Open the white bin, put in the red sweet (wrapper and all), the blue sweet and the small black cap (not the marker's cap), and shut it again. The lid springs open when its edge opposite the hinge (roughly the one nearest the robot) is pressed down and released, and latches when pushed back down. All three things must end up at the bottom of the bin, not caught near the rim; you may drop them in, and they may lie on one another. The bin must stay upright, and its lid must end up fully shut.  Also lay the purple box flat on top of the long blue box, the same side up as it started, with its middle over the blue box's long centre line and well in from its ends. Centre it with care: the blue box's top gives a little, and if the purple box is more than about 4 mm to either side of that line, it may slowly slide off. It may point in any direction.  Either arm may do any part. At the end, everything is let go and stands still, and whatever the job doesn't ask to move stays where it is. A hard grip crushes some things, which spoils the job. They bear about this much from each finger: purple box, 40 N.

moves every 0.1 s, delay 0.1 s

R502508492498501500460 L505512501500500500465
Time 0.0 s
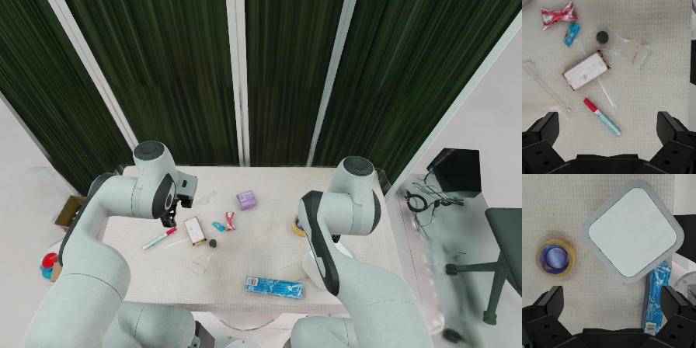C556 R558725353499600499494499400085e552641235 L437724364498600502490502401085e427640245

R505517485496502500460 L509524501500500500465
R507522480496502500460 L513533502500500500469
R507521481497502500460 L512531503500500499478
R507520481496501500460 L511529503500500499488
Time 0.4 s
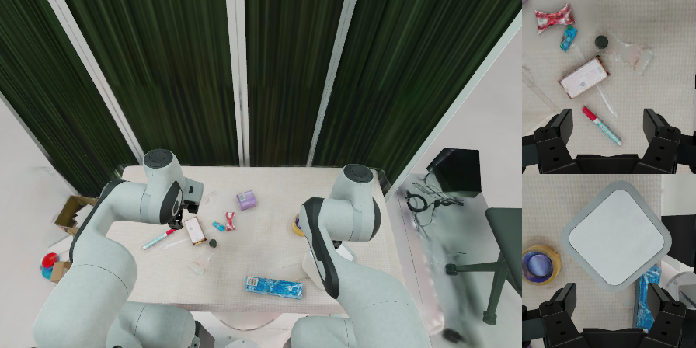C556 R559732347499600493492493401059e552641235 L440734364498600501490501401057e427639249

R507522481496502500460 L511531503
R507521481496502501460 L512532503
R507521481496502501464 L513531503
R508521481496502500473 L512530502
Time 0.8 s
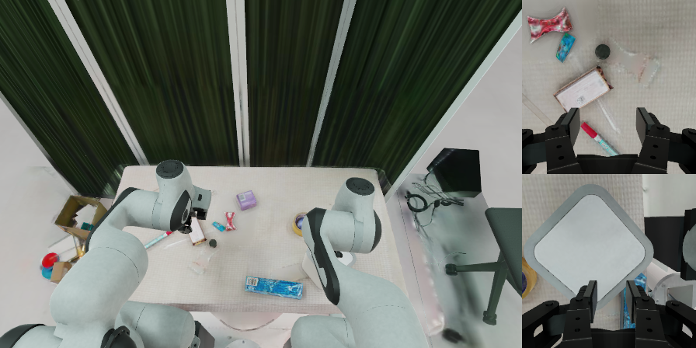C556 R561740340498599487489487401027e551642233 L444745365499600501489501401050e428636255

R508521482496502500482 L512531502
R506520483496501500491 L512531502
R506518484497501500500 L512531503500499499500
R504510492 L512531503
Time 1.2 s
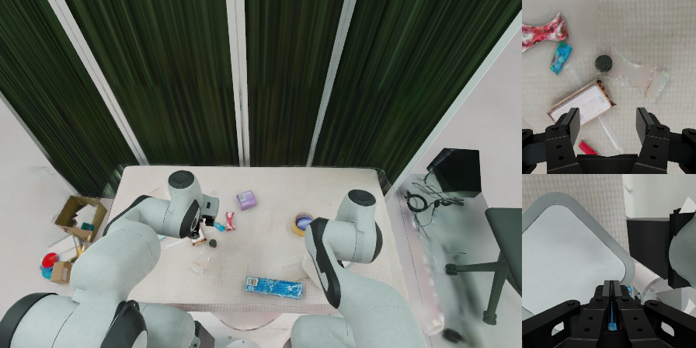C556 R564749331497598480487480403001e550642233 L449759366499600501490501401050e430633267

R502503498 L511531503
R501498501 L511531502
L510530502
L506518502
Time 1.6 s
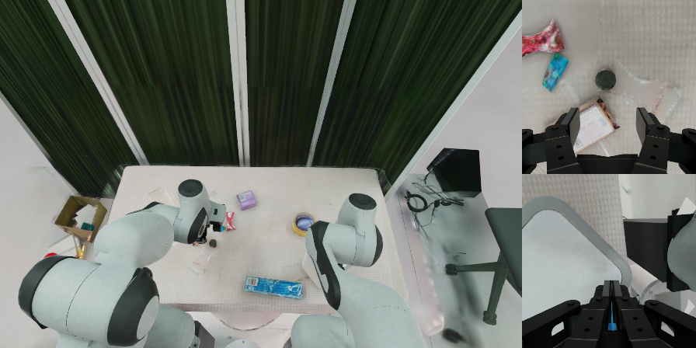C556 R565751329497598480486480403001e550642233 L454773366500600501490501400050e433632281

L504516502
L504515502499500500500
L505520501
L504514503
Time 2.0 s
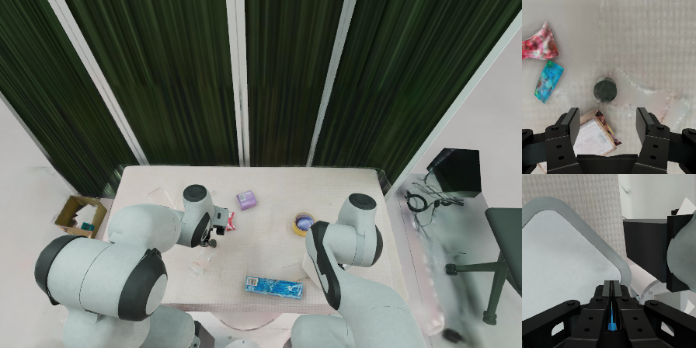C556 R565751329497598480486480403001e550642232 L455780366500600500490500400050e435633290

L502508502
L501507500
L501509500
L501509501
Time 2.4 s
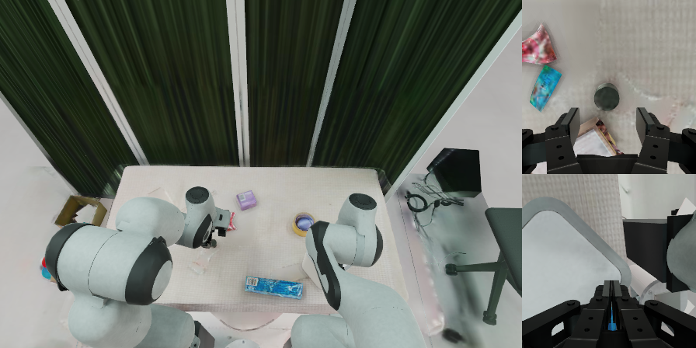C556 R565751329497598480486480403001e550642232 L456784367500600500490500400050e436634296

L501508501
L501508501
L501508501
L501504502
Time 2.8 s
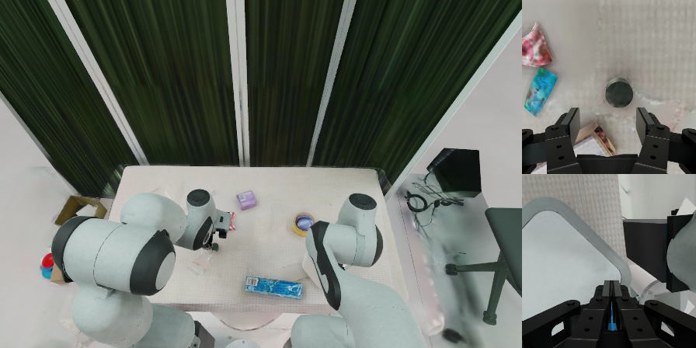C556 R565751329497598480486480403001e550642232 L457787367500600500490500400050e436635300

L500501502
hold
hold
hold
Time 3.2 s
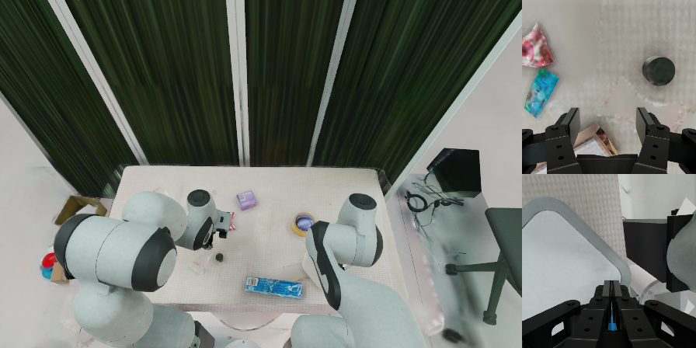C556 R565751329497598480486480403001e550642232 L457788367500600500490500400050e436635301

hold
R499510500 L507498489500498503500
R499519500 L515495479500496506500
R500522501 L520493472501496508500
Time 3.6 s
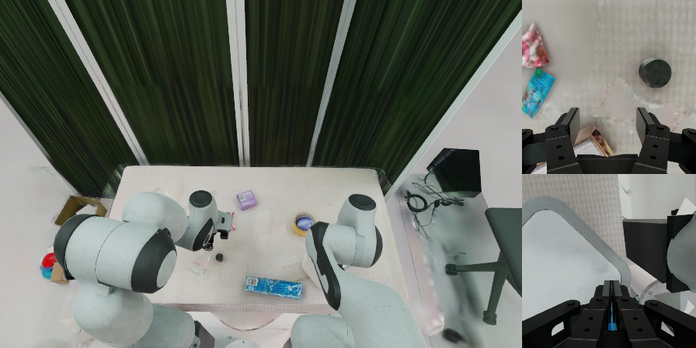C556 R565753329497598480486479403001e550642233 L458788364497600499492499400050e437635300

R501516502 L519492474501495508500
R501508502 L513502478501496506500
R500505501 L511511481501497504500
R500505501 L503523490
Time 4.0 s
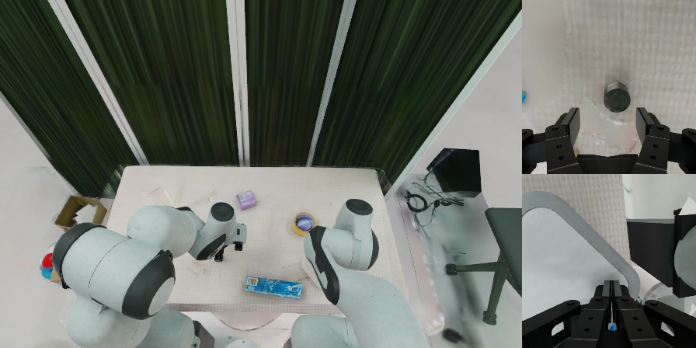C556 R565758329497598480486479403001e551640237 L466787354487599500498500400050e438634294

R500505501 L498530498
R500506501 L496526503
R500506501 L498519503
R500506501 L501506502
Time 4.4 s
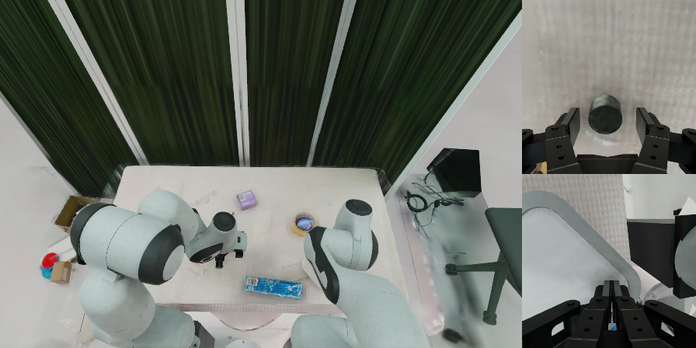C556 R565759329497598479487479403001e551640238 L465797352487599500499500400050e440638307

R500506501
R502496498 L500500500500500500460
R504486495 L500500500500500500460
R510482485499500500499 L500500500500500500460
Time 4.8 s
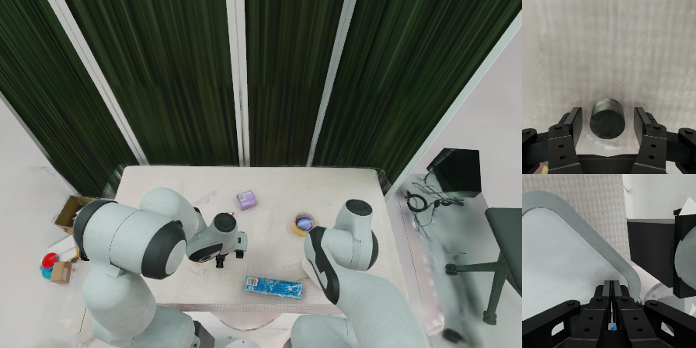C556 R565758329497598480486480403001e550641236 L465798352486599500499500400041e440638309

R515485478 L500500500500500500463
R517490476498500500499 L500500500500500500472
R516489478 L500500500499500500473
R514485482498500500499 L500491500499500500473
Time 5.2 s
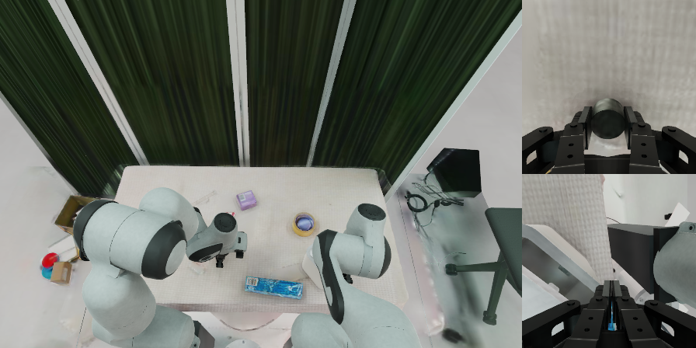C556 R571752320497597478487477403001e547647225 L465798352486599500499500400028e440638308

R513484485 L500481500
R508491493 L500474500
R503497499 L499478498
L500485498
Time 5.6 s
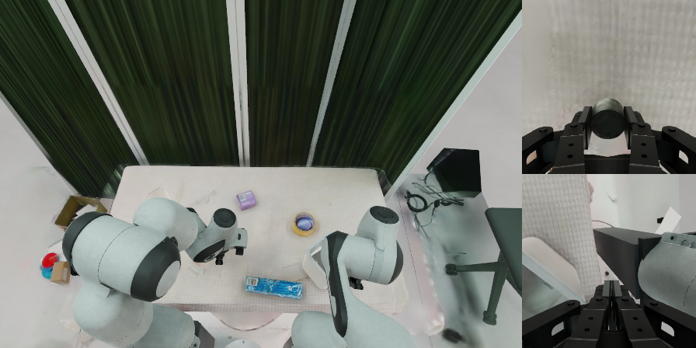C556 R575747315497597477487476404001e544652220 L465791353486599500499500400028e439635299

L500488499
L500492499
L500493499
L500494499
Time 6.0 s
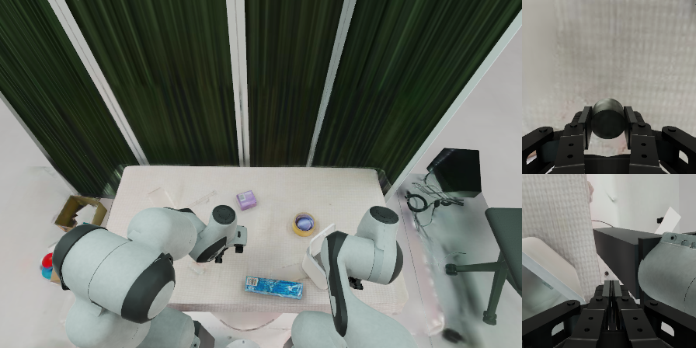C556 R575747316497597476487476404001e544652220 L465786353486599500499500400028e438634291

L500492499
L499492499
L499493499
Re505500499 L500494500
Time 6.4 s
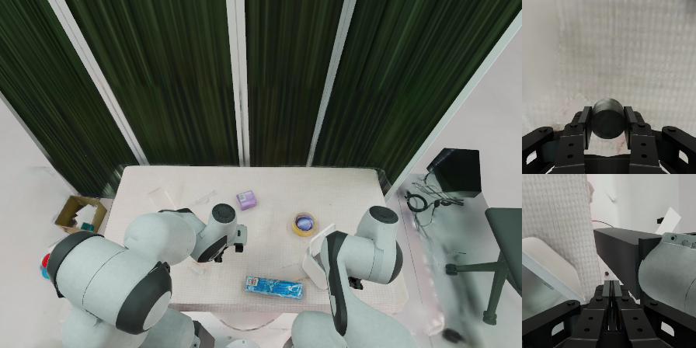C556 R575747316497597476487476404001e544652220 L465784353486599500499500400028e438633288

Re505500499 L500497500
hold
hold
hold
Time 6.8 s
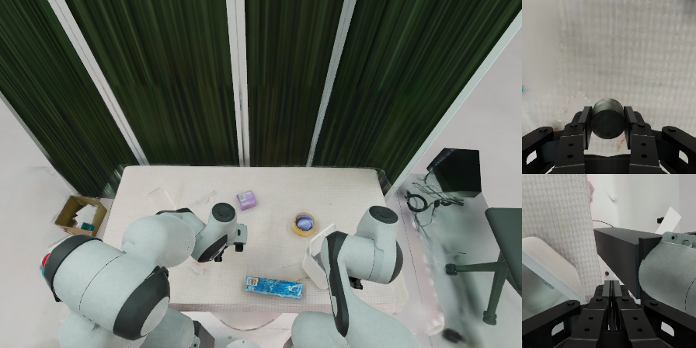C556 R575747316497597476487476404001e545652220 L465782353486599500499500400028e437633286

hold
R512500494501500500540 L510492498
R524501490503500500540 L521484495
R533501486504500500540 L530480492501496500490
R532502487504500500540 L530484491501491500490
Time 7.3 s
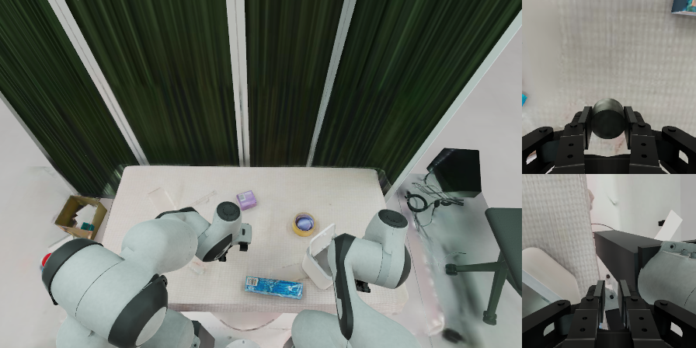C556 R582747313497598478486478403018e543653219 L471778351487599500500500400028e437633283

R531502488504499499540 L530489491500488500490
R531502489505499499540 L531488491500486499490
R532502488505500499540 L532487489501486499490
R531502487504500500537 L530488488501486499490
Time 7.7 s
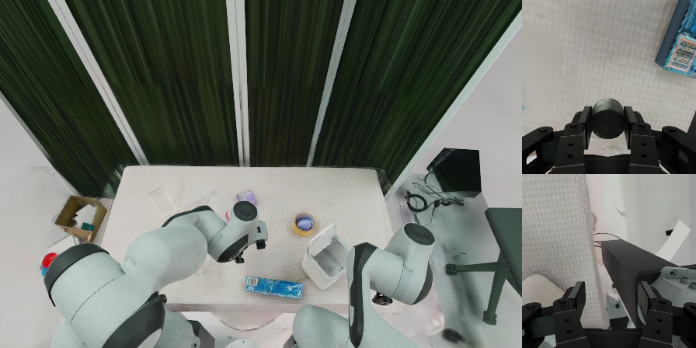C556 R594747309498599483486483402047e537655218 L482773348488599498516500401028e438633279

R532502488504499500529 L530488488501485500490
R532501489504499500521e503497502 L531487490501485500490
R532502489504500499512e505497502 L531488489501486499490
R531502489504500499500 L531489489501486499490
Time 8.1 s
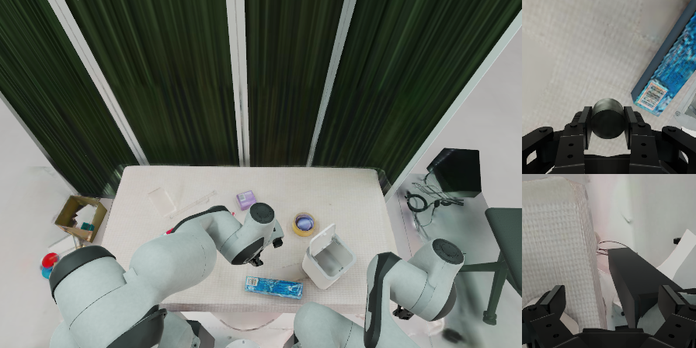C556 R609748303498599490486490401083e535654220 L497767343490599498540502409028e439633277

R532502489504500499500 L530489489501485499490
R533502488504499500500 L531488489501485500490
R532501488504499500500 L531488489500485500490
R532501489504500499500 L531489489500485499490
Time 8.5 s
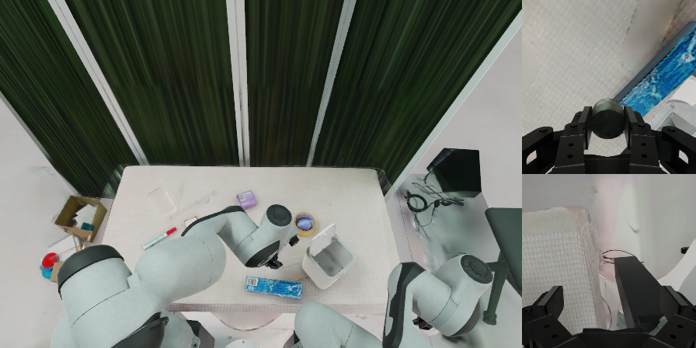C556 R622748298499600496486496401085e538651222 L510763338492600497560503420028e441633276

R529501489503500499500 L532490491501486499490
R527502490502499500500 L531490491501486500490
R515501496 L532490491501485500490
R505500501e507501496 L532490493501485499490
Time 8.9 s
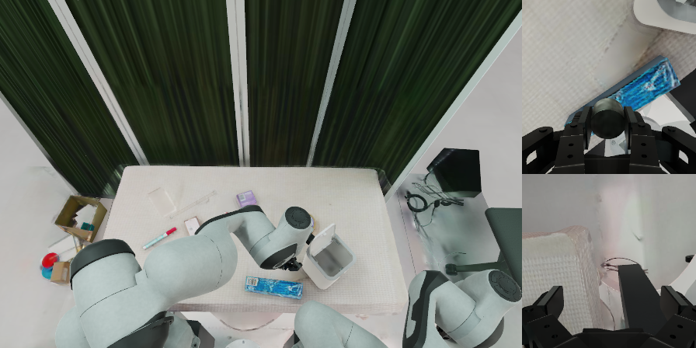C556 R634748293500600499486499401085e542648225 L524758334494600496576502436028e443633279

R498500503e501505493 L532491494502486500490
L533492495502486500490
L534492498501485500490
L533494500501485499490
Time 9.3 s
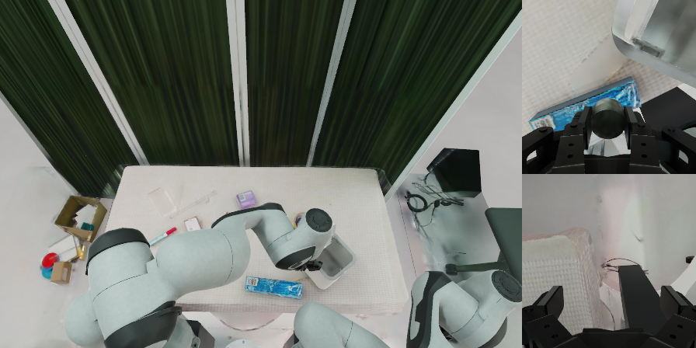C556 R634749293500600499486499401085e544648224 L538754331497600497589502454028e447634285

L534495502501486500490
L535496502502486500490
L535498505502485500490
L533500508502486499490
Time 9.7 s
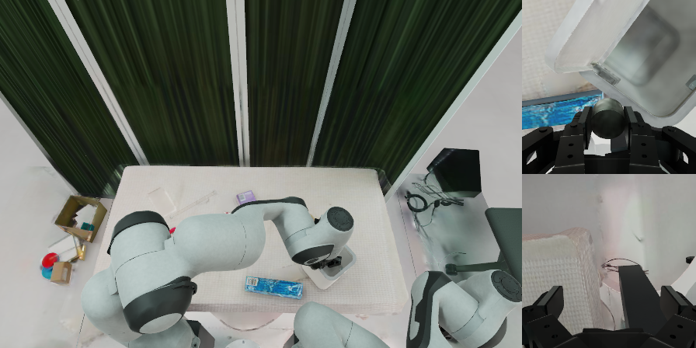C556 R634749293500600500486500401085e544648224 L552752332498600498597501475028e452637295

L519501506501492500490
L515502507501493500490
L516502508501491500490
Re501504495 L520503508501492499490
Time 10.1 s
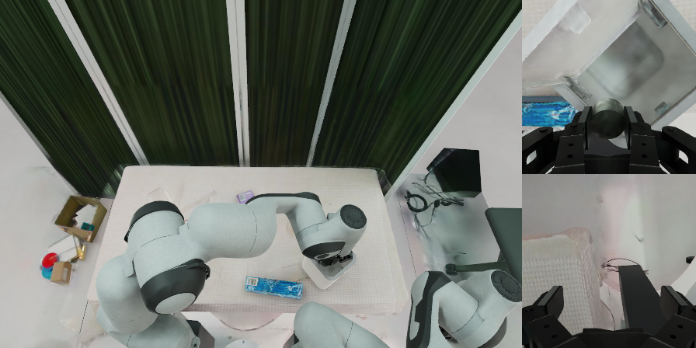C556 R634748293500600500487500401085e544648224 L559753335499600499599501488028e457640302

Re501504495 L513503506501495500490
L508502505
L507503504501498500490
L507506504
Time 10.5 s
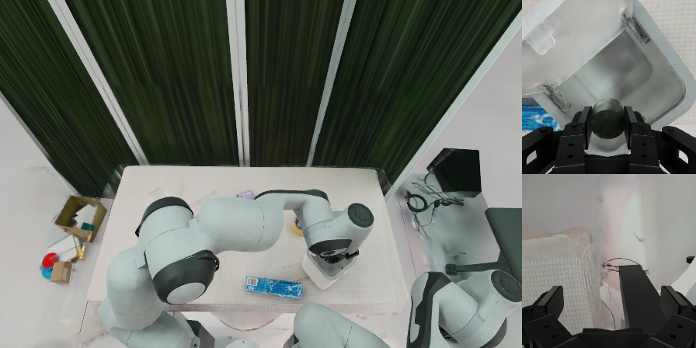C556 R634748294500600500487500401085e544649223 L566755337500600500600500496028e461643307

L506505505
L506502504
L507502503501499500490
L506504504
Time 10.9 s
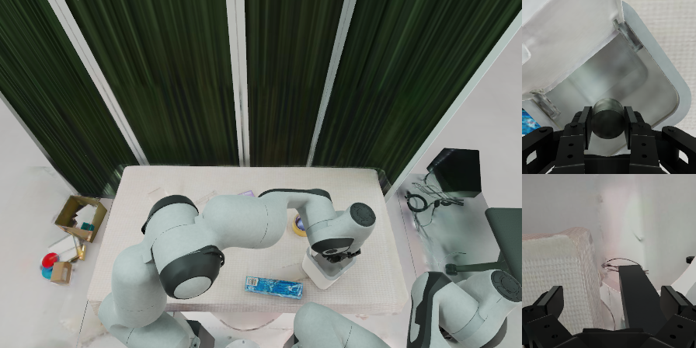C556 R634748293500600500487500401085e544649223 L568757339500600500600500498028e463645309

L504503503
L502500502
Re501503496 L501498501
Re501503496
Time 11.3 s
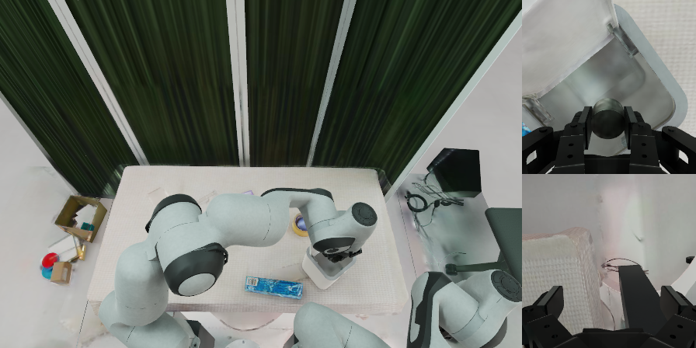C556 R634749293500600500486500401085e545649223 L569758340500600500600500498028e464646310

hold
hold
hold
hold
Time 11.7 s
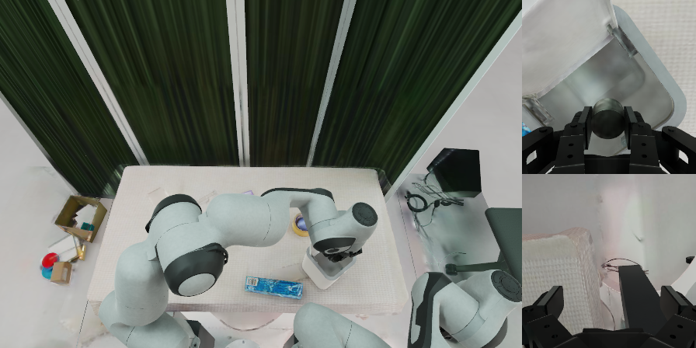C556 R634749293500600500487500401085e545650222 L569758340500600500600500498028e464646310

L499499500500499500521
L499498500500499500521
L500498500500500500521
L500499499499500500512
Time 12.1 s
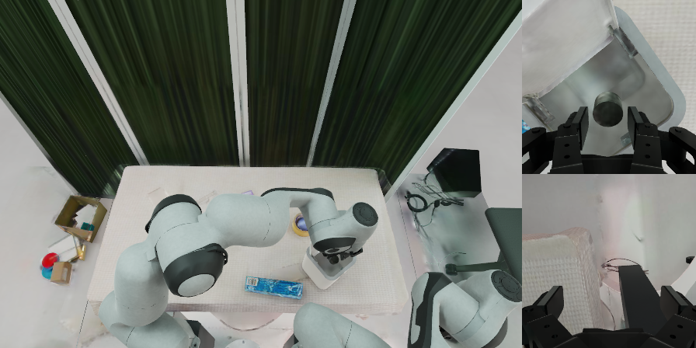C556 R634748293500600500487500401085e545650222 L569757340500600501600500499040e464646310

L494493491500503500500
L487486482500507500500
L477485478501508500537
L472490480500508500537
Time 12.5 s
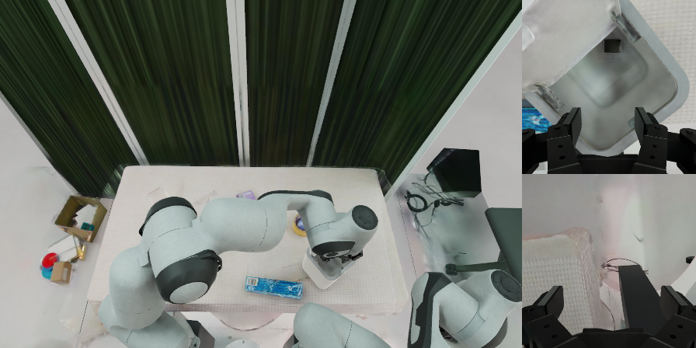C556 R634748293500600500487500401085e545650222 L566753335499600501600501492049e461643305

L470498488500508499534
L469500492500508499525
L467502499500508499516
L467503503500508499507
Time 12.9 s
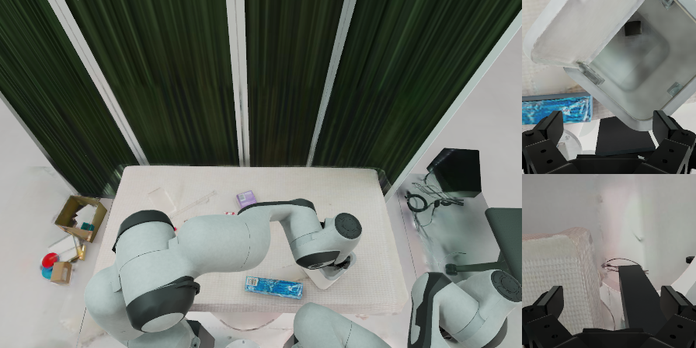C556 R634748293500600500487500401085e545650222 L553751331499600502598501479082e453637294

L469505511500507499500
L470506513500507500500
L473506517500508500500
L474506519500508499500
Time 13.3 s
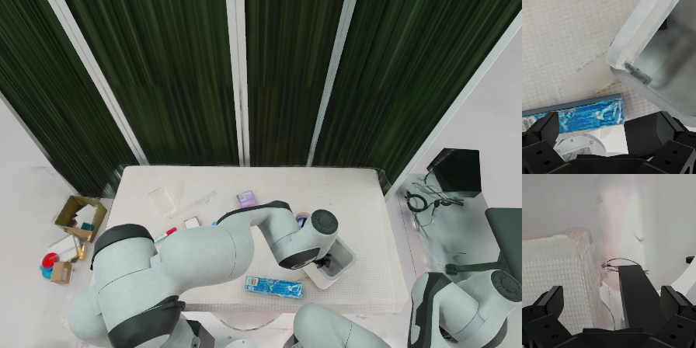C556 R634748293500600500487500401085e545650222 L541753334499600503595501470085e447634286

L475507521500508499500
L476508521500508500500
L478508522500508500500
L479507524500508500500
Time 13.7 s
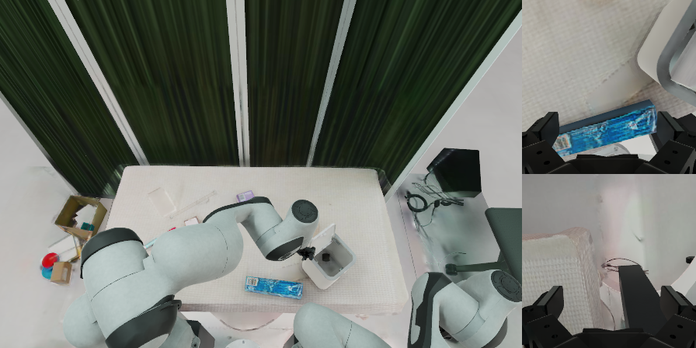C556 R634748293500600500487500401085e545650222 L529756344499600503590502457085e445634285

L479508525500508500500
L480508525500508500500
L482509526500508499500
L482509527500508499500
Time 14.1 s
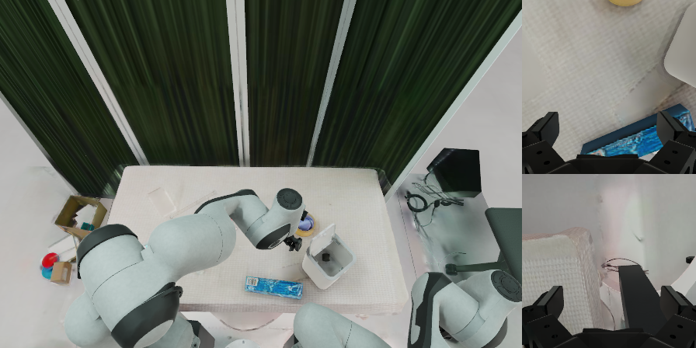C556 R634748293500600500487500401085e545650222 L520759354499600503584502446085e444634288

L482510527500508500500
L483510527500508500500
L485509528500508500500
L485509529500508500500
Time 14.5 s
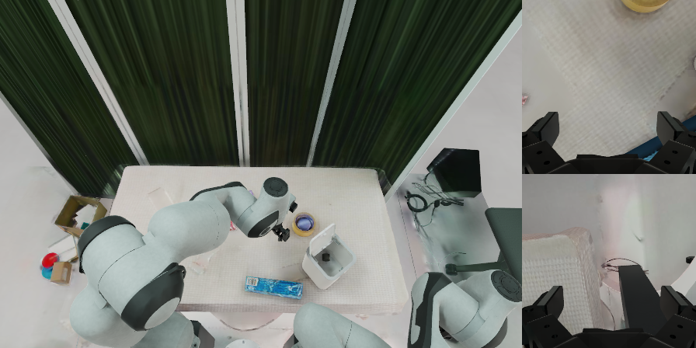C556 R634748293500600500487500401085e545650222 L513763366500600503577502436085e444635294

L485509529500508500500
L486510529500508500500
L486510529500508500500
L487510529500508500500
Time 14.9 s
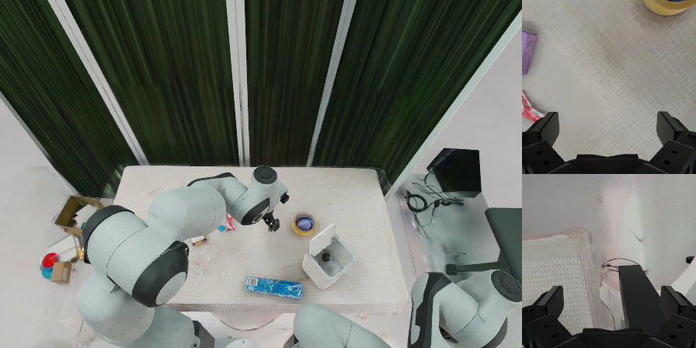C556 R634748293500600500487500401085e545650222 L506766378500600503568502427085e444637302

L487510529499508500500
L487511529499508500500
L488511530499508500500
L488511530500508500500
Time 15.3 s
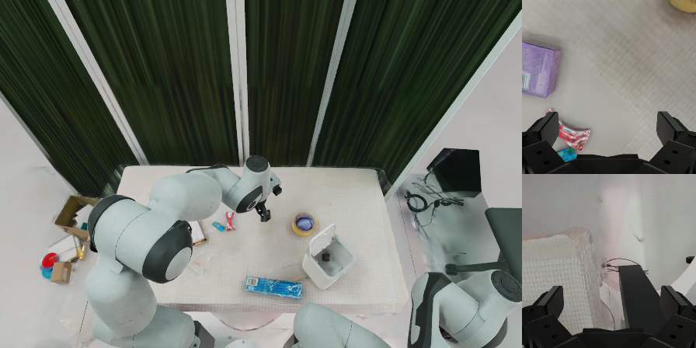C556 R634748293500600500487500401085e545650222 L500771390500600502559502419085e444640311

L489511529500508500500
L489512529499508500500
L490514529499508500500
L490514529499508500500
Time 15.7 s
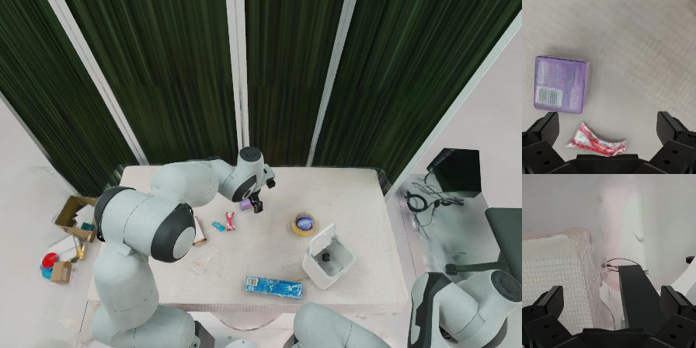C556 R634748293500600500487500401085e545650222 L494775402500600501548501412085e443644320

L495508517499504500500
L496507514499503500500
L496508513500505500500
L495512516500504500500
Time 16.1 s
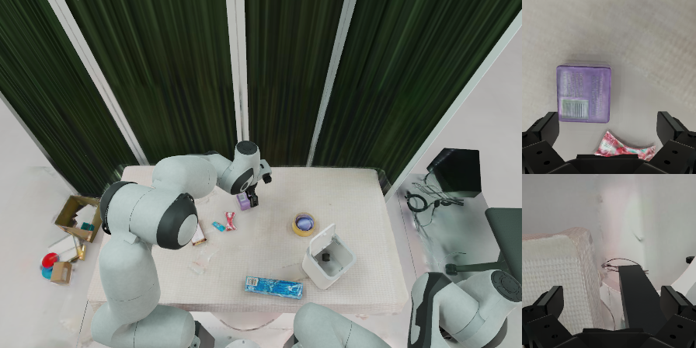C556 R634748293500600500487500401085e545650222 L492779410500600500541500409085e442649327

L496510512
L499506508500501499500
L499506506
L499508505
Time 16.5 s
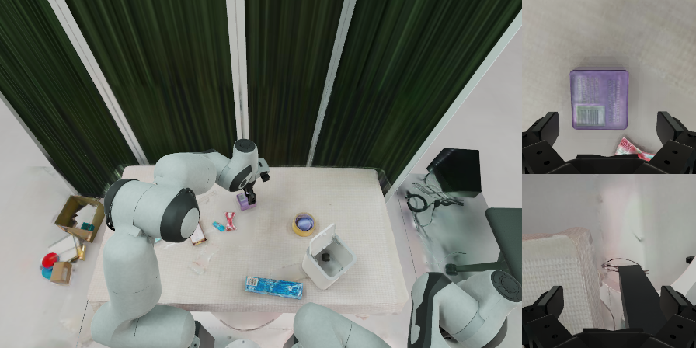C556 R634748293500600500487500401085e545650222 L490782414500600500539500408085e442651331

L499508505
L500506505500501500500
L499506505
L499507505
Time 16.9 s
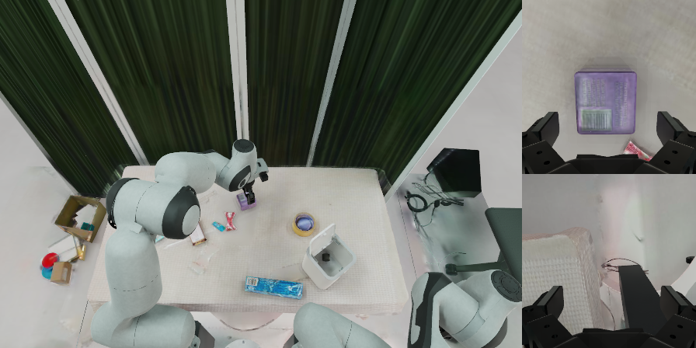C556 R634748293500600500487500401085e545650222 L490785416500600500538500407085e442653333

L499505503
L500502502
hold
hold
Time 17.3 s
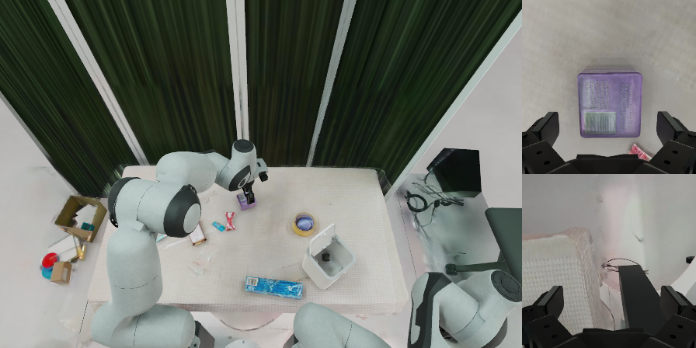C556 R634748293500600500487500401085e545650222 L489787417500600500538500407085e442655334

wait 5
L502509499
L503519498
L502526499
L500525501
L499517502
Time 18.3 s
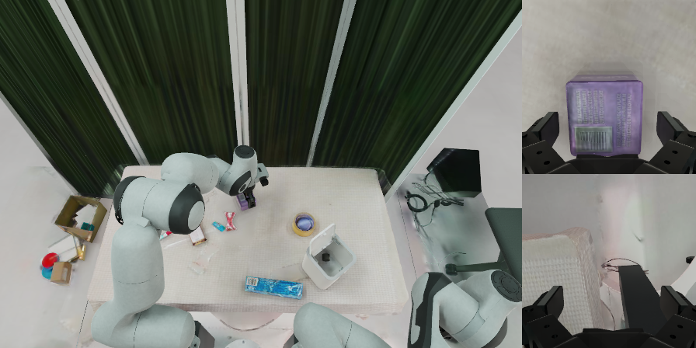C556 R634748293500600500487500401085e545650222 L490795416500600500538500407085e444658338

L500512501
L501505501500499500475
L500501501500499500475
L500499501500500500479
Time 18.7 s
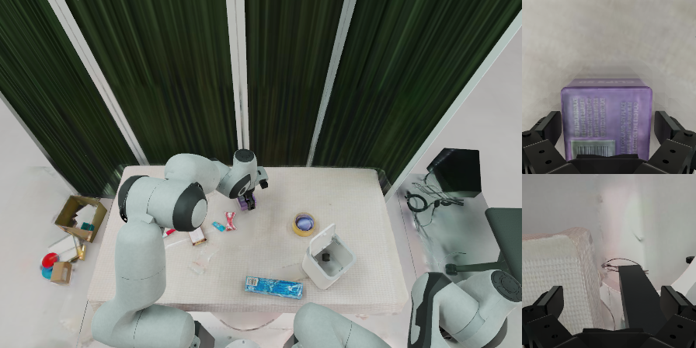C556 R634748293500600500487500401085e545650222 L490800416500600500538500408076e444661340

L500499500500500500488
hold
hold
L500491499
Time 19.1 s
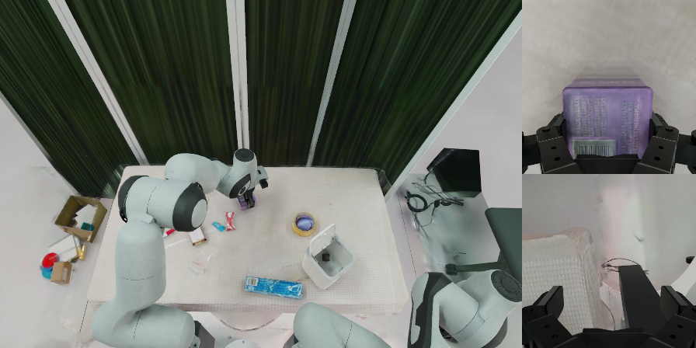C556 R634748293500600500487500401085e545650222 L490799417500600500538500408060e444661340

L500481499
L500468499
L500464498
L499471498
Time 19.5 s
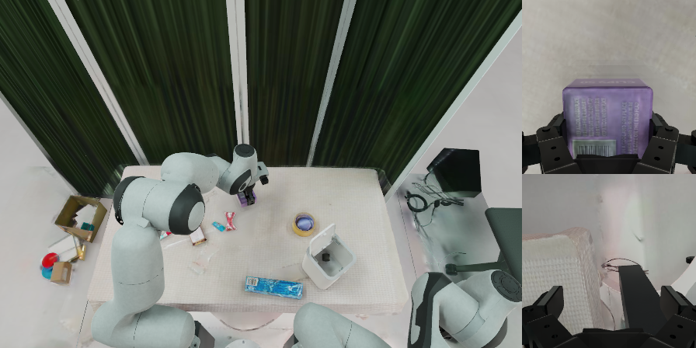C556 R634748293500600500487500401085e545650222 L490790417500600500538500408060e444657337

L500479498
L500490499
L500496499
hold
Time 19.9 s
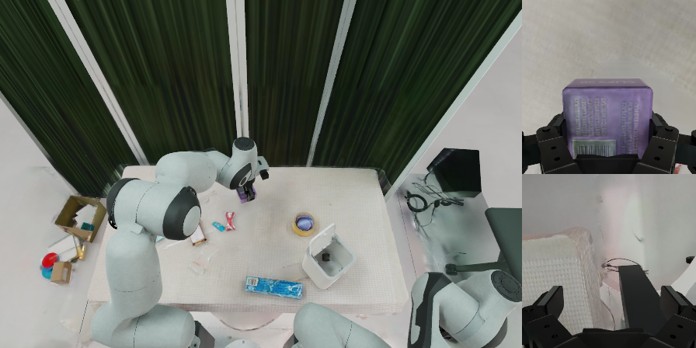C556 R634748293500600500487500401085e545650222 L490783417500600500538500408060e443653332

hold
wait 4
L503494488
L507490477
L509490468500502501500
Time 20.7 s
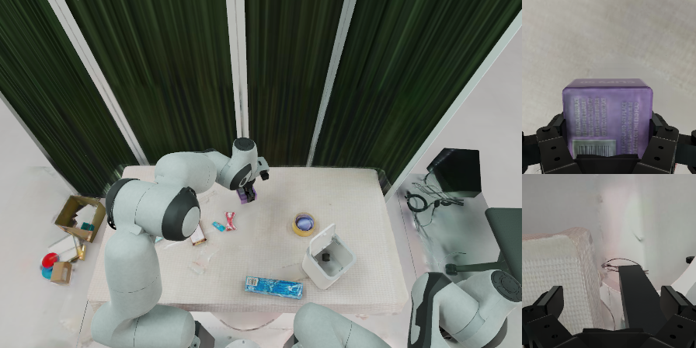C556 R634748293500600500487500401085e545650222 L491782414500600499538499408060e442652331

L509494468501504500500
L509499468500504500500
L508499468500505500500
L509498468500506500500
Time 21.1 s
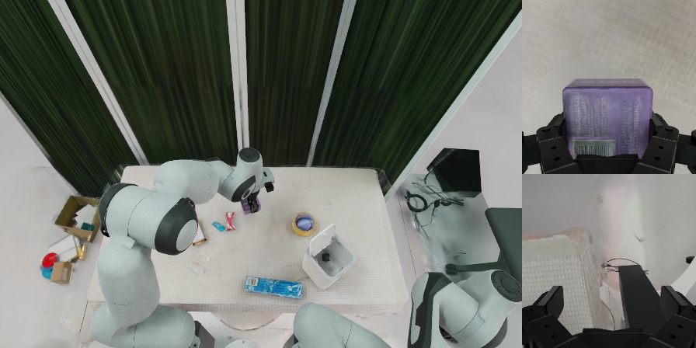C556 R634748293500600500487500401085e545650222 L495780400500600499532499405060e443646323

L509499468501505499500
L508500468501505499500
L509500468501506500500
L509499468500505500500
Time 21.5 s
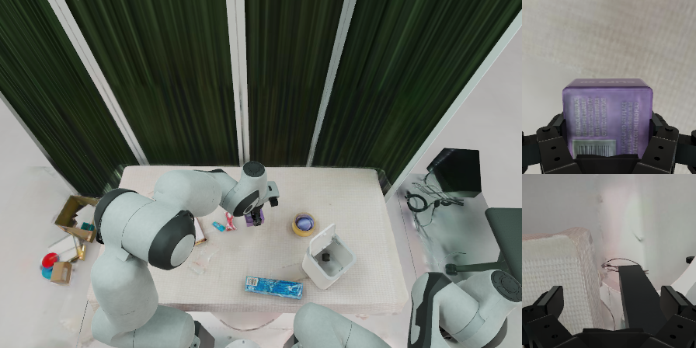C556 R634748293500600500487500401085e545650222 L499779386500600500524500403060e444642315

L509500468500505500500
L508500469500505499500
L509500468501506499500
L510500468501506500500
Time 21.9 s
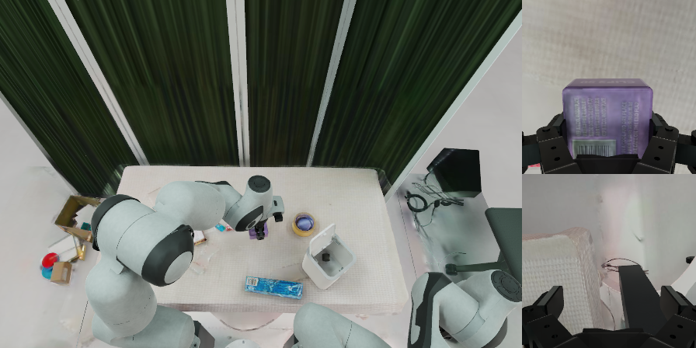C556 R634748293500600500487500401085e545650222 L503779373500600499515499401060e445639308

L509500468500505500500
L510500469500505500500
L509500469500505499500
L509500468501505500500
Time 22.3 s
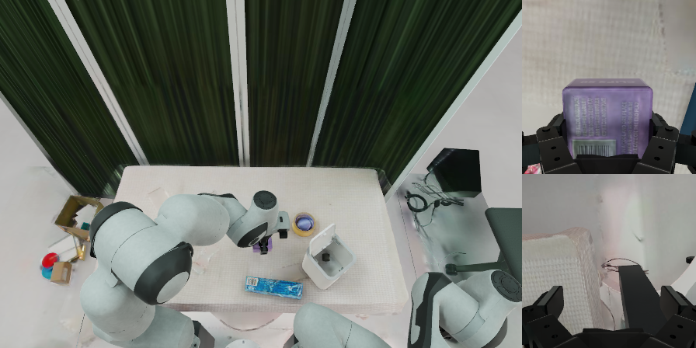C556 R634748293500600500487500401085e545650222 L507779359500600499507499400060e446637302

L509500468500506500500
L509500469500505500500
L510500468500505499500
L509501468501506499500
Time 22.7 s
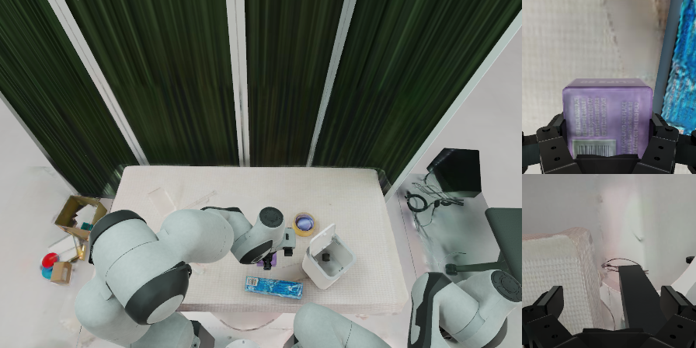C556 R634748293500600500487500401085e545650222 L511780345499600499498499400060e447635295

L509501469501505499500
L505500483
L505501486500502500500
L505501485500503500500
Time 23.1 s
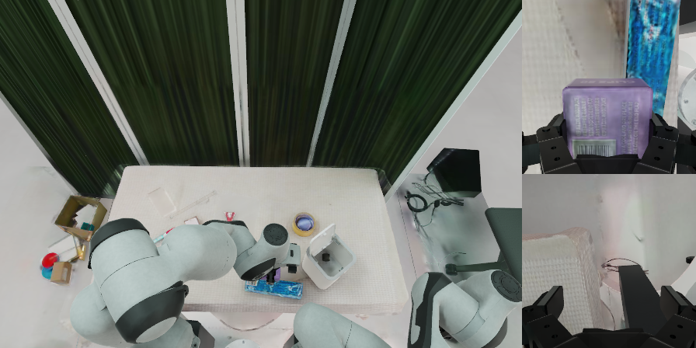C556 R634748293500600500487500401085e545650222 L514780335500600500492500400060e447635290

L506502480500503500500
L504501487500502500500
L502502492
L503503493
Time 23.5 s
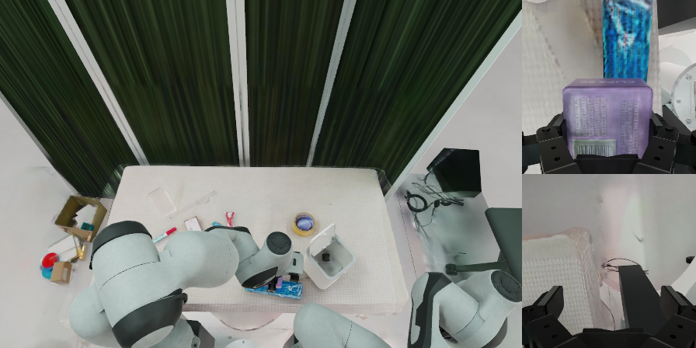C556 R634748293500600500487500401085e545650222 L516781328500600500488500401060e447635288

L504504491
L503504493
L502504494500501499500
L503504494
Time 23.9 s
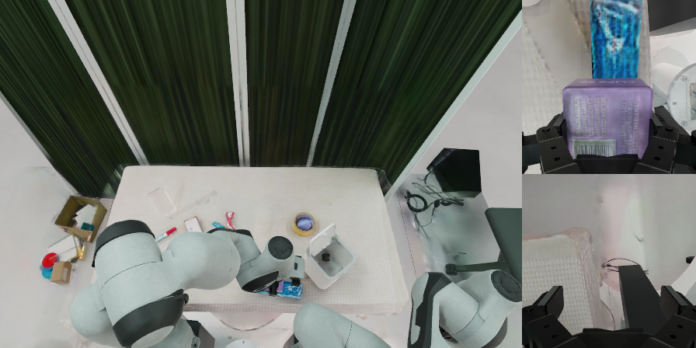C556 R634748293500600500487500401085e545650222 L517782326499600499488499401060e448635288

L503503494
L502502496
hold
hold
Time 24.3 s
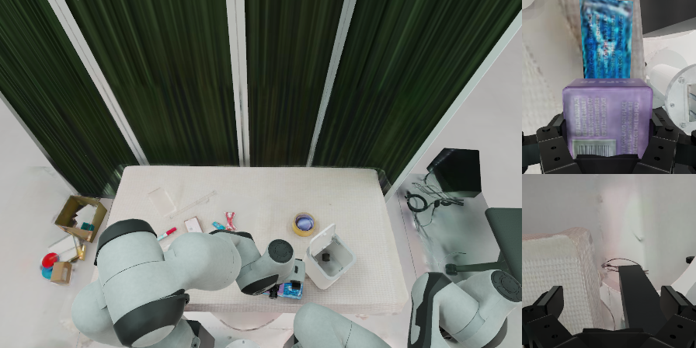C556 R634748293500600500487500401085e545650222 L517783323500600499487499401060e448635289

hold
hold
hold
hold
L501508500
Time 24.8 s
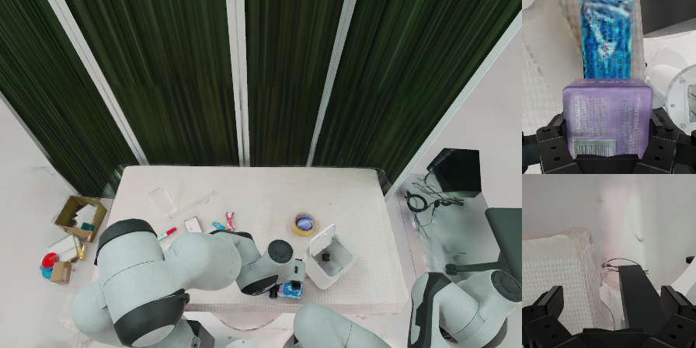C556 R634748293500600500487500401085e545650222 L517783323500600499487499401060e449635290

L501515500
L501516500
L501510502
L501502502
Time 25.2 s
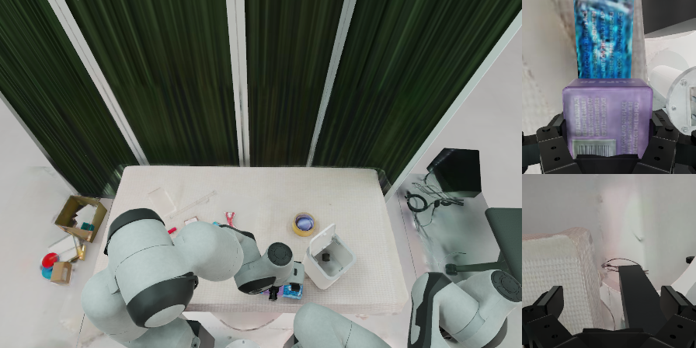C556 R634748293500600500487500401085e545650222 L517788323500600499487499401060e451637296

hold
L500501501500500500525
L500501501500500500525
L500500500500500500521
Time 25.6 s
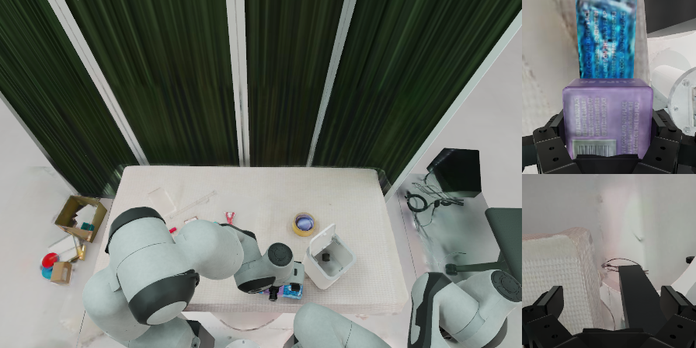C556 R634748293500600500487500401085e545650222 L517789323500600500487500401068e451637297

L501500500500500500513
L497485502500506501500
L494470505500512501500
L486465512500514501470
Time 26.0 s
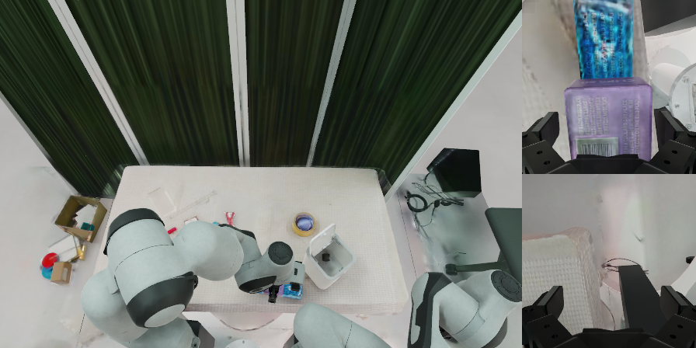C556 R634748293500600500487500401085e545650222 L518788324500600499483499401085e451637296

L481473514499514500470
L478486521498513500474
L479490525499513500484
L479493526500513500493
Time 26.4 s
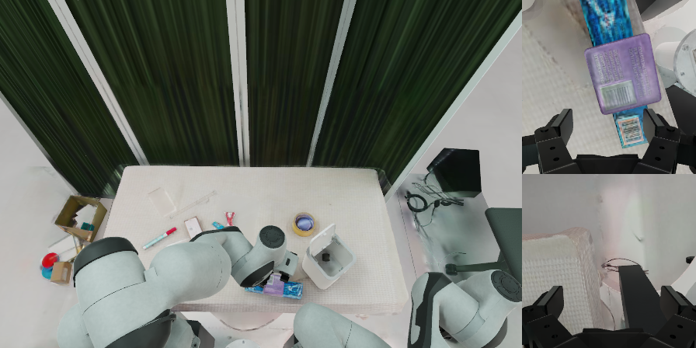C556 R634748293500600500487500401085e545650222 L510775332500600499460499408058e443633280

L479496527499513500500
L479498529499514500500
L482499530500514500500
L484501530500513500500
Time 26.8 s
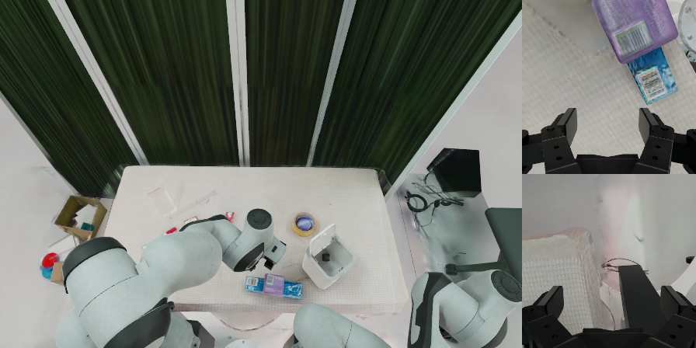C556 R634748293500600500487500401085e545650222 L501773344500600499442499418055e442633281

L484502529499513500500
L484503531499513500500
L484503531500513500500
L484503530500514500500
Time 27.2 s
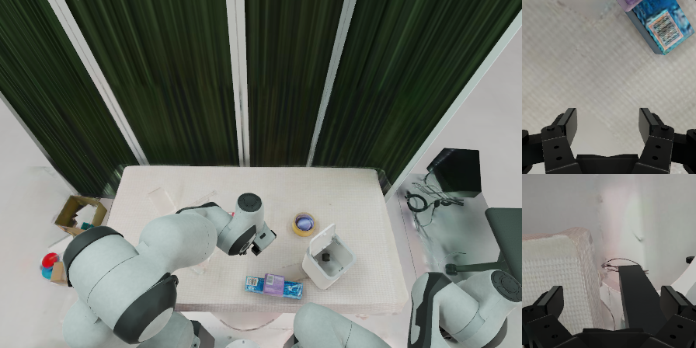C556 R634748293500600500487500401085e545650222 L495774355500600498429499430055e441633287

L485504530500514500500
L485505531500513500500
L485506531500513500500
L484506531500513499500
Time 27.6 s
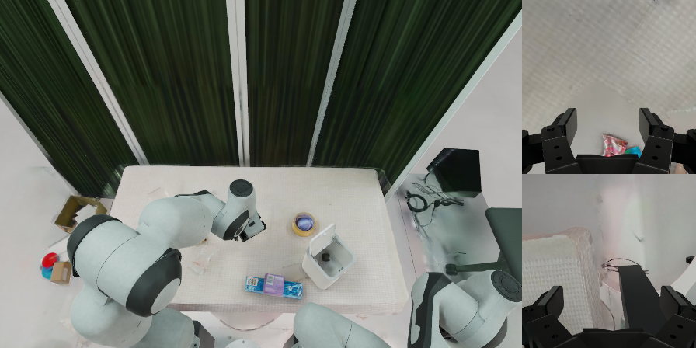C556 R634748293500600500487500401085e545650222 L488775369499600499415499448055e441635297

L484507530500513499500
L484509530500513500500
L485510528501513500500
L492506517501508500500
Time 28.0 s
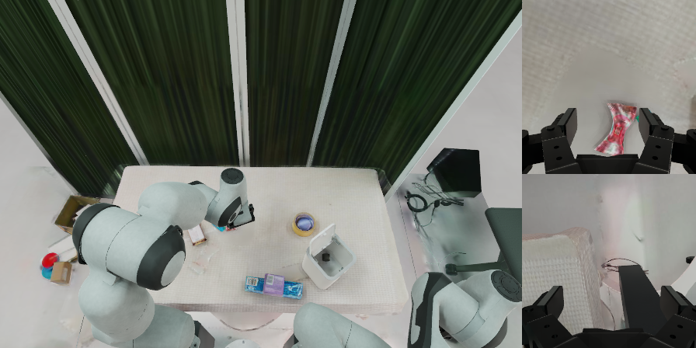C556 R634748293500600500487500401085e545650222 L481779382500600499406499466055e440637306

L492506513500506500500
L493507513500508500500
L490509517500508500500
L492507512500505500500
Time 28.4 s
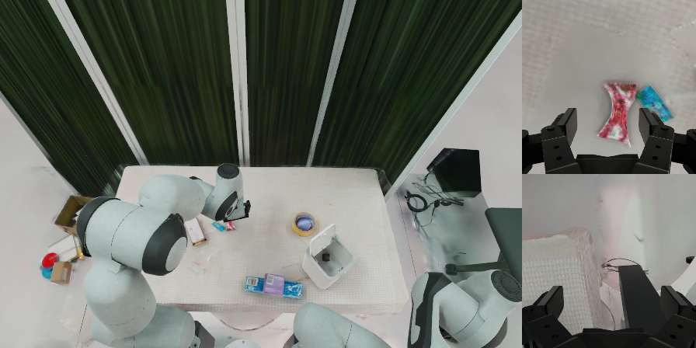C556 R634748293500600500487500401085e545650222 L478781387500600500403500475055e440639311

L497506506500503500500
L497506505
L496508505
L496507505500502500500
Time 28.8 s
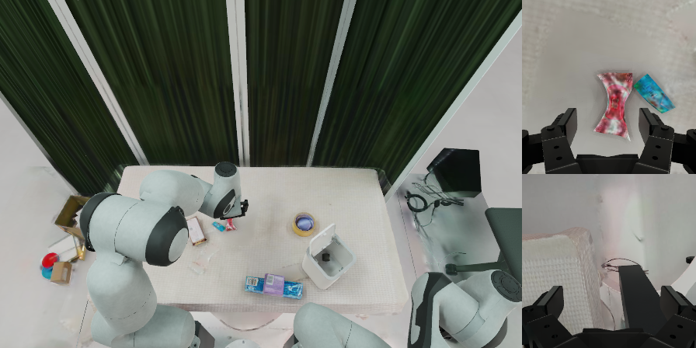C556 R634748293500600500487500401085e545650222 L476784391500600499402500481055e440641316

L498506504
L498506504
L497506505501501500500
L497504503
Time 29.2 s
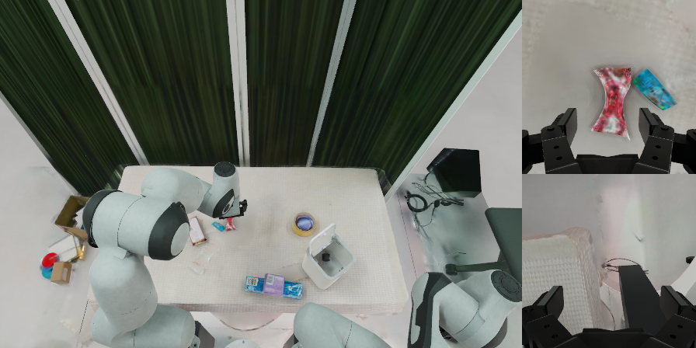C556 R634748293500600500487500401085e545650222 L475787392500600499402500482055e439643318

L499501501
L499500500
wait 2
L499510501
L497520503
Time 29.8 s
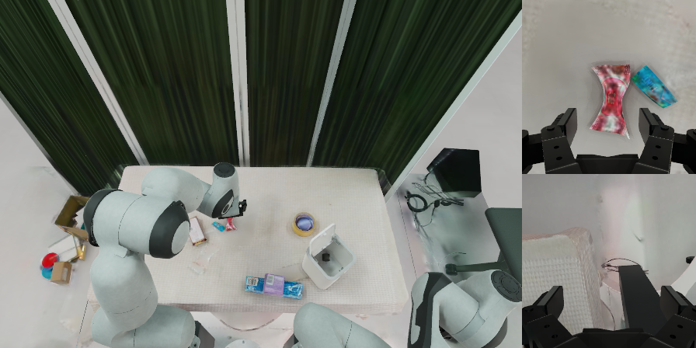C556 R634748293500600500487500401085e545650222 L474788393500600500401500483055e440644320

L498527503
L500524503
L501516501
L501512501
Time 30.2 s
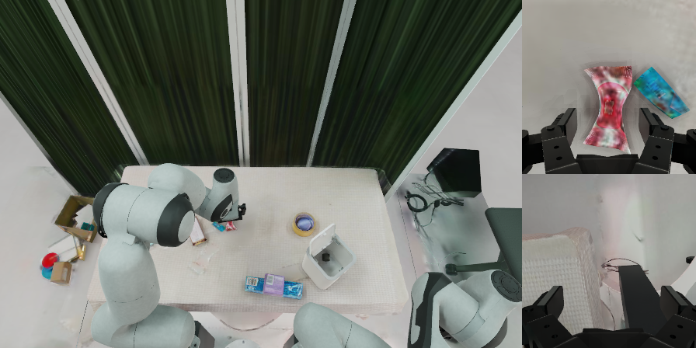C556 R634748293500600500487500401085e545650222 L473797393500600500401500483055e440648326

L500506501500499500460
L500502501500500500460
L500499501500500500460
L500500500500500500460
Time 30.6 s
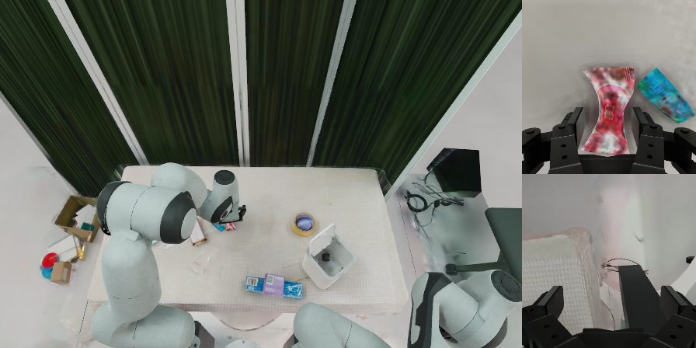C556 R634748293500600500487500401085e545650222 L474800394500600500401500483041e441649328

L500501499500500500460
L500501500500500500460
L500491500500500500460
L500481500
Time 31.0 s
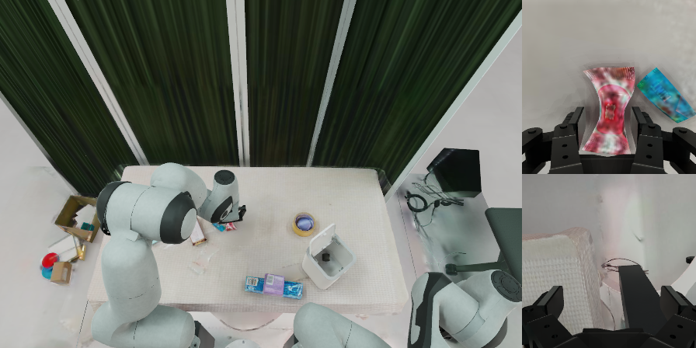C556 R634748293500600500487500401085e545650222 L474800394500600500401500483040e441649328

L499469499
L499465498
L500472498
L501478498
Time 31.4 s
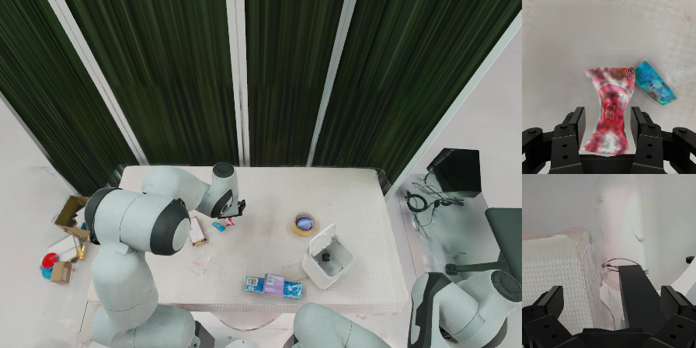C556 R634748293500600500487500401085e545650222 L473787394500600501401500483040e439644320

L501490498
L500497499
hold
hold
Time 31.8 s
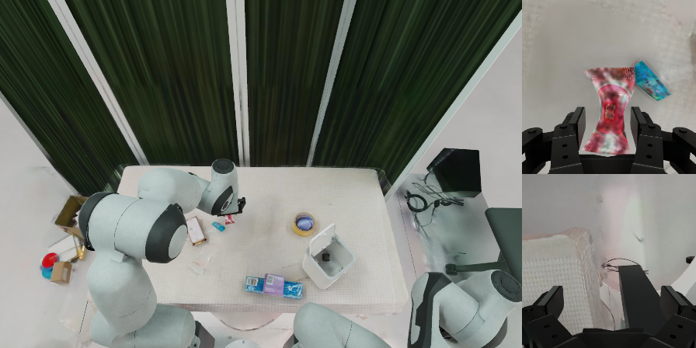C556 R634748293500600500487500401085e545650222 L474784394500600500401500483040e439641316

hold
hold
L507491492
L513483484
L518480475500501500490
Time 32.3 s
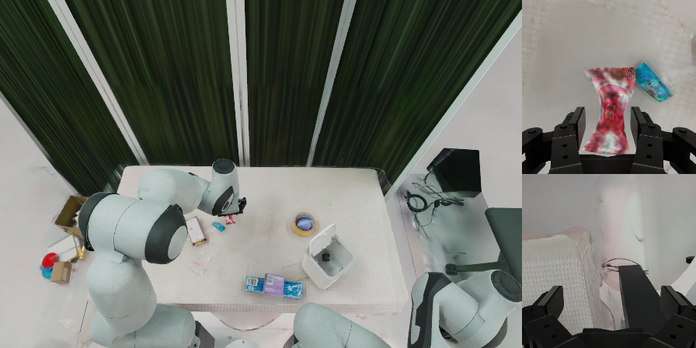C556 R634748293500600500487500401085e545650222 L475782392500600500401500483040e439641315

L519484473500503500490
L519489473499506500490
L518489474499508500490
L518488474500508500490
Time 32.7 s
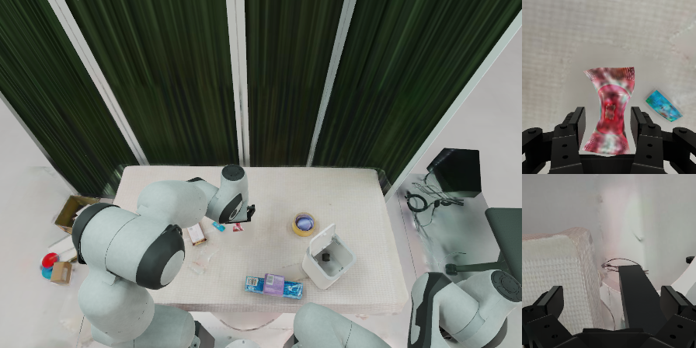C556 R634748293500600500487500401085e545650222 L483776383500600500401500489040e440637305

L518489472500508500490
L518490471500508500490
L518489473500508500490
L518490473500508500490
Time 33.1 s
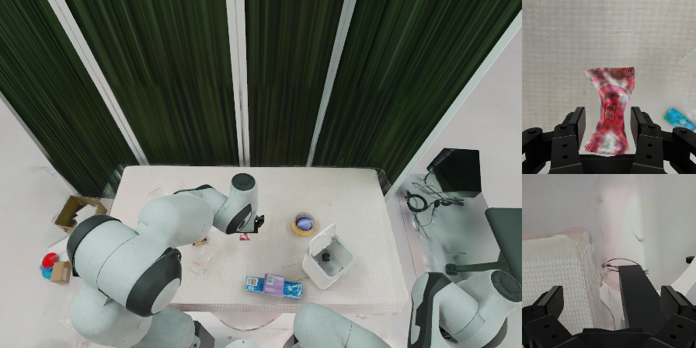C556 R634748293500600500487500401085e545650222 L492771370500600500400500503040e441635295

L519491472500508500490
L519491472500508500490
L518490473500509500490
L518490474500509500490
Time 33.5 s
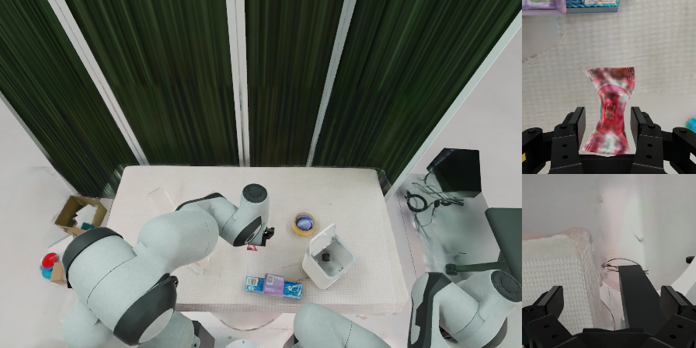C556 R634748293500600500487500401085e545650222 L500767360500600501401500514040e442633287

L519491474500508500490
L520492473499508500490
L520491473499508500490
L521490475500508500490
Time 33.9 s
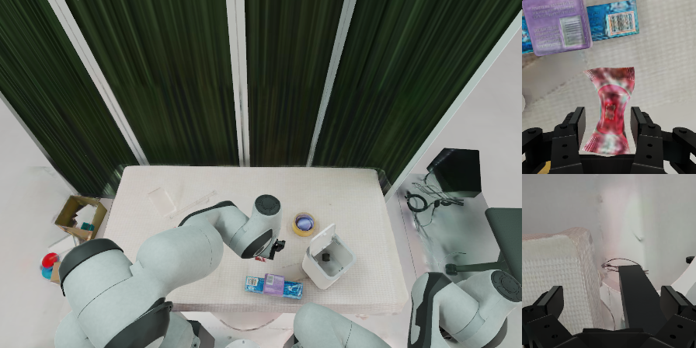C556 R634748293500600500487500401085e545650222 L509763348500600500404500529040e441633279

L522490476500508500490
L523492476500508501490
L523492477500509501490
L524492479500509500490
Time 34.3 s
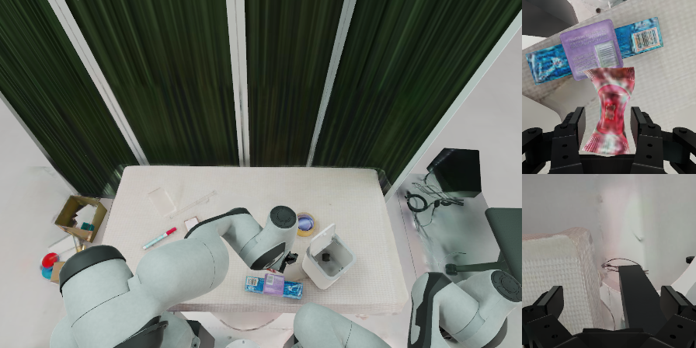C556 R634748293500600500487500401085e545650222 L519759337500600500409500541040e441633276

L525492480499508500490
L527493482499508500490
L529493483500508501490
L530494487500508501490
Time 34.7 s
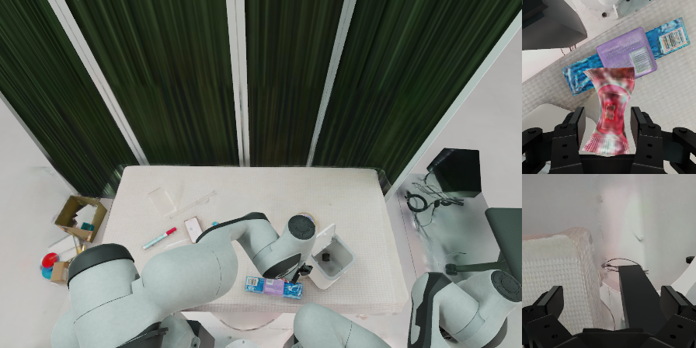C556 R634748293500600500487500401085e545650222 L529756330501600500414501552040e442633276

L531495490500508501490
L533497495500508500490
L534497498500509500490
L534498504500509501490
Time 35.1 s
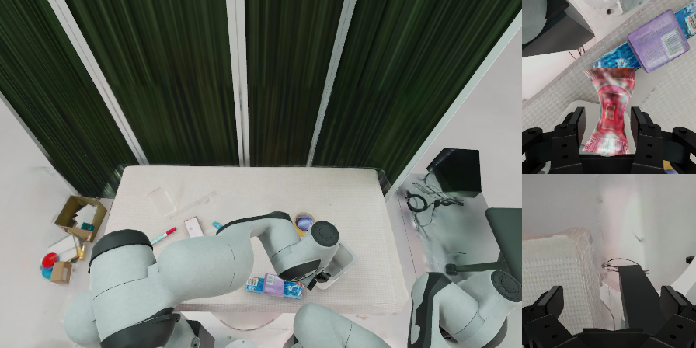C556 R634748293500600500487500401085e545650222 L544754325501600500423500564040e448635284

L533499508500508501490
L532502513500508501490
L529503515500508501490
L517502511500504501490
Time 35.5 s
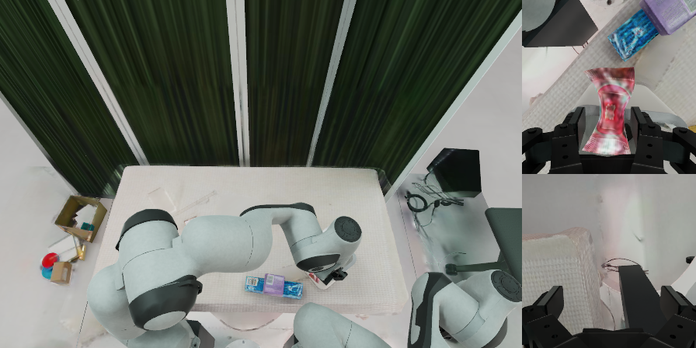C556 R634748293500600500487500401085e545650222 L556754328501600500431501573040e454638296

L513502511500504501490
L512503511501505500490
L516504512500505500490
L510504510500503501490
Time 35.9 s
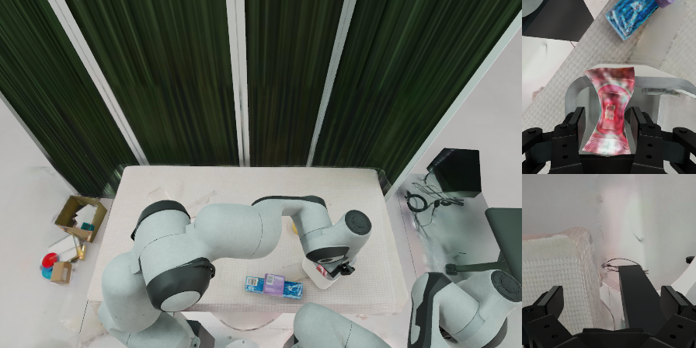C556 R634748293500600500487500401085e545650222 L564755333501600500438501578040e460642304

L507503507
L506502506
L505505506
L504505506
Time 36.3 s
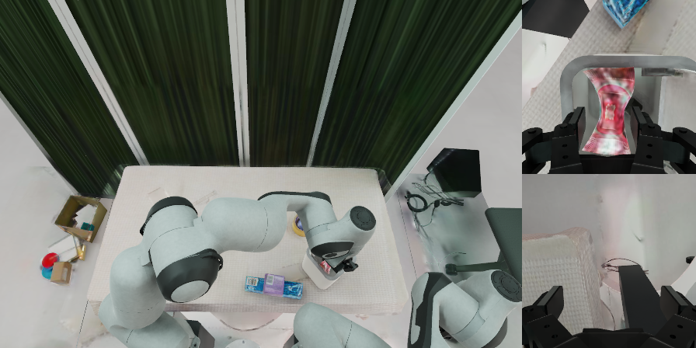C556 R634748293500600500487500401085e545650222 L568757336500600500439500579040e462644308

L505503505
L505503505501501500490
L504504506
L503503504
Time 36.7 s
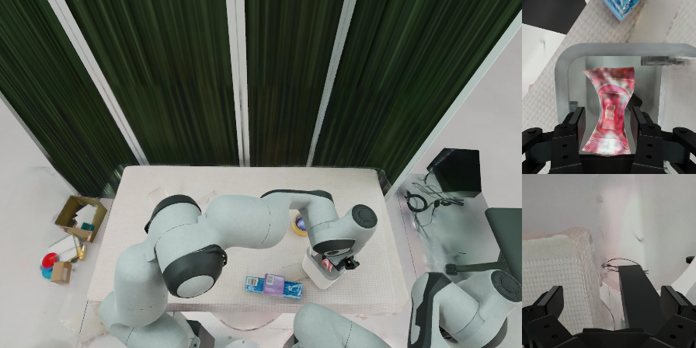C556 R634748293500600500487500401085e545650222 L569758338500600500440500580040e464646310

L502501502
hold
hold
hold
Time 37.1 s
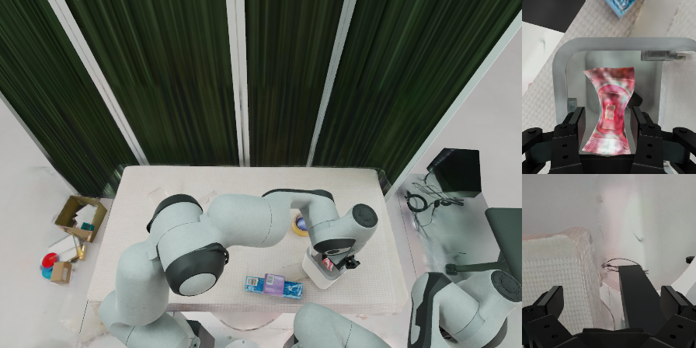C556 R634748293500600500487500401085e545650222 L570759339500600500440500580040e465647310

hold
hold
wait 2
L500499500500500500514
L500499500500500500514
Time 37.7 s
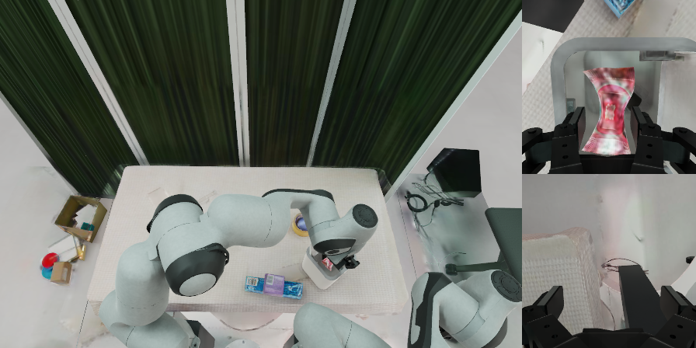C556 R634748293500600500487500401085e545650222 L570759339500600500440500580040e465647310

L500499500500500500514
L500499500500500500508
L494491492500494500500
L488484484500489500500
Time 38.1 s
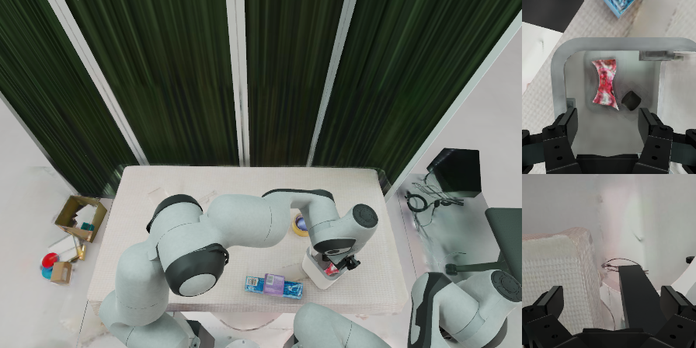C556 R634748293500600500487500401085e545650222 L570758339500600500440500580054e465647310

L478483479501488501490
L474490479501488501490
L470498486500487500493
L469499491500487499500
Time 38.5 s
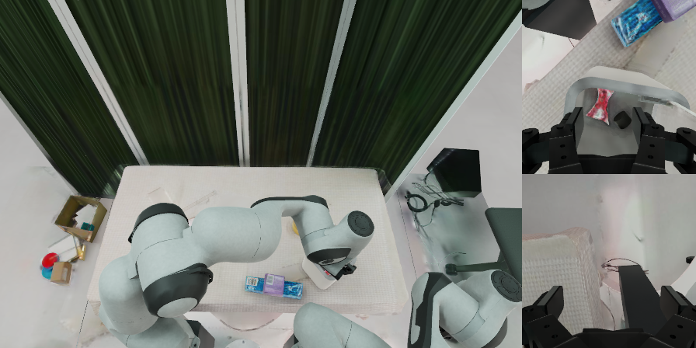C556 R634748293500600500487500401085e545650222 L562752332498600501426498568044e459640301

L467501497501488499500
L468503500501488499500
L468506504501488499500
L468506509500488499500
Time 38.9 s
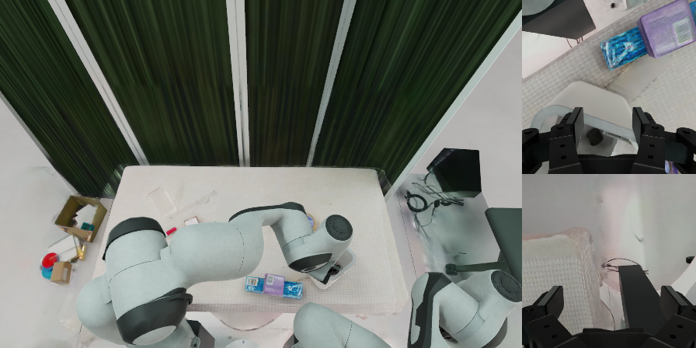C556 R634748293500600500487500401085e545650222 L547753330498600502413498550044e450635289

L470506511500487499500
L471507513501487500500
L472508514501488500500
L473508515501488499500
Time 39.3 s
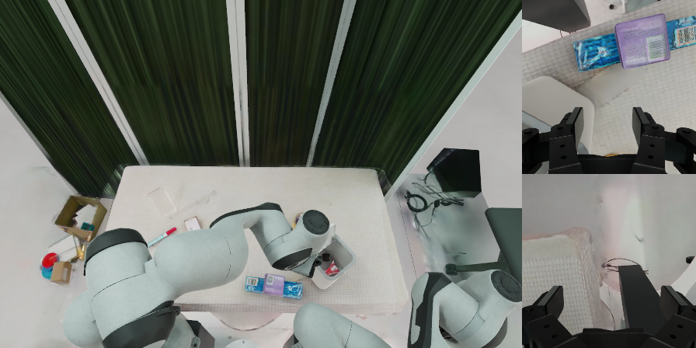C556 R634748293500600500487500401085e545650222 L534755335498600502405497532044e445634283

L473508517500488499500
L473509517500488499500
L474509517500488499500
L474508517501487499500
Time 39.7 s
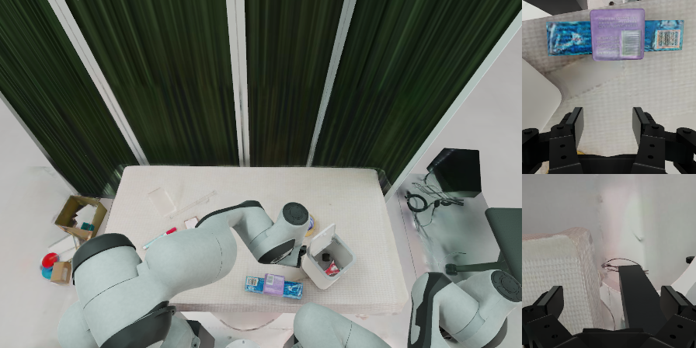C556 R634748293500600500487500401085e545650222 L523759343498600502401498514044e443633281

L474508518501487500500
L475508519501488500500
L475509520501488500500
L475510520501488499500
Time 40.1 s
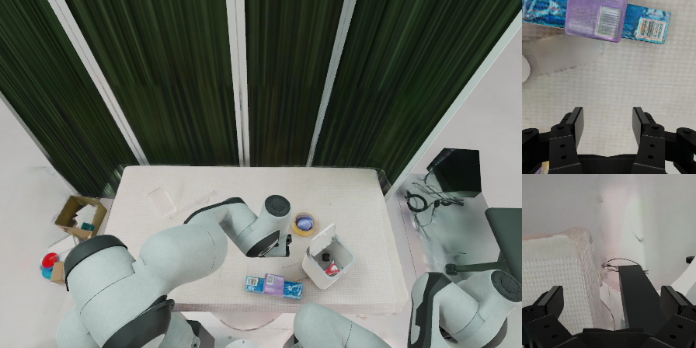C556 R634748293500600500487500401085e545650222 L511762350498600503400498494044e441633282

L475510519500488499500
L475510519500488499500
L476510520500488500500
L476510520500488500500
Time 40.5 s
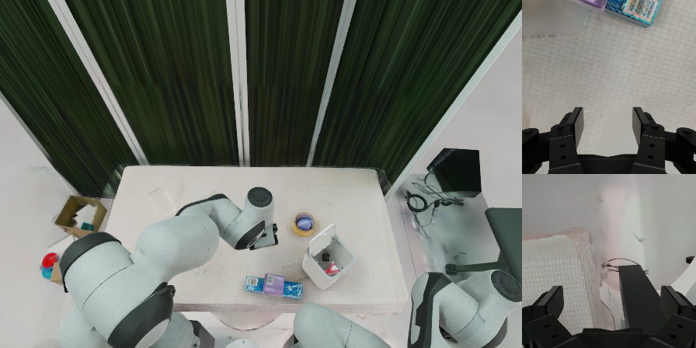C556 R634748293500600500487500401085e545650222 L500766359499600502403499475044e441633284

L476510520500488500500
L476510520500488499500
L476510519500488499500
L476511519500488499500
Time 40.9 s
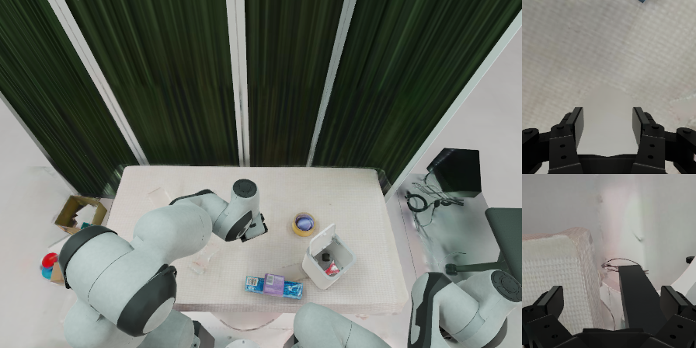C556 R634748293500600500487500401085e545650222 L490769367499600501410500457044e440634290

L476511519500488500500
L476511519500488500500
L476512520500487500500
L476512520500487500500
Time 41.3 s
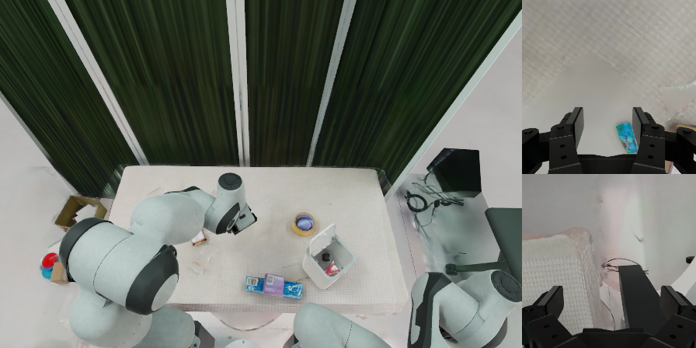C556 R634748293500600500487500401085e545650222 L479774375499600501420500440044e439635296

L476513518500488500500
L477513517500489499500
L486508510500494500500
L489509509500495500500
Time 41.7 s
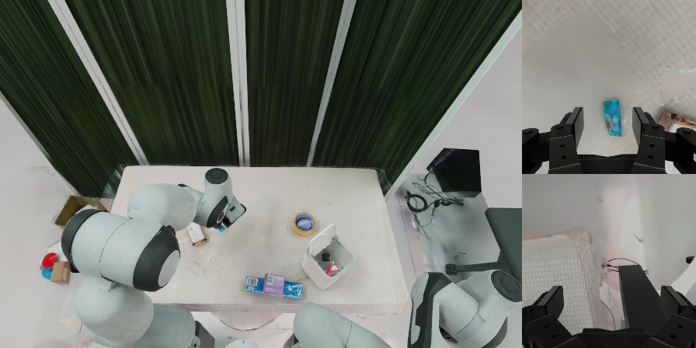C556 R634748293500600500487500401085e545650222 L470778381500600500431500427044e438636303

L491509508500494500500
L486512510500494500500
L490508507500496500500
L496506504
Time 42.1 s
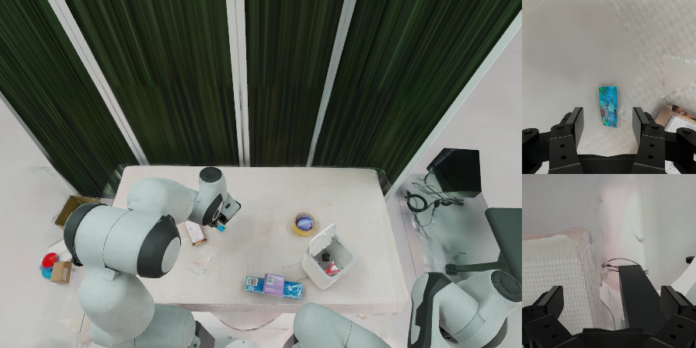C556 R634748293500600500487500401085e545650222 L464782385500600500438500421044e437638308

L497507503
L496509503500499500500
L496508503
L497506503
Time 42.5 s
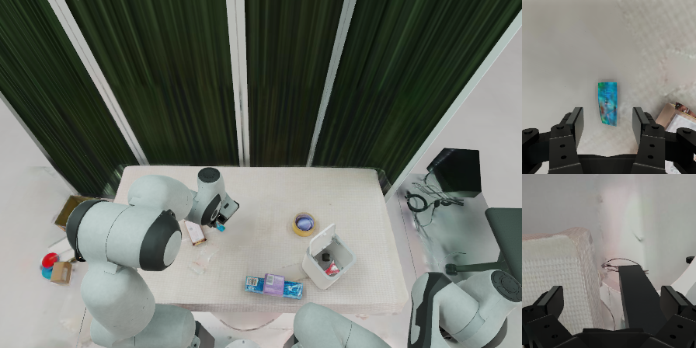C556 R634748293500600500487500401085e545650222 L463785386500600500439499420044e437639311

L497506503
L496508503500499500500
L497505502
L499502501
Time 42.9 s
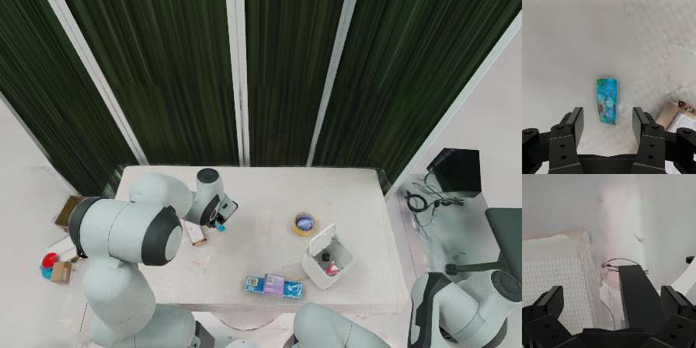C556 R634748293500600500487500401085e545650222 L461787387500600499440499420044e436640313

hold
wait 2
L501510500
L501520500500501500500
L501527501
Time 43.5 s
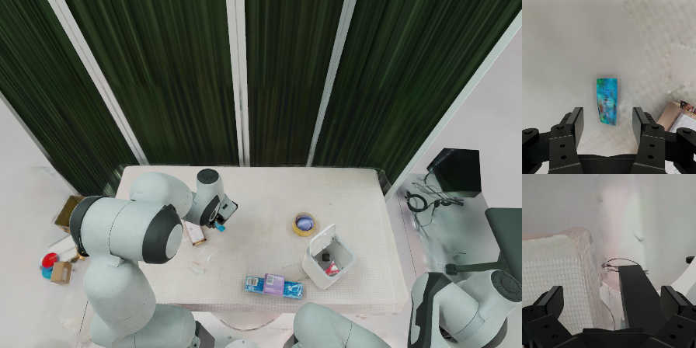C556 R634748293500600500487500401085e545650222 L461790387499600499440499420044e437641315

L500525503
L500516502
L500512501
L500506501
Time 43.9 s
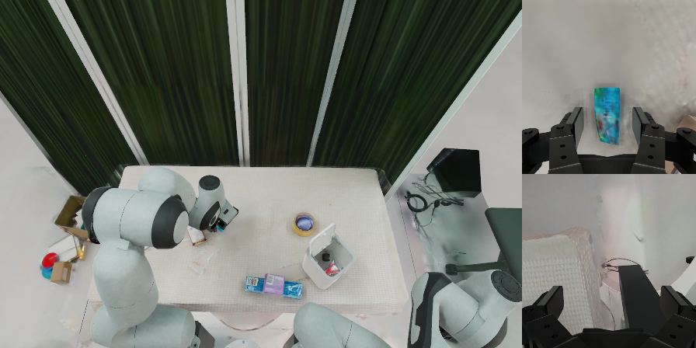C556 R634748293500600500487500401085e545650222 L462799387500600499439499420044e437645323

L499502501
L500500501500500500460
L500500501500500500460
L499501500500500500460
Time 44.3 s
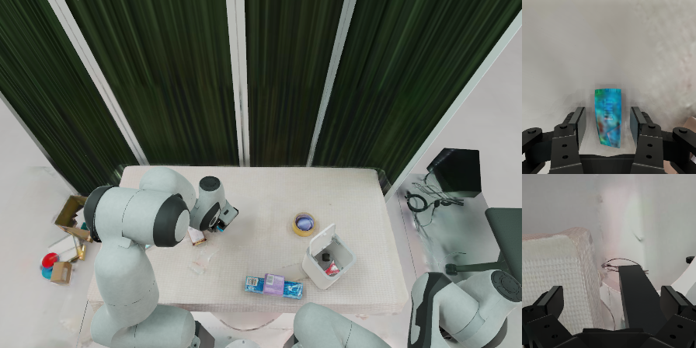C556 R634748293500600500487500401085e545650222 L462800387500600500439499420035e438646324

L499501500500500500470
L500501500500500500479
L500501500500500500485
L500491500500500500485
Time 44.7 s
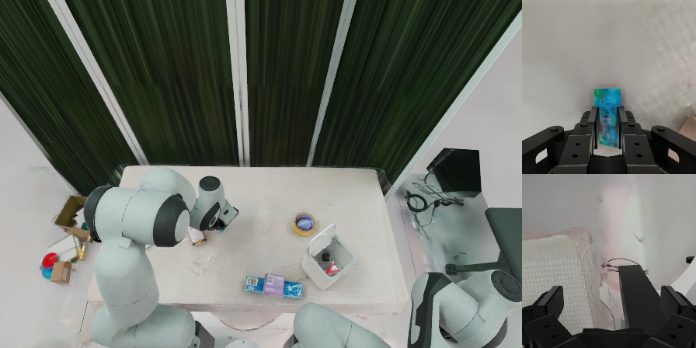C556 R634748293500600500487500401085e545650222 L462800387500600500439499420015e438646324

L500481500500500500485
L500468499
L500464498
L500471498
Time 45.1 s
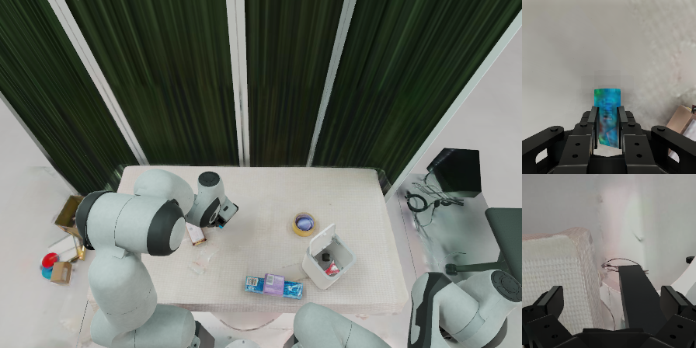C556 R634748293500600500487500401085e545650222 L462791387499600500439500420015e437642318

L500478498
L500490498
L500497499
hold
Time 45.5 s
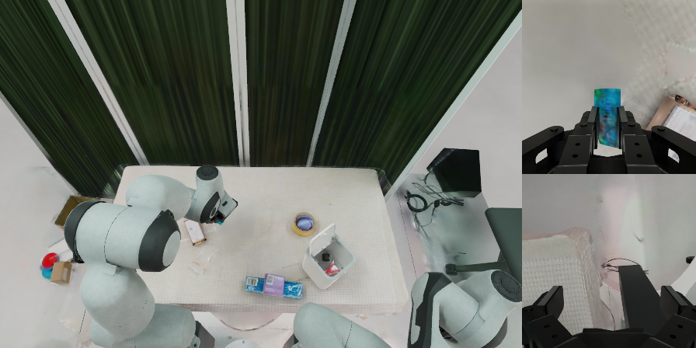C556 R634748293500600500487500401085e545650222 L461783387499600500439499420015e436638310

hold
hold
hold
L507490494
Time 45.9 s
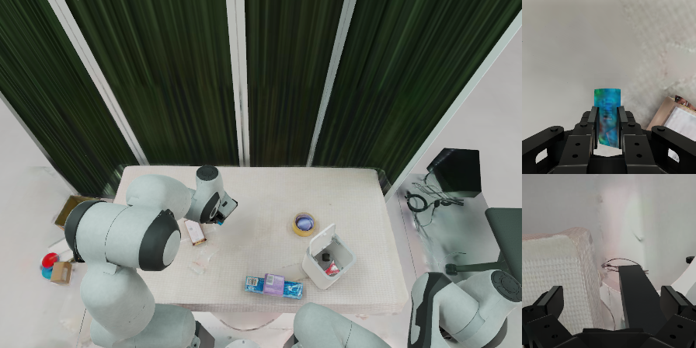C556 R634748293500600500487500401085e545650222 L461784387499600500439499420015e436638310

L514481489
L521478481
L522482479
L522488478500500499490
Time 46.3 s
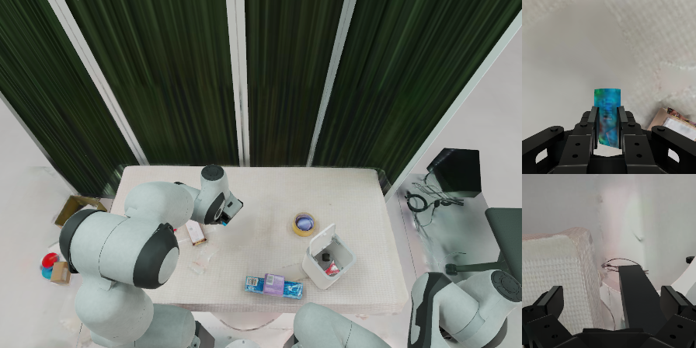C556 R634748293500600500487500401085e545650222 L468777382500600500439500421015e437636302

L522488479
L522487478
L523487478500500500490
L522488478
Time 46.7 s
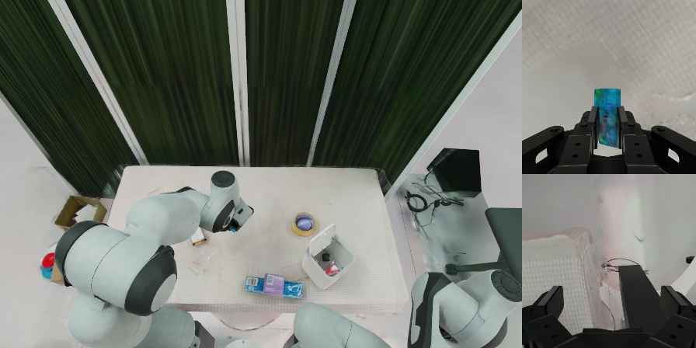C556 R634748293500600500487500401085e545650222 L478772374501600500439501421015e439634293

L521489478501500500490
L522489478
L522489477
L522489477499501500490
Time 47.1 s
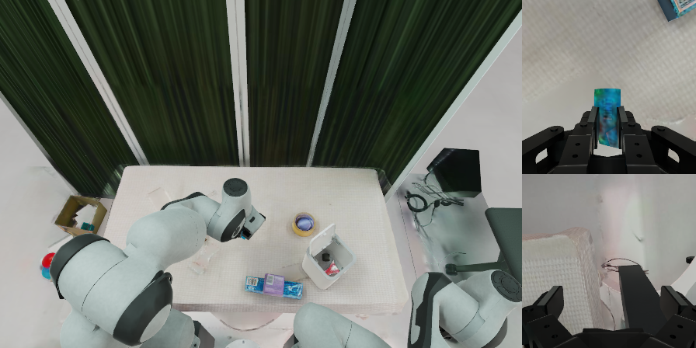C556 R634748293500600500487500401085e545650222 L488767365501600501438502421015e439633284

L522490478
L523490479
L523489479
L523489478
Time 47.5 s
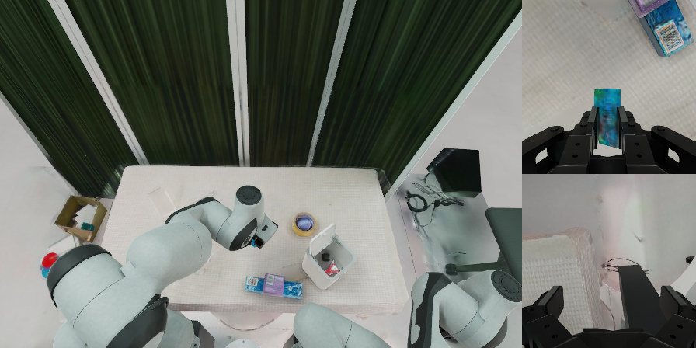C556 R634748293500600500487500401085e545650222 L496763357501600501437501422015e439633278

L523490478
L524490479501500500490
L524490480
L524490480
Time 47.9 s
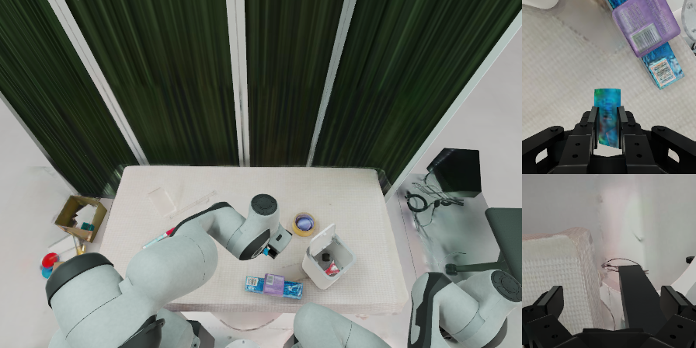C556 R634748293500600500487500401085e545650222 L508758347501600502437502422015e439633273

L524491480
L526491481499501500490
L526492481
L527492483
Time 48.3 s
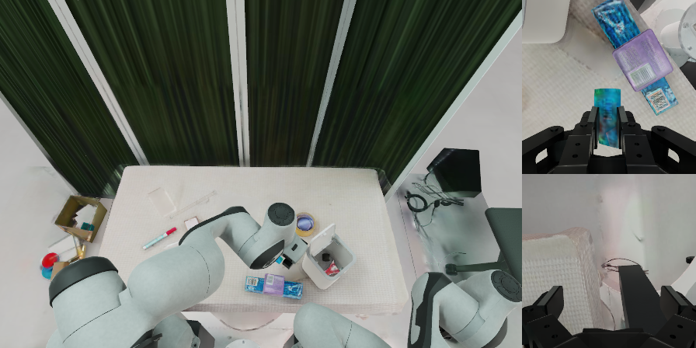C556 R634748293500600500487500401085e545650222 L519755338501600501436502423015e439633271

L527493485
L529493486
L530494487
L530495489
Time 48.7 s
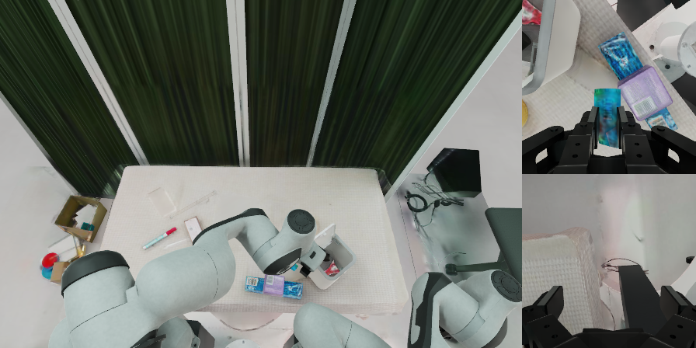C556 R634748293500600500487500401085e545650222 L531751332502600501436502423015e441633274

L530496492
L532497495500501501490
L533498498
L533500503
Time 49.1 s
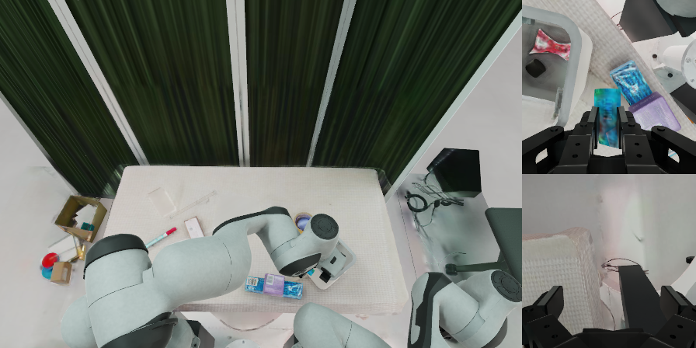C556 R634748293500600500487500401085e545650222 L544750328502600501435502424015e447634282

L532502506
L531504510499500501490
L529505512
L517504509
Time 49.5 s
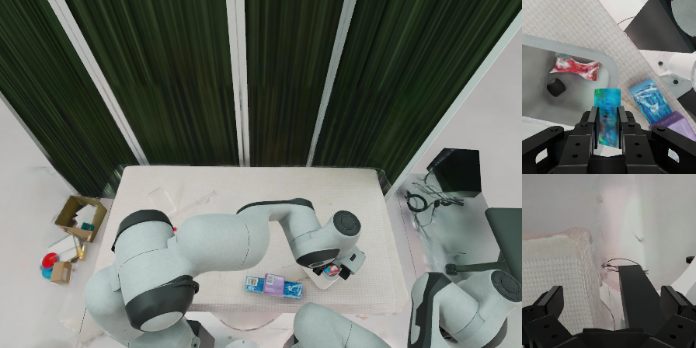C556 R634748293500600500487500401085e545650222 L558751331501600500435501424015e453638296

L513505509
L512505509
L515506511
L510506509
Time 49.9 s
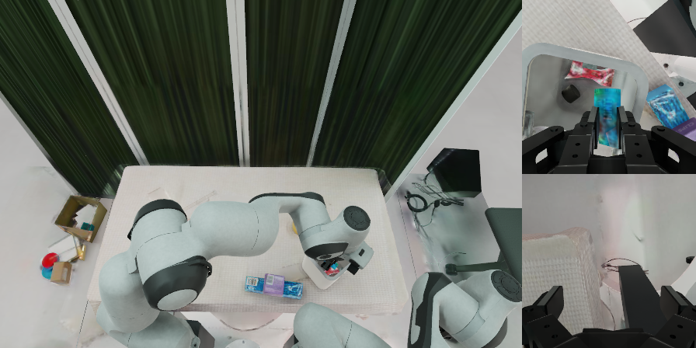C556 R634748293500600500487500401085e545650222 L564753335501600500435500424015e458641304

L506504506
L505504505
L505506505
L504506506
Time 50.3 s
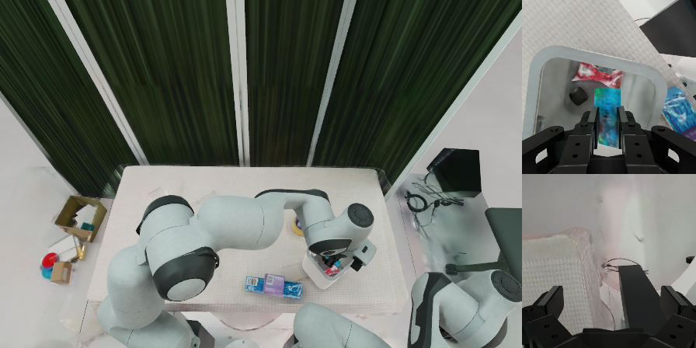C556 R634748293500600500487500401085e545650222 L567755338501600500435500424015e461644308

L504504505
L504503505
L505505504
L503504503
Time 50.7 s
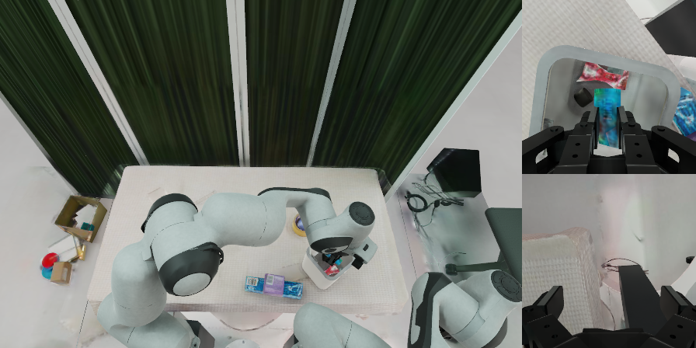C556 R634748293500600500487500401085e545650222 L568757339501600500435500424015e462645310

L501502501
hold
hold
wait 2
L499499501500500501529
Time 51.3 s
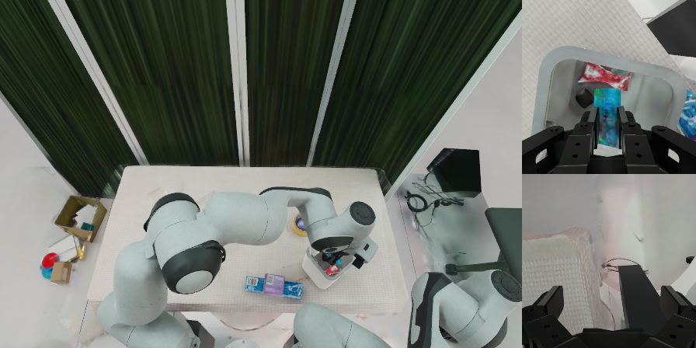C556 R634748293500600500487500401085e545650222 L569758340501600500435500424015e463646311

L499498501500501501529
L500498501500501500528
L500499500500500500519
L500485500500500500466
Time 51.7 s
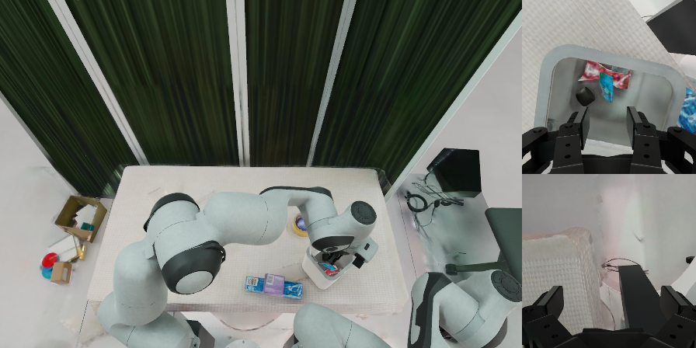C556 R634748293500600500487500401085e545650222 L569757340500600500435500424038e463646311

L500470500500500500460
L499461499500500500460
L498466498499500501464
L499485499499500500474
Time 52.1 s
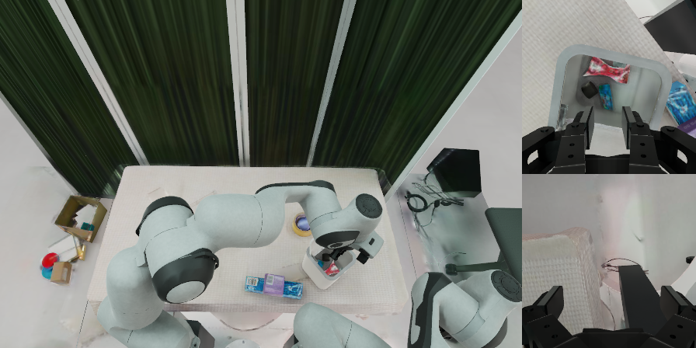C556 R634748293500600500487500401085e545650222 L569745340500600501435501424021e460643307

L501497500499500500484
L500504499499500500493
L501502499
hold
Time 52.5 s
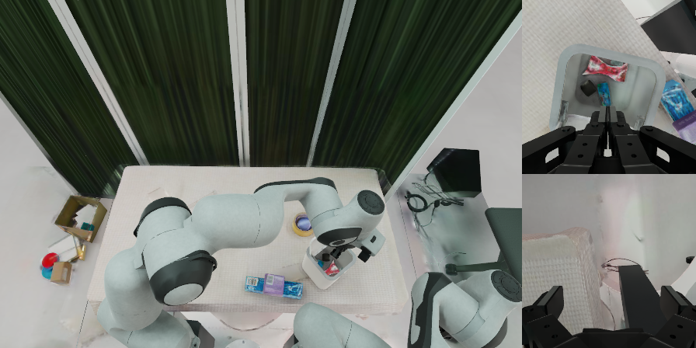C556 R634748293500600500487500401085e545650222 L568743340500600500435500424001e459642306

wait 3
L495489506
L490477513
L484471520
L483476520
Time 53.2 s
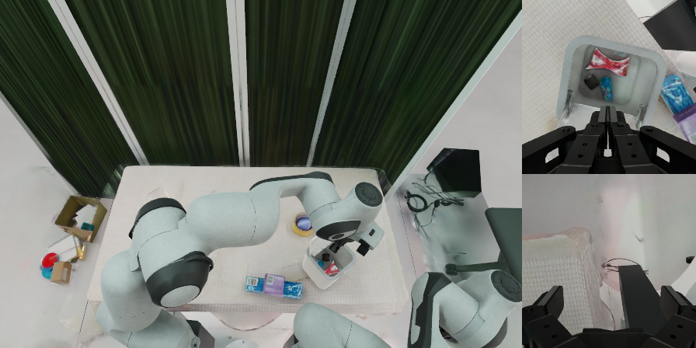C556 R634748293500600500487500401085e545650222 L567738343500600500435500424001e458641305

L482487521
L480492525
L479497526
L479500525
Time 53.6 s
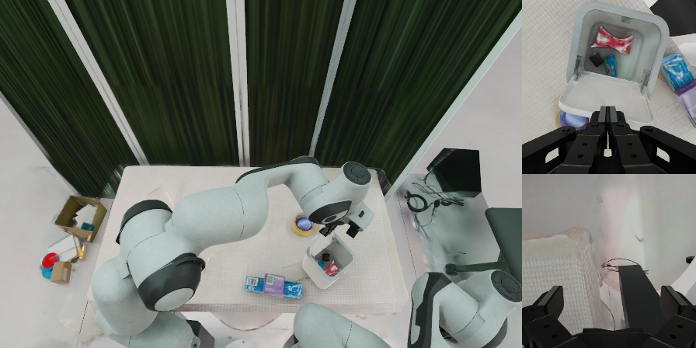C556 R634748293500600500487500401085e545650222 L558731354500600500435500424001e454639303

L482511521
L485520518
L494530507
L501533500
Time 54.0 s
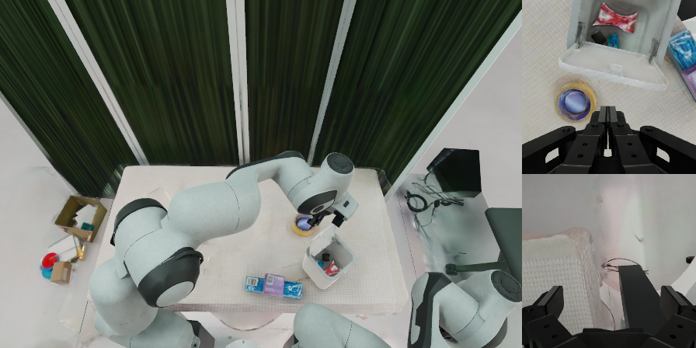C556 R634748293500600500487500401085e545650222 L552735362500600499435499424001e452639304

L511516487
L516499479
L519488475
L518492474
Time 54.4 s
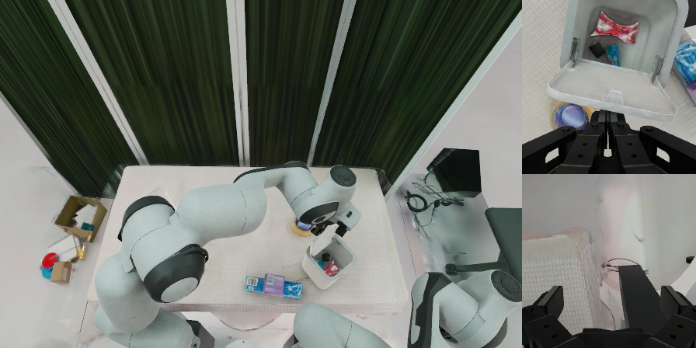C556 R634748293500600500487500401085e545650222 L557742356501600499435500424001e455641306

L519502476
L520507476
L519513476
L517517479
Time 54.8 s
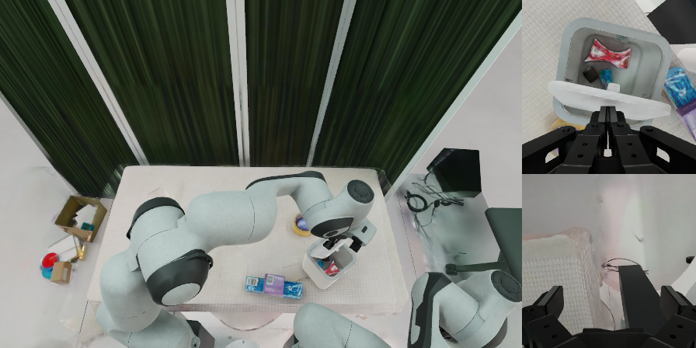C556 R634748293500600500487500401085e545650222 L565743345500600499435499424001e458642306

L515523482
L513527484
L510526489
L507524494
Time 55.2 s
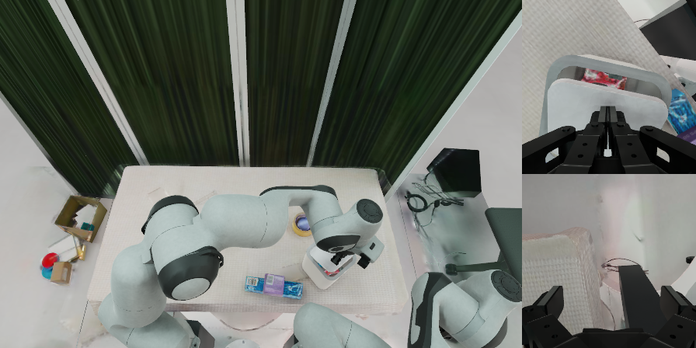C556 R634748293500600500487500401085e545650222 L570751338500600499435499424001e462645308

L503517498
L502513499
L501507500
L500506500
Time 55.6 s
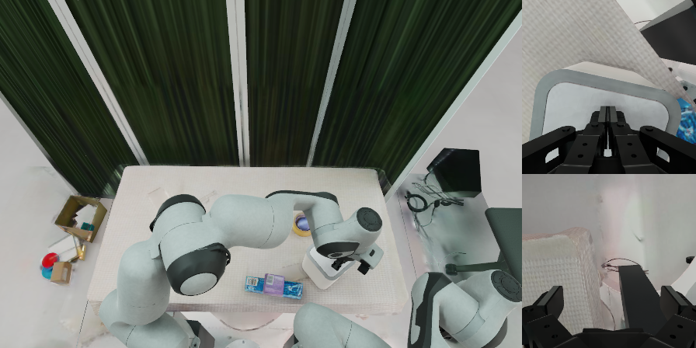C556 R634748293500600500487500401085e545650222 L572759336500600499435499424001e466647311

L500506501
L500507501
L500506501
L500506501
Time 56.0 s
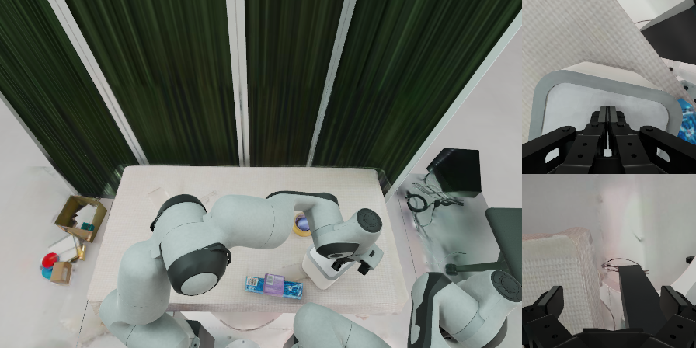C556 R634748293500600500487500401085e545650222 L572759336500600500435500424001e465647310

L500493501
L500479501
L499460500500501500540
L498450499500501501540
L498459499500500501540
L499471500500500501540
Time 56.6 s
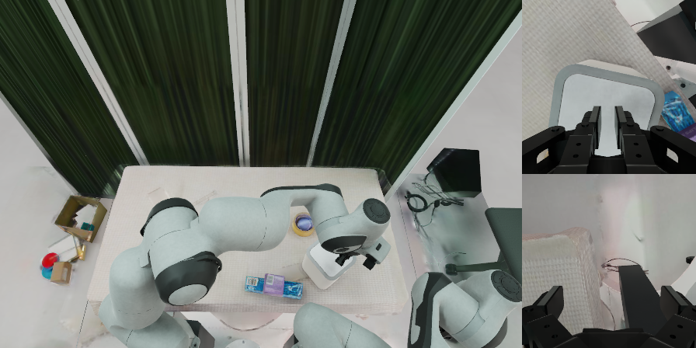C556 R634748293500600500487500401085e545650222 L572745336500600500435500424014e462644306

L499489500499500500540
L499497500500500500540
L499501500500500500540
L500501500500500500536
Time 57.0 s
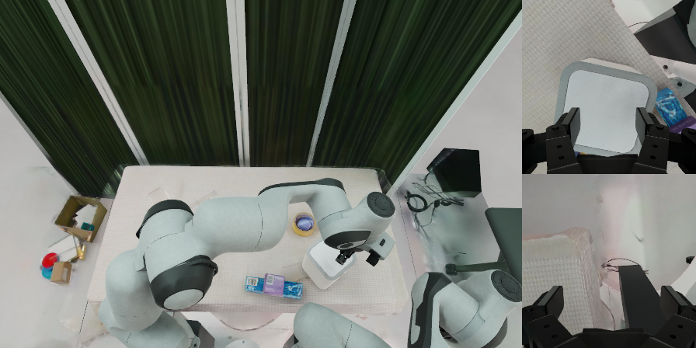C556 R634748293500600500487500401085e545650222 L572738336500600500435500424054e461642304

L500500500500500500527
L500500500500500500518
L500500500500500500509
hold
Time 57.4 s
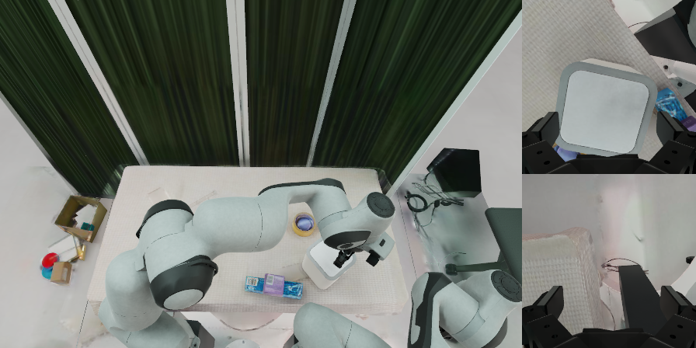C556 R634748293500600500487500401085e545650222 L572738336500600500435500424085e461642304

hold
hold
hold
hold
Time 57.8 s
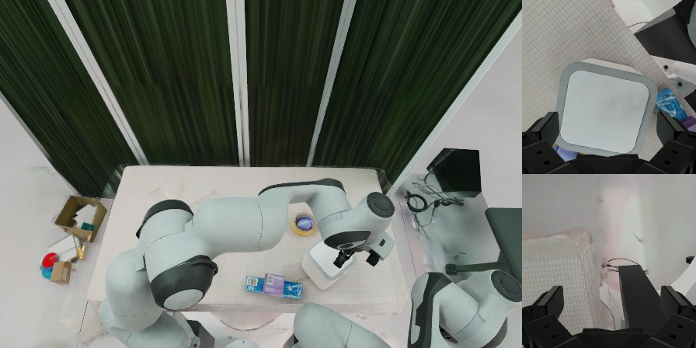C556 R634748293500600500487500401085e545650222 L572738336500600500435500424085e461642304

hold
hold
hold
hold
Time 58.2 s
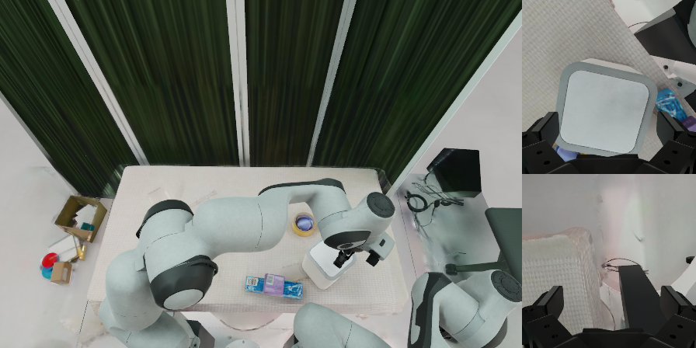C556 R634748293500600500487500401085e545650222 L572738336500600500435500424085e461642304

hold
hold
hold
hold
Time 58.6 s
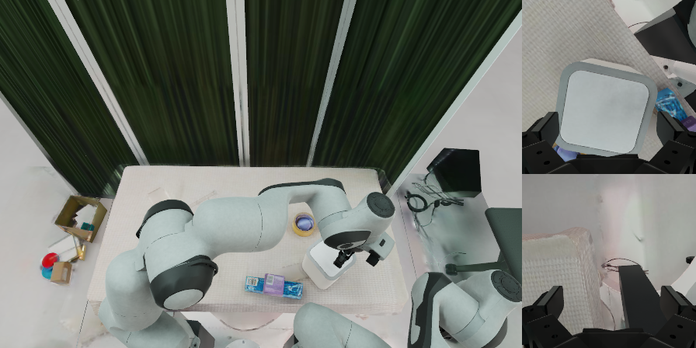C556 R634748293500600500487500401085e545650222 L572738336500600500435500424085e461642304

done
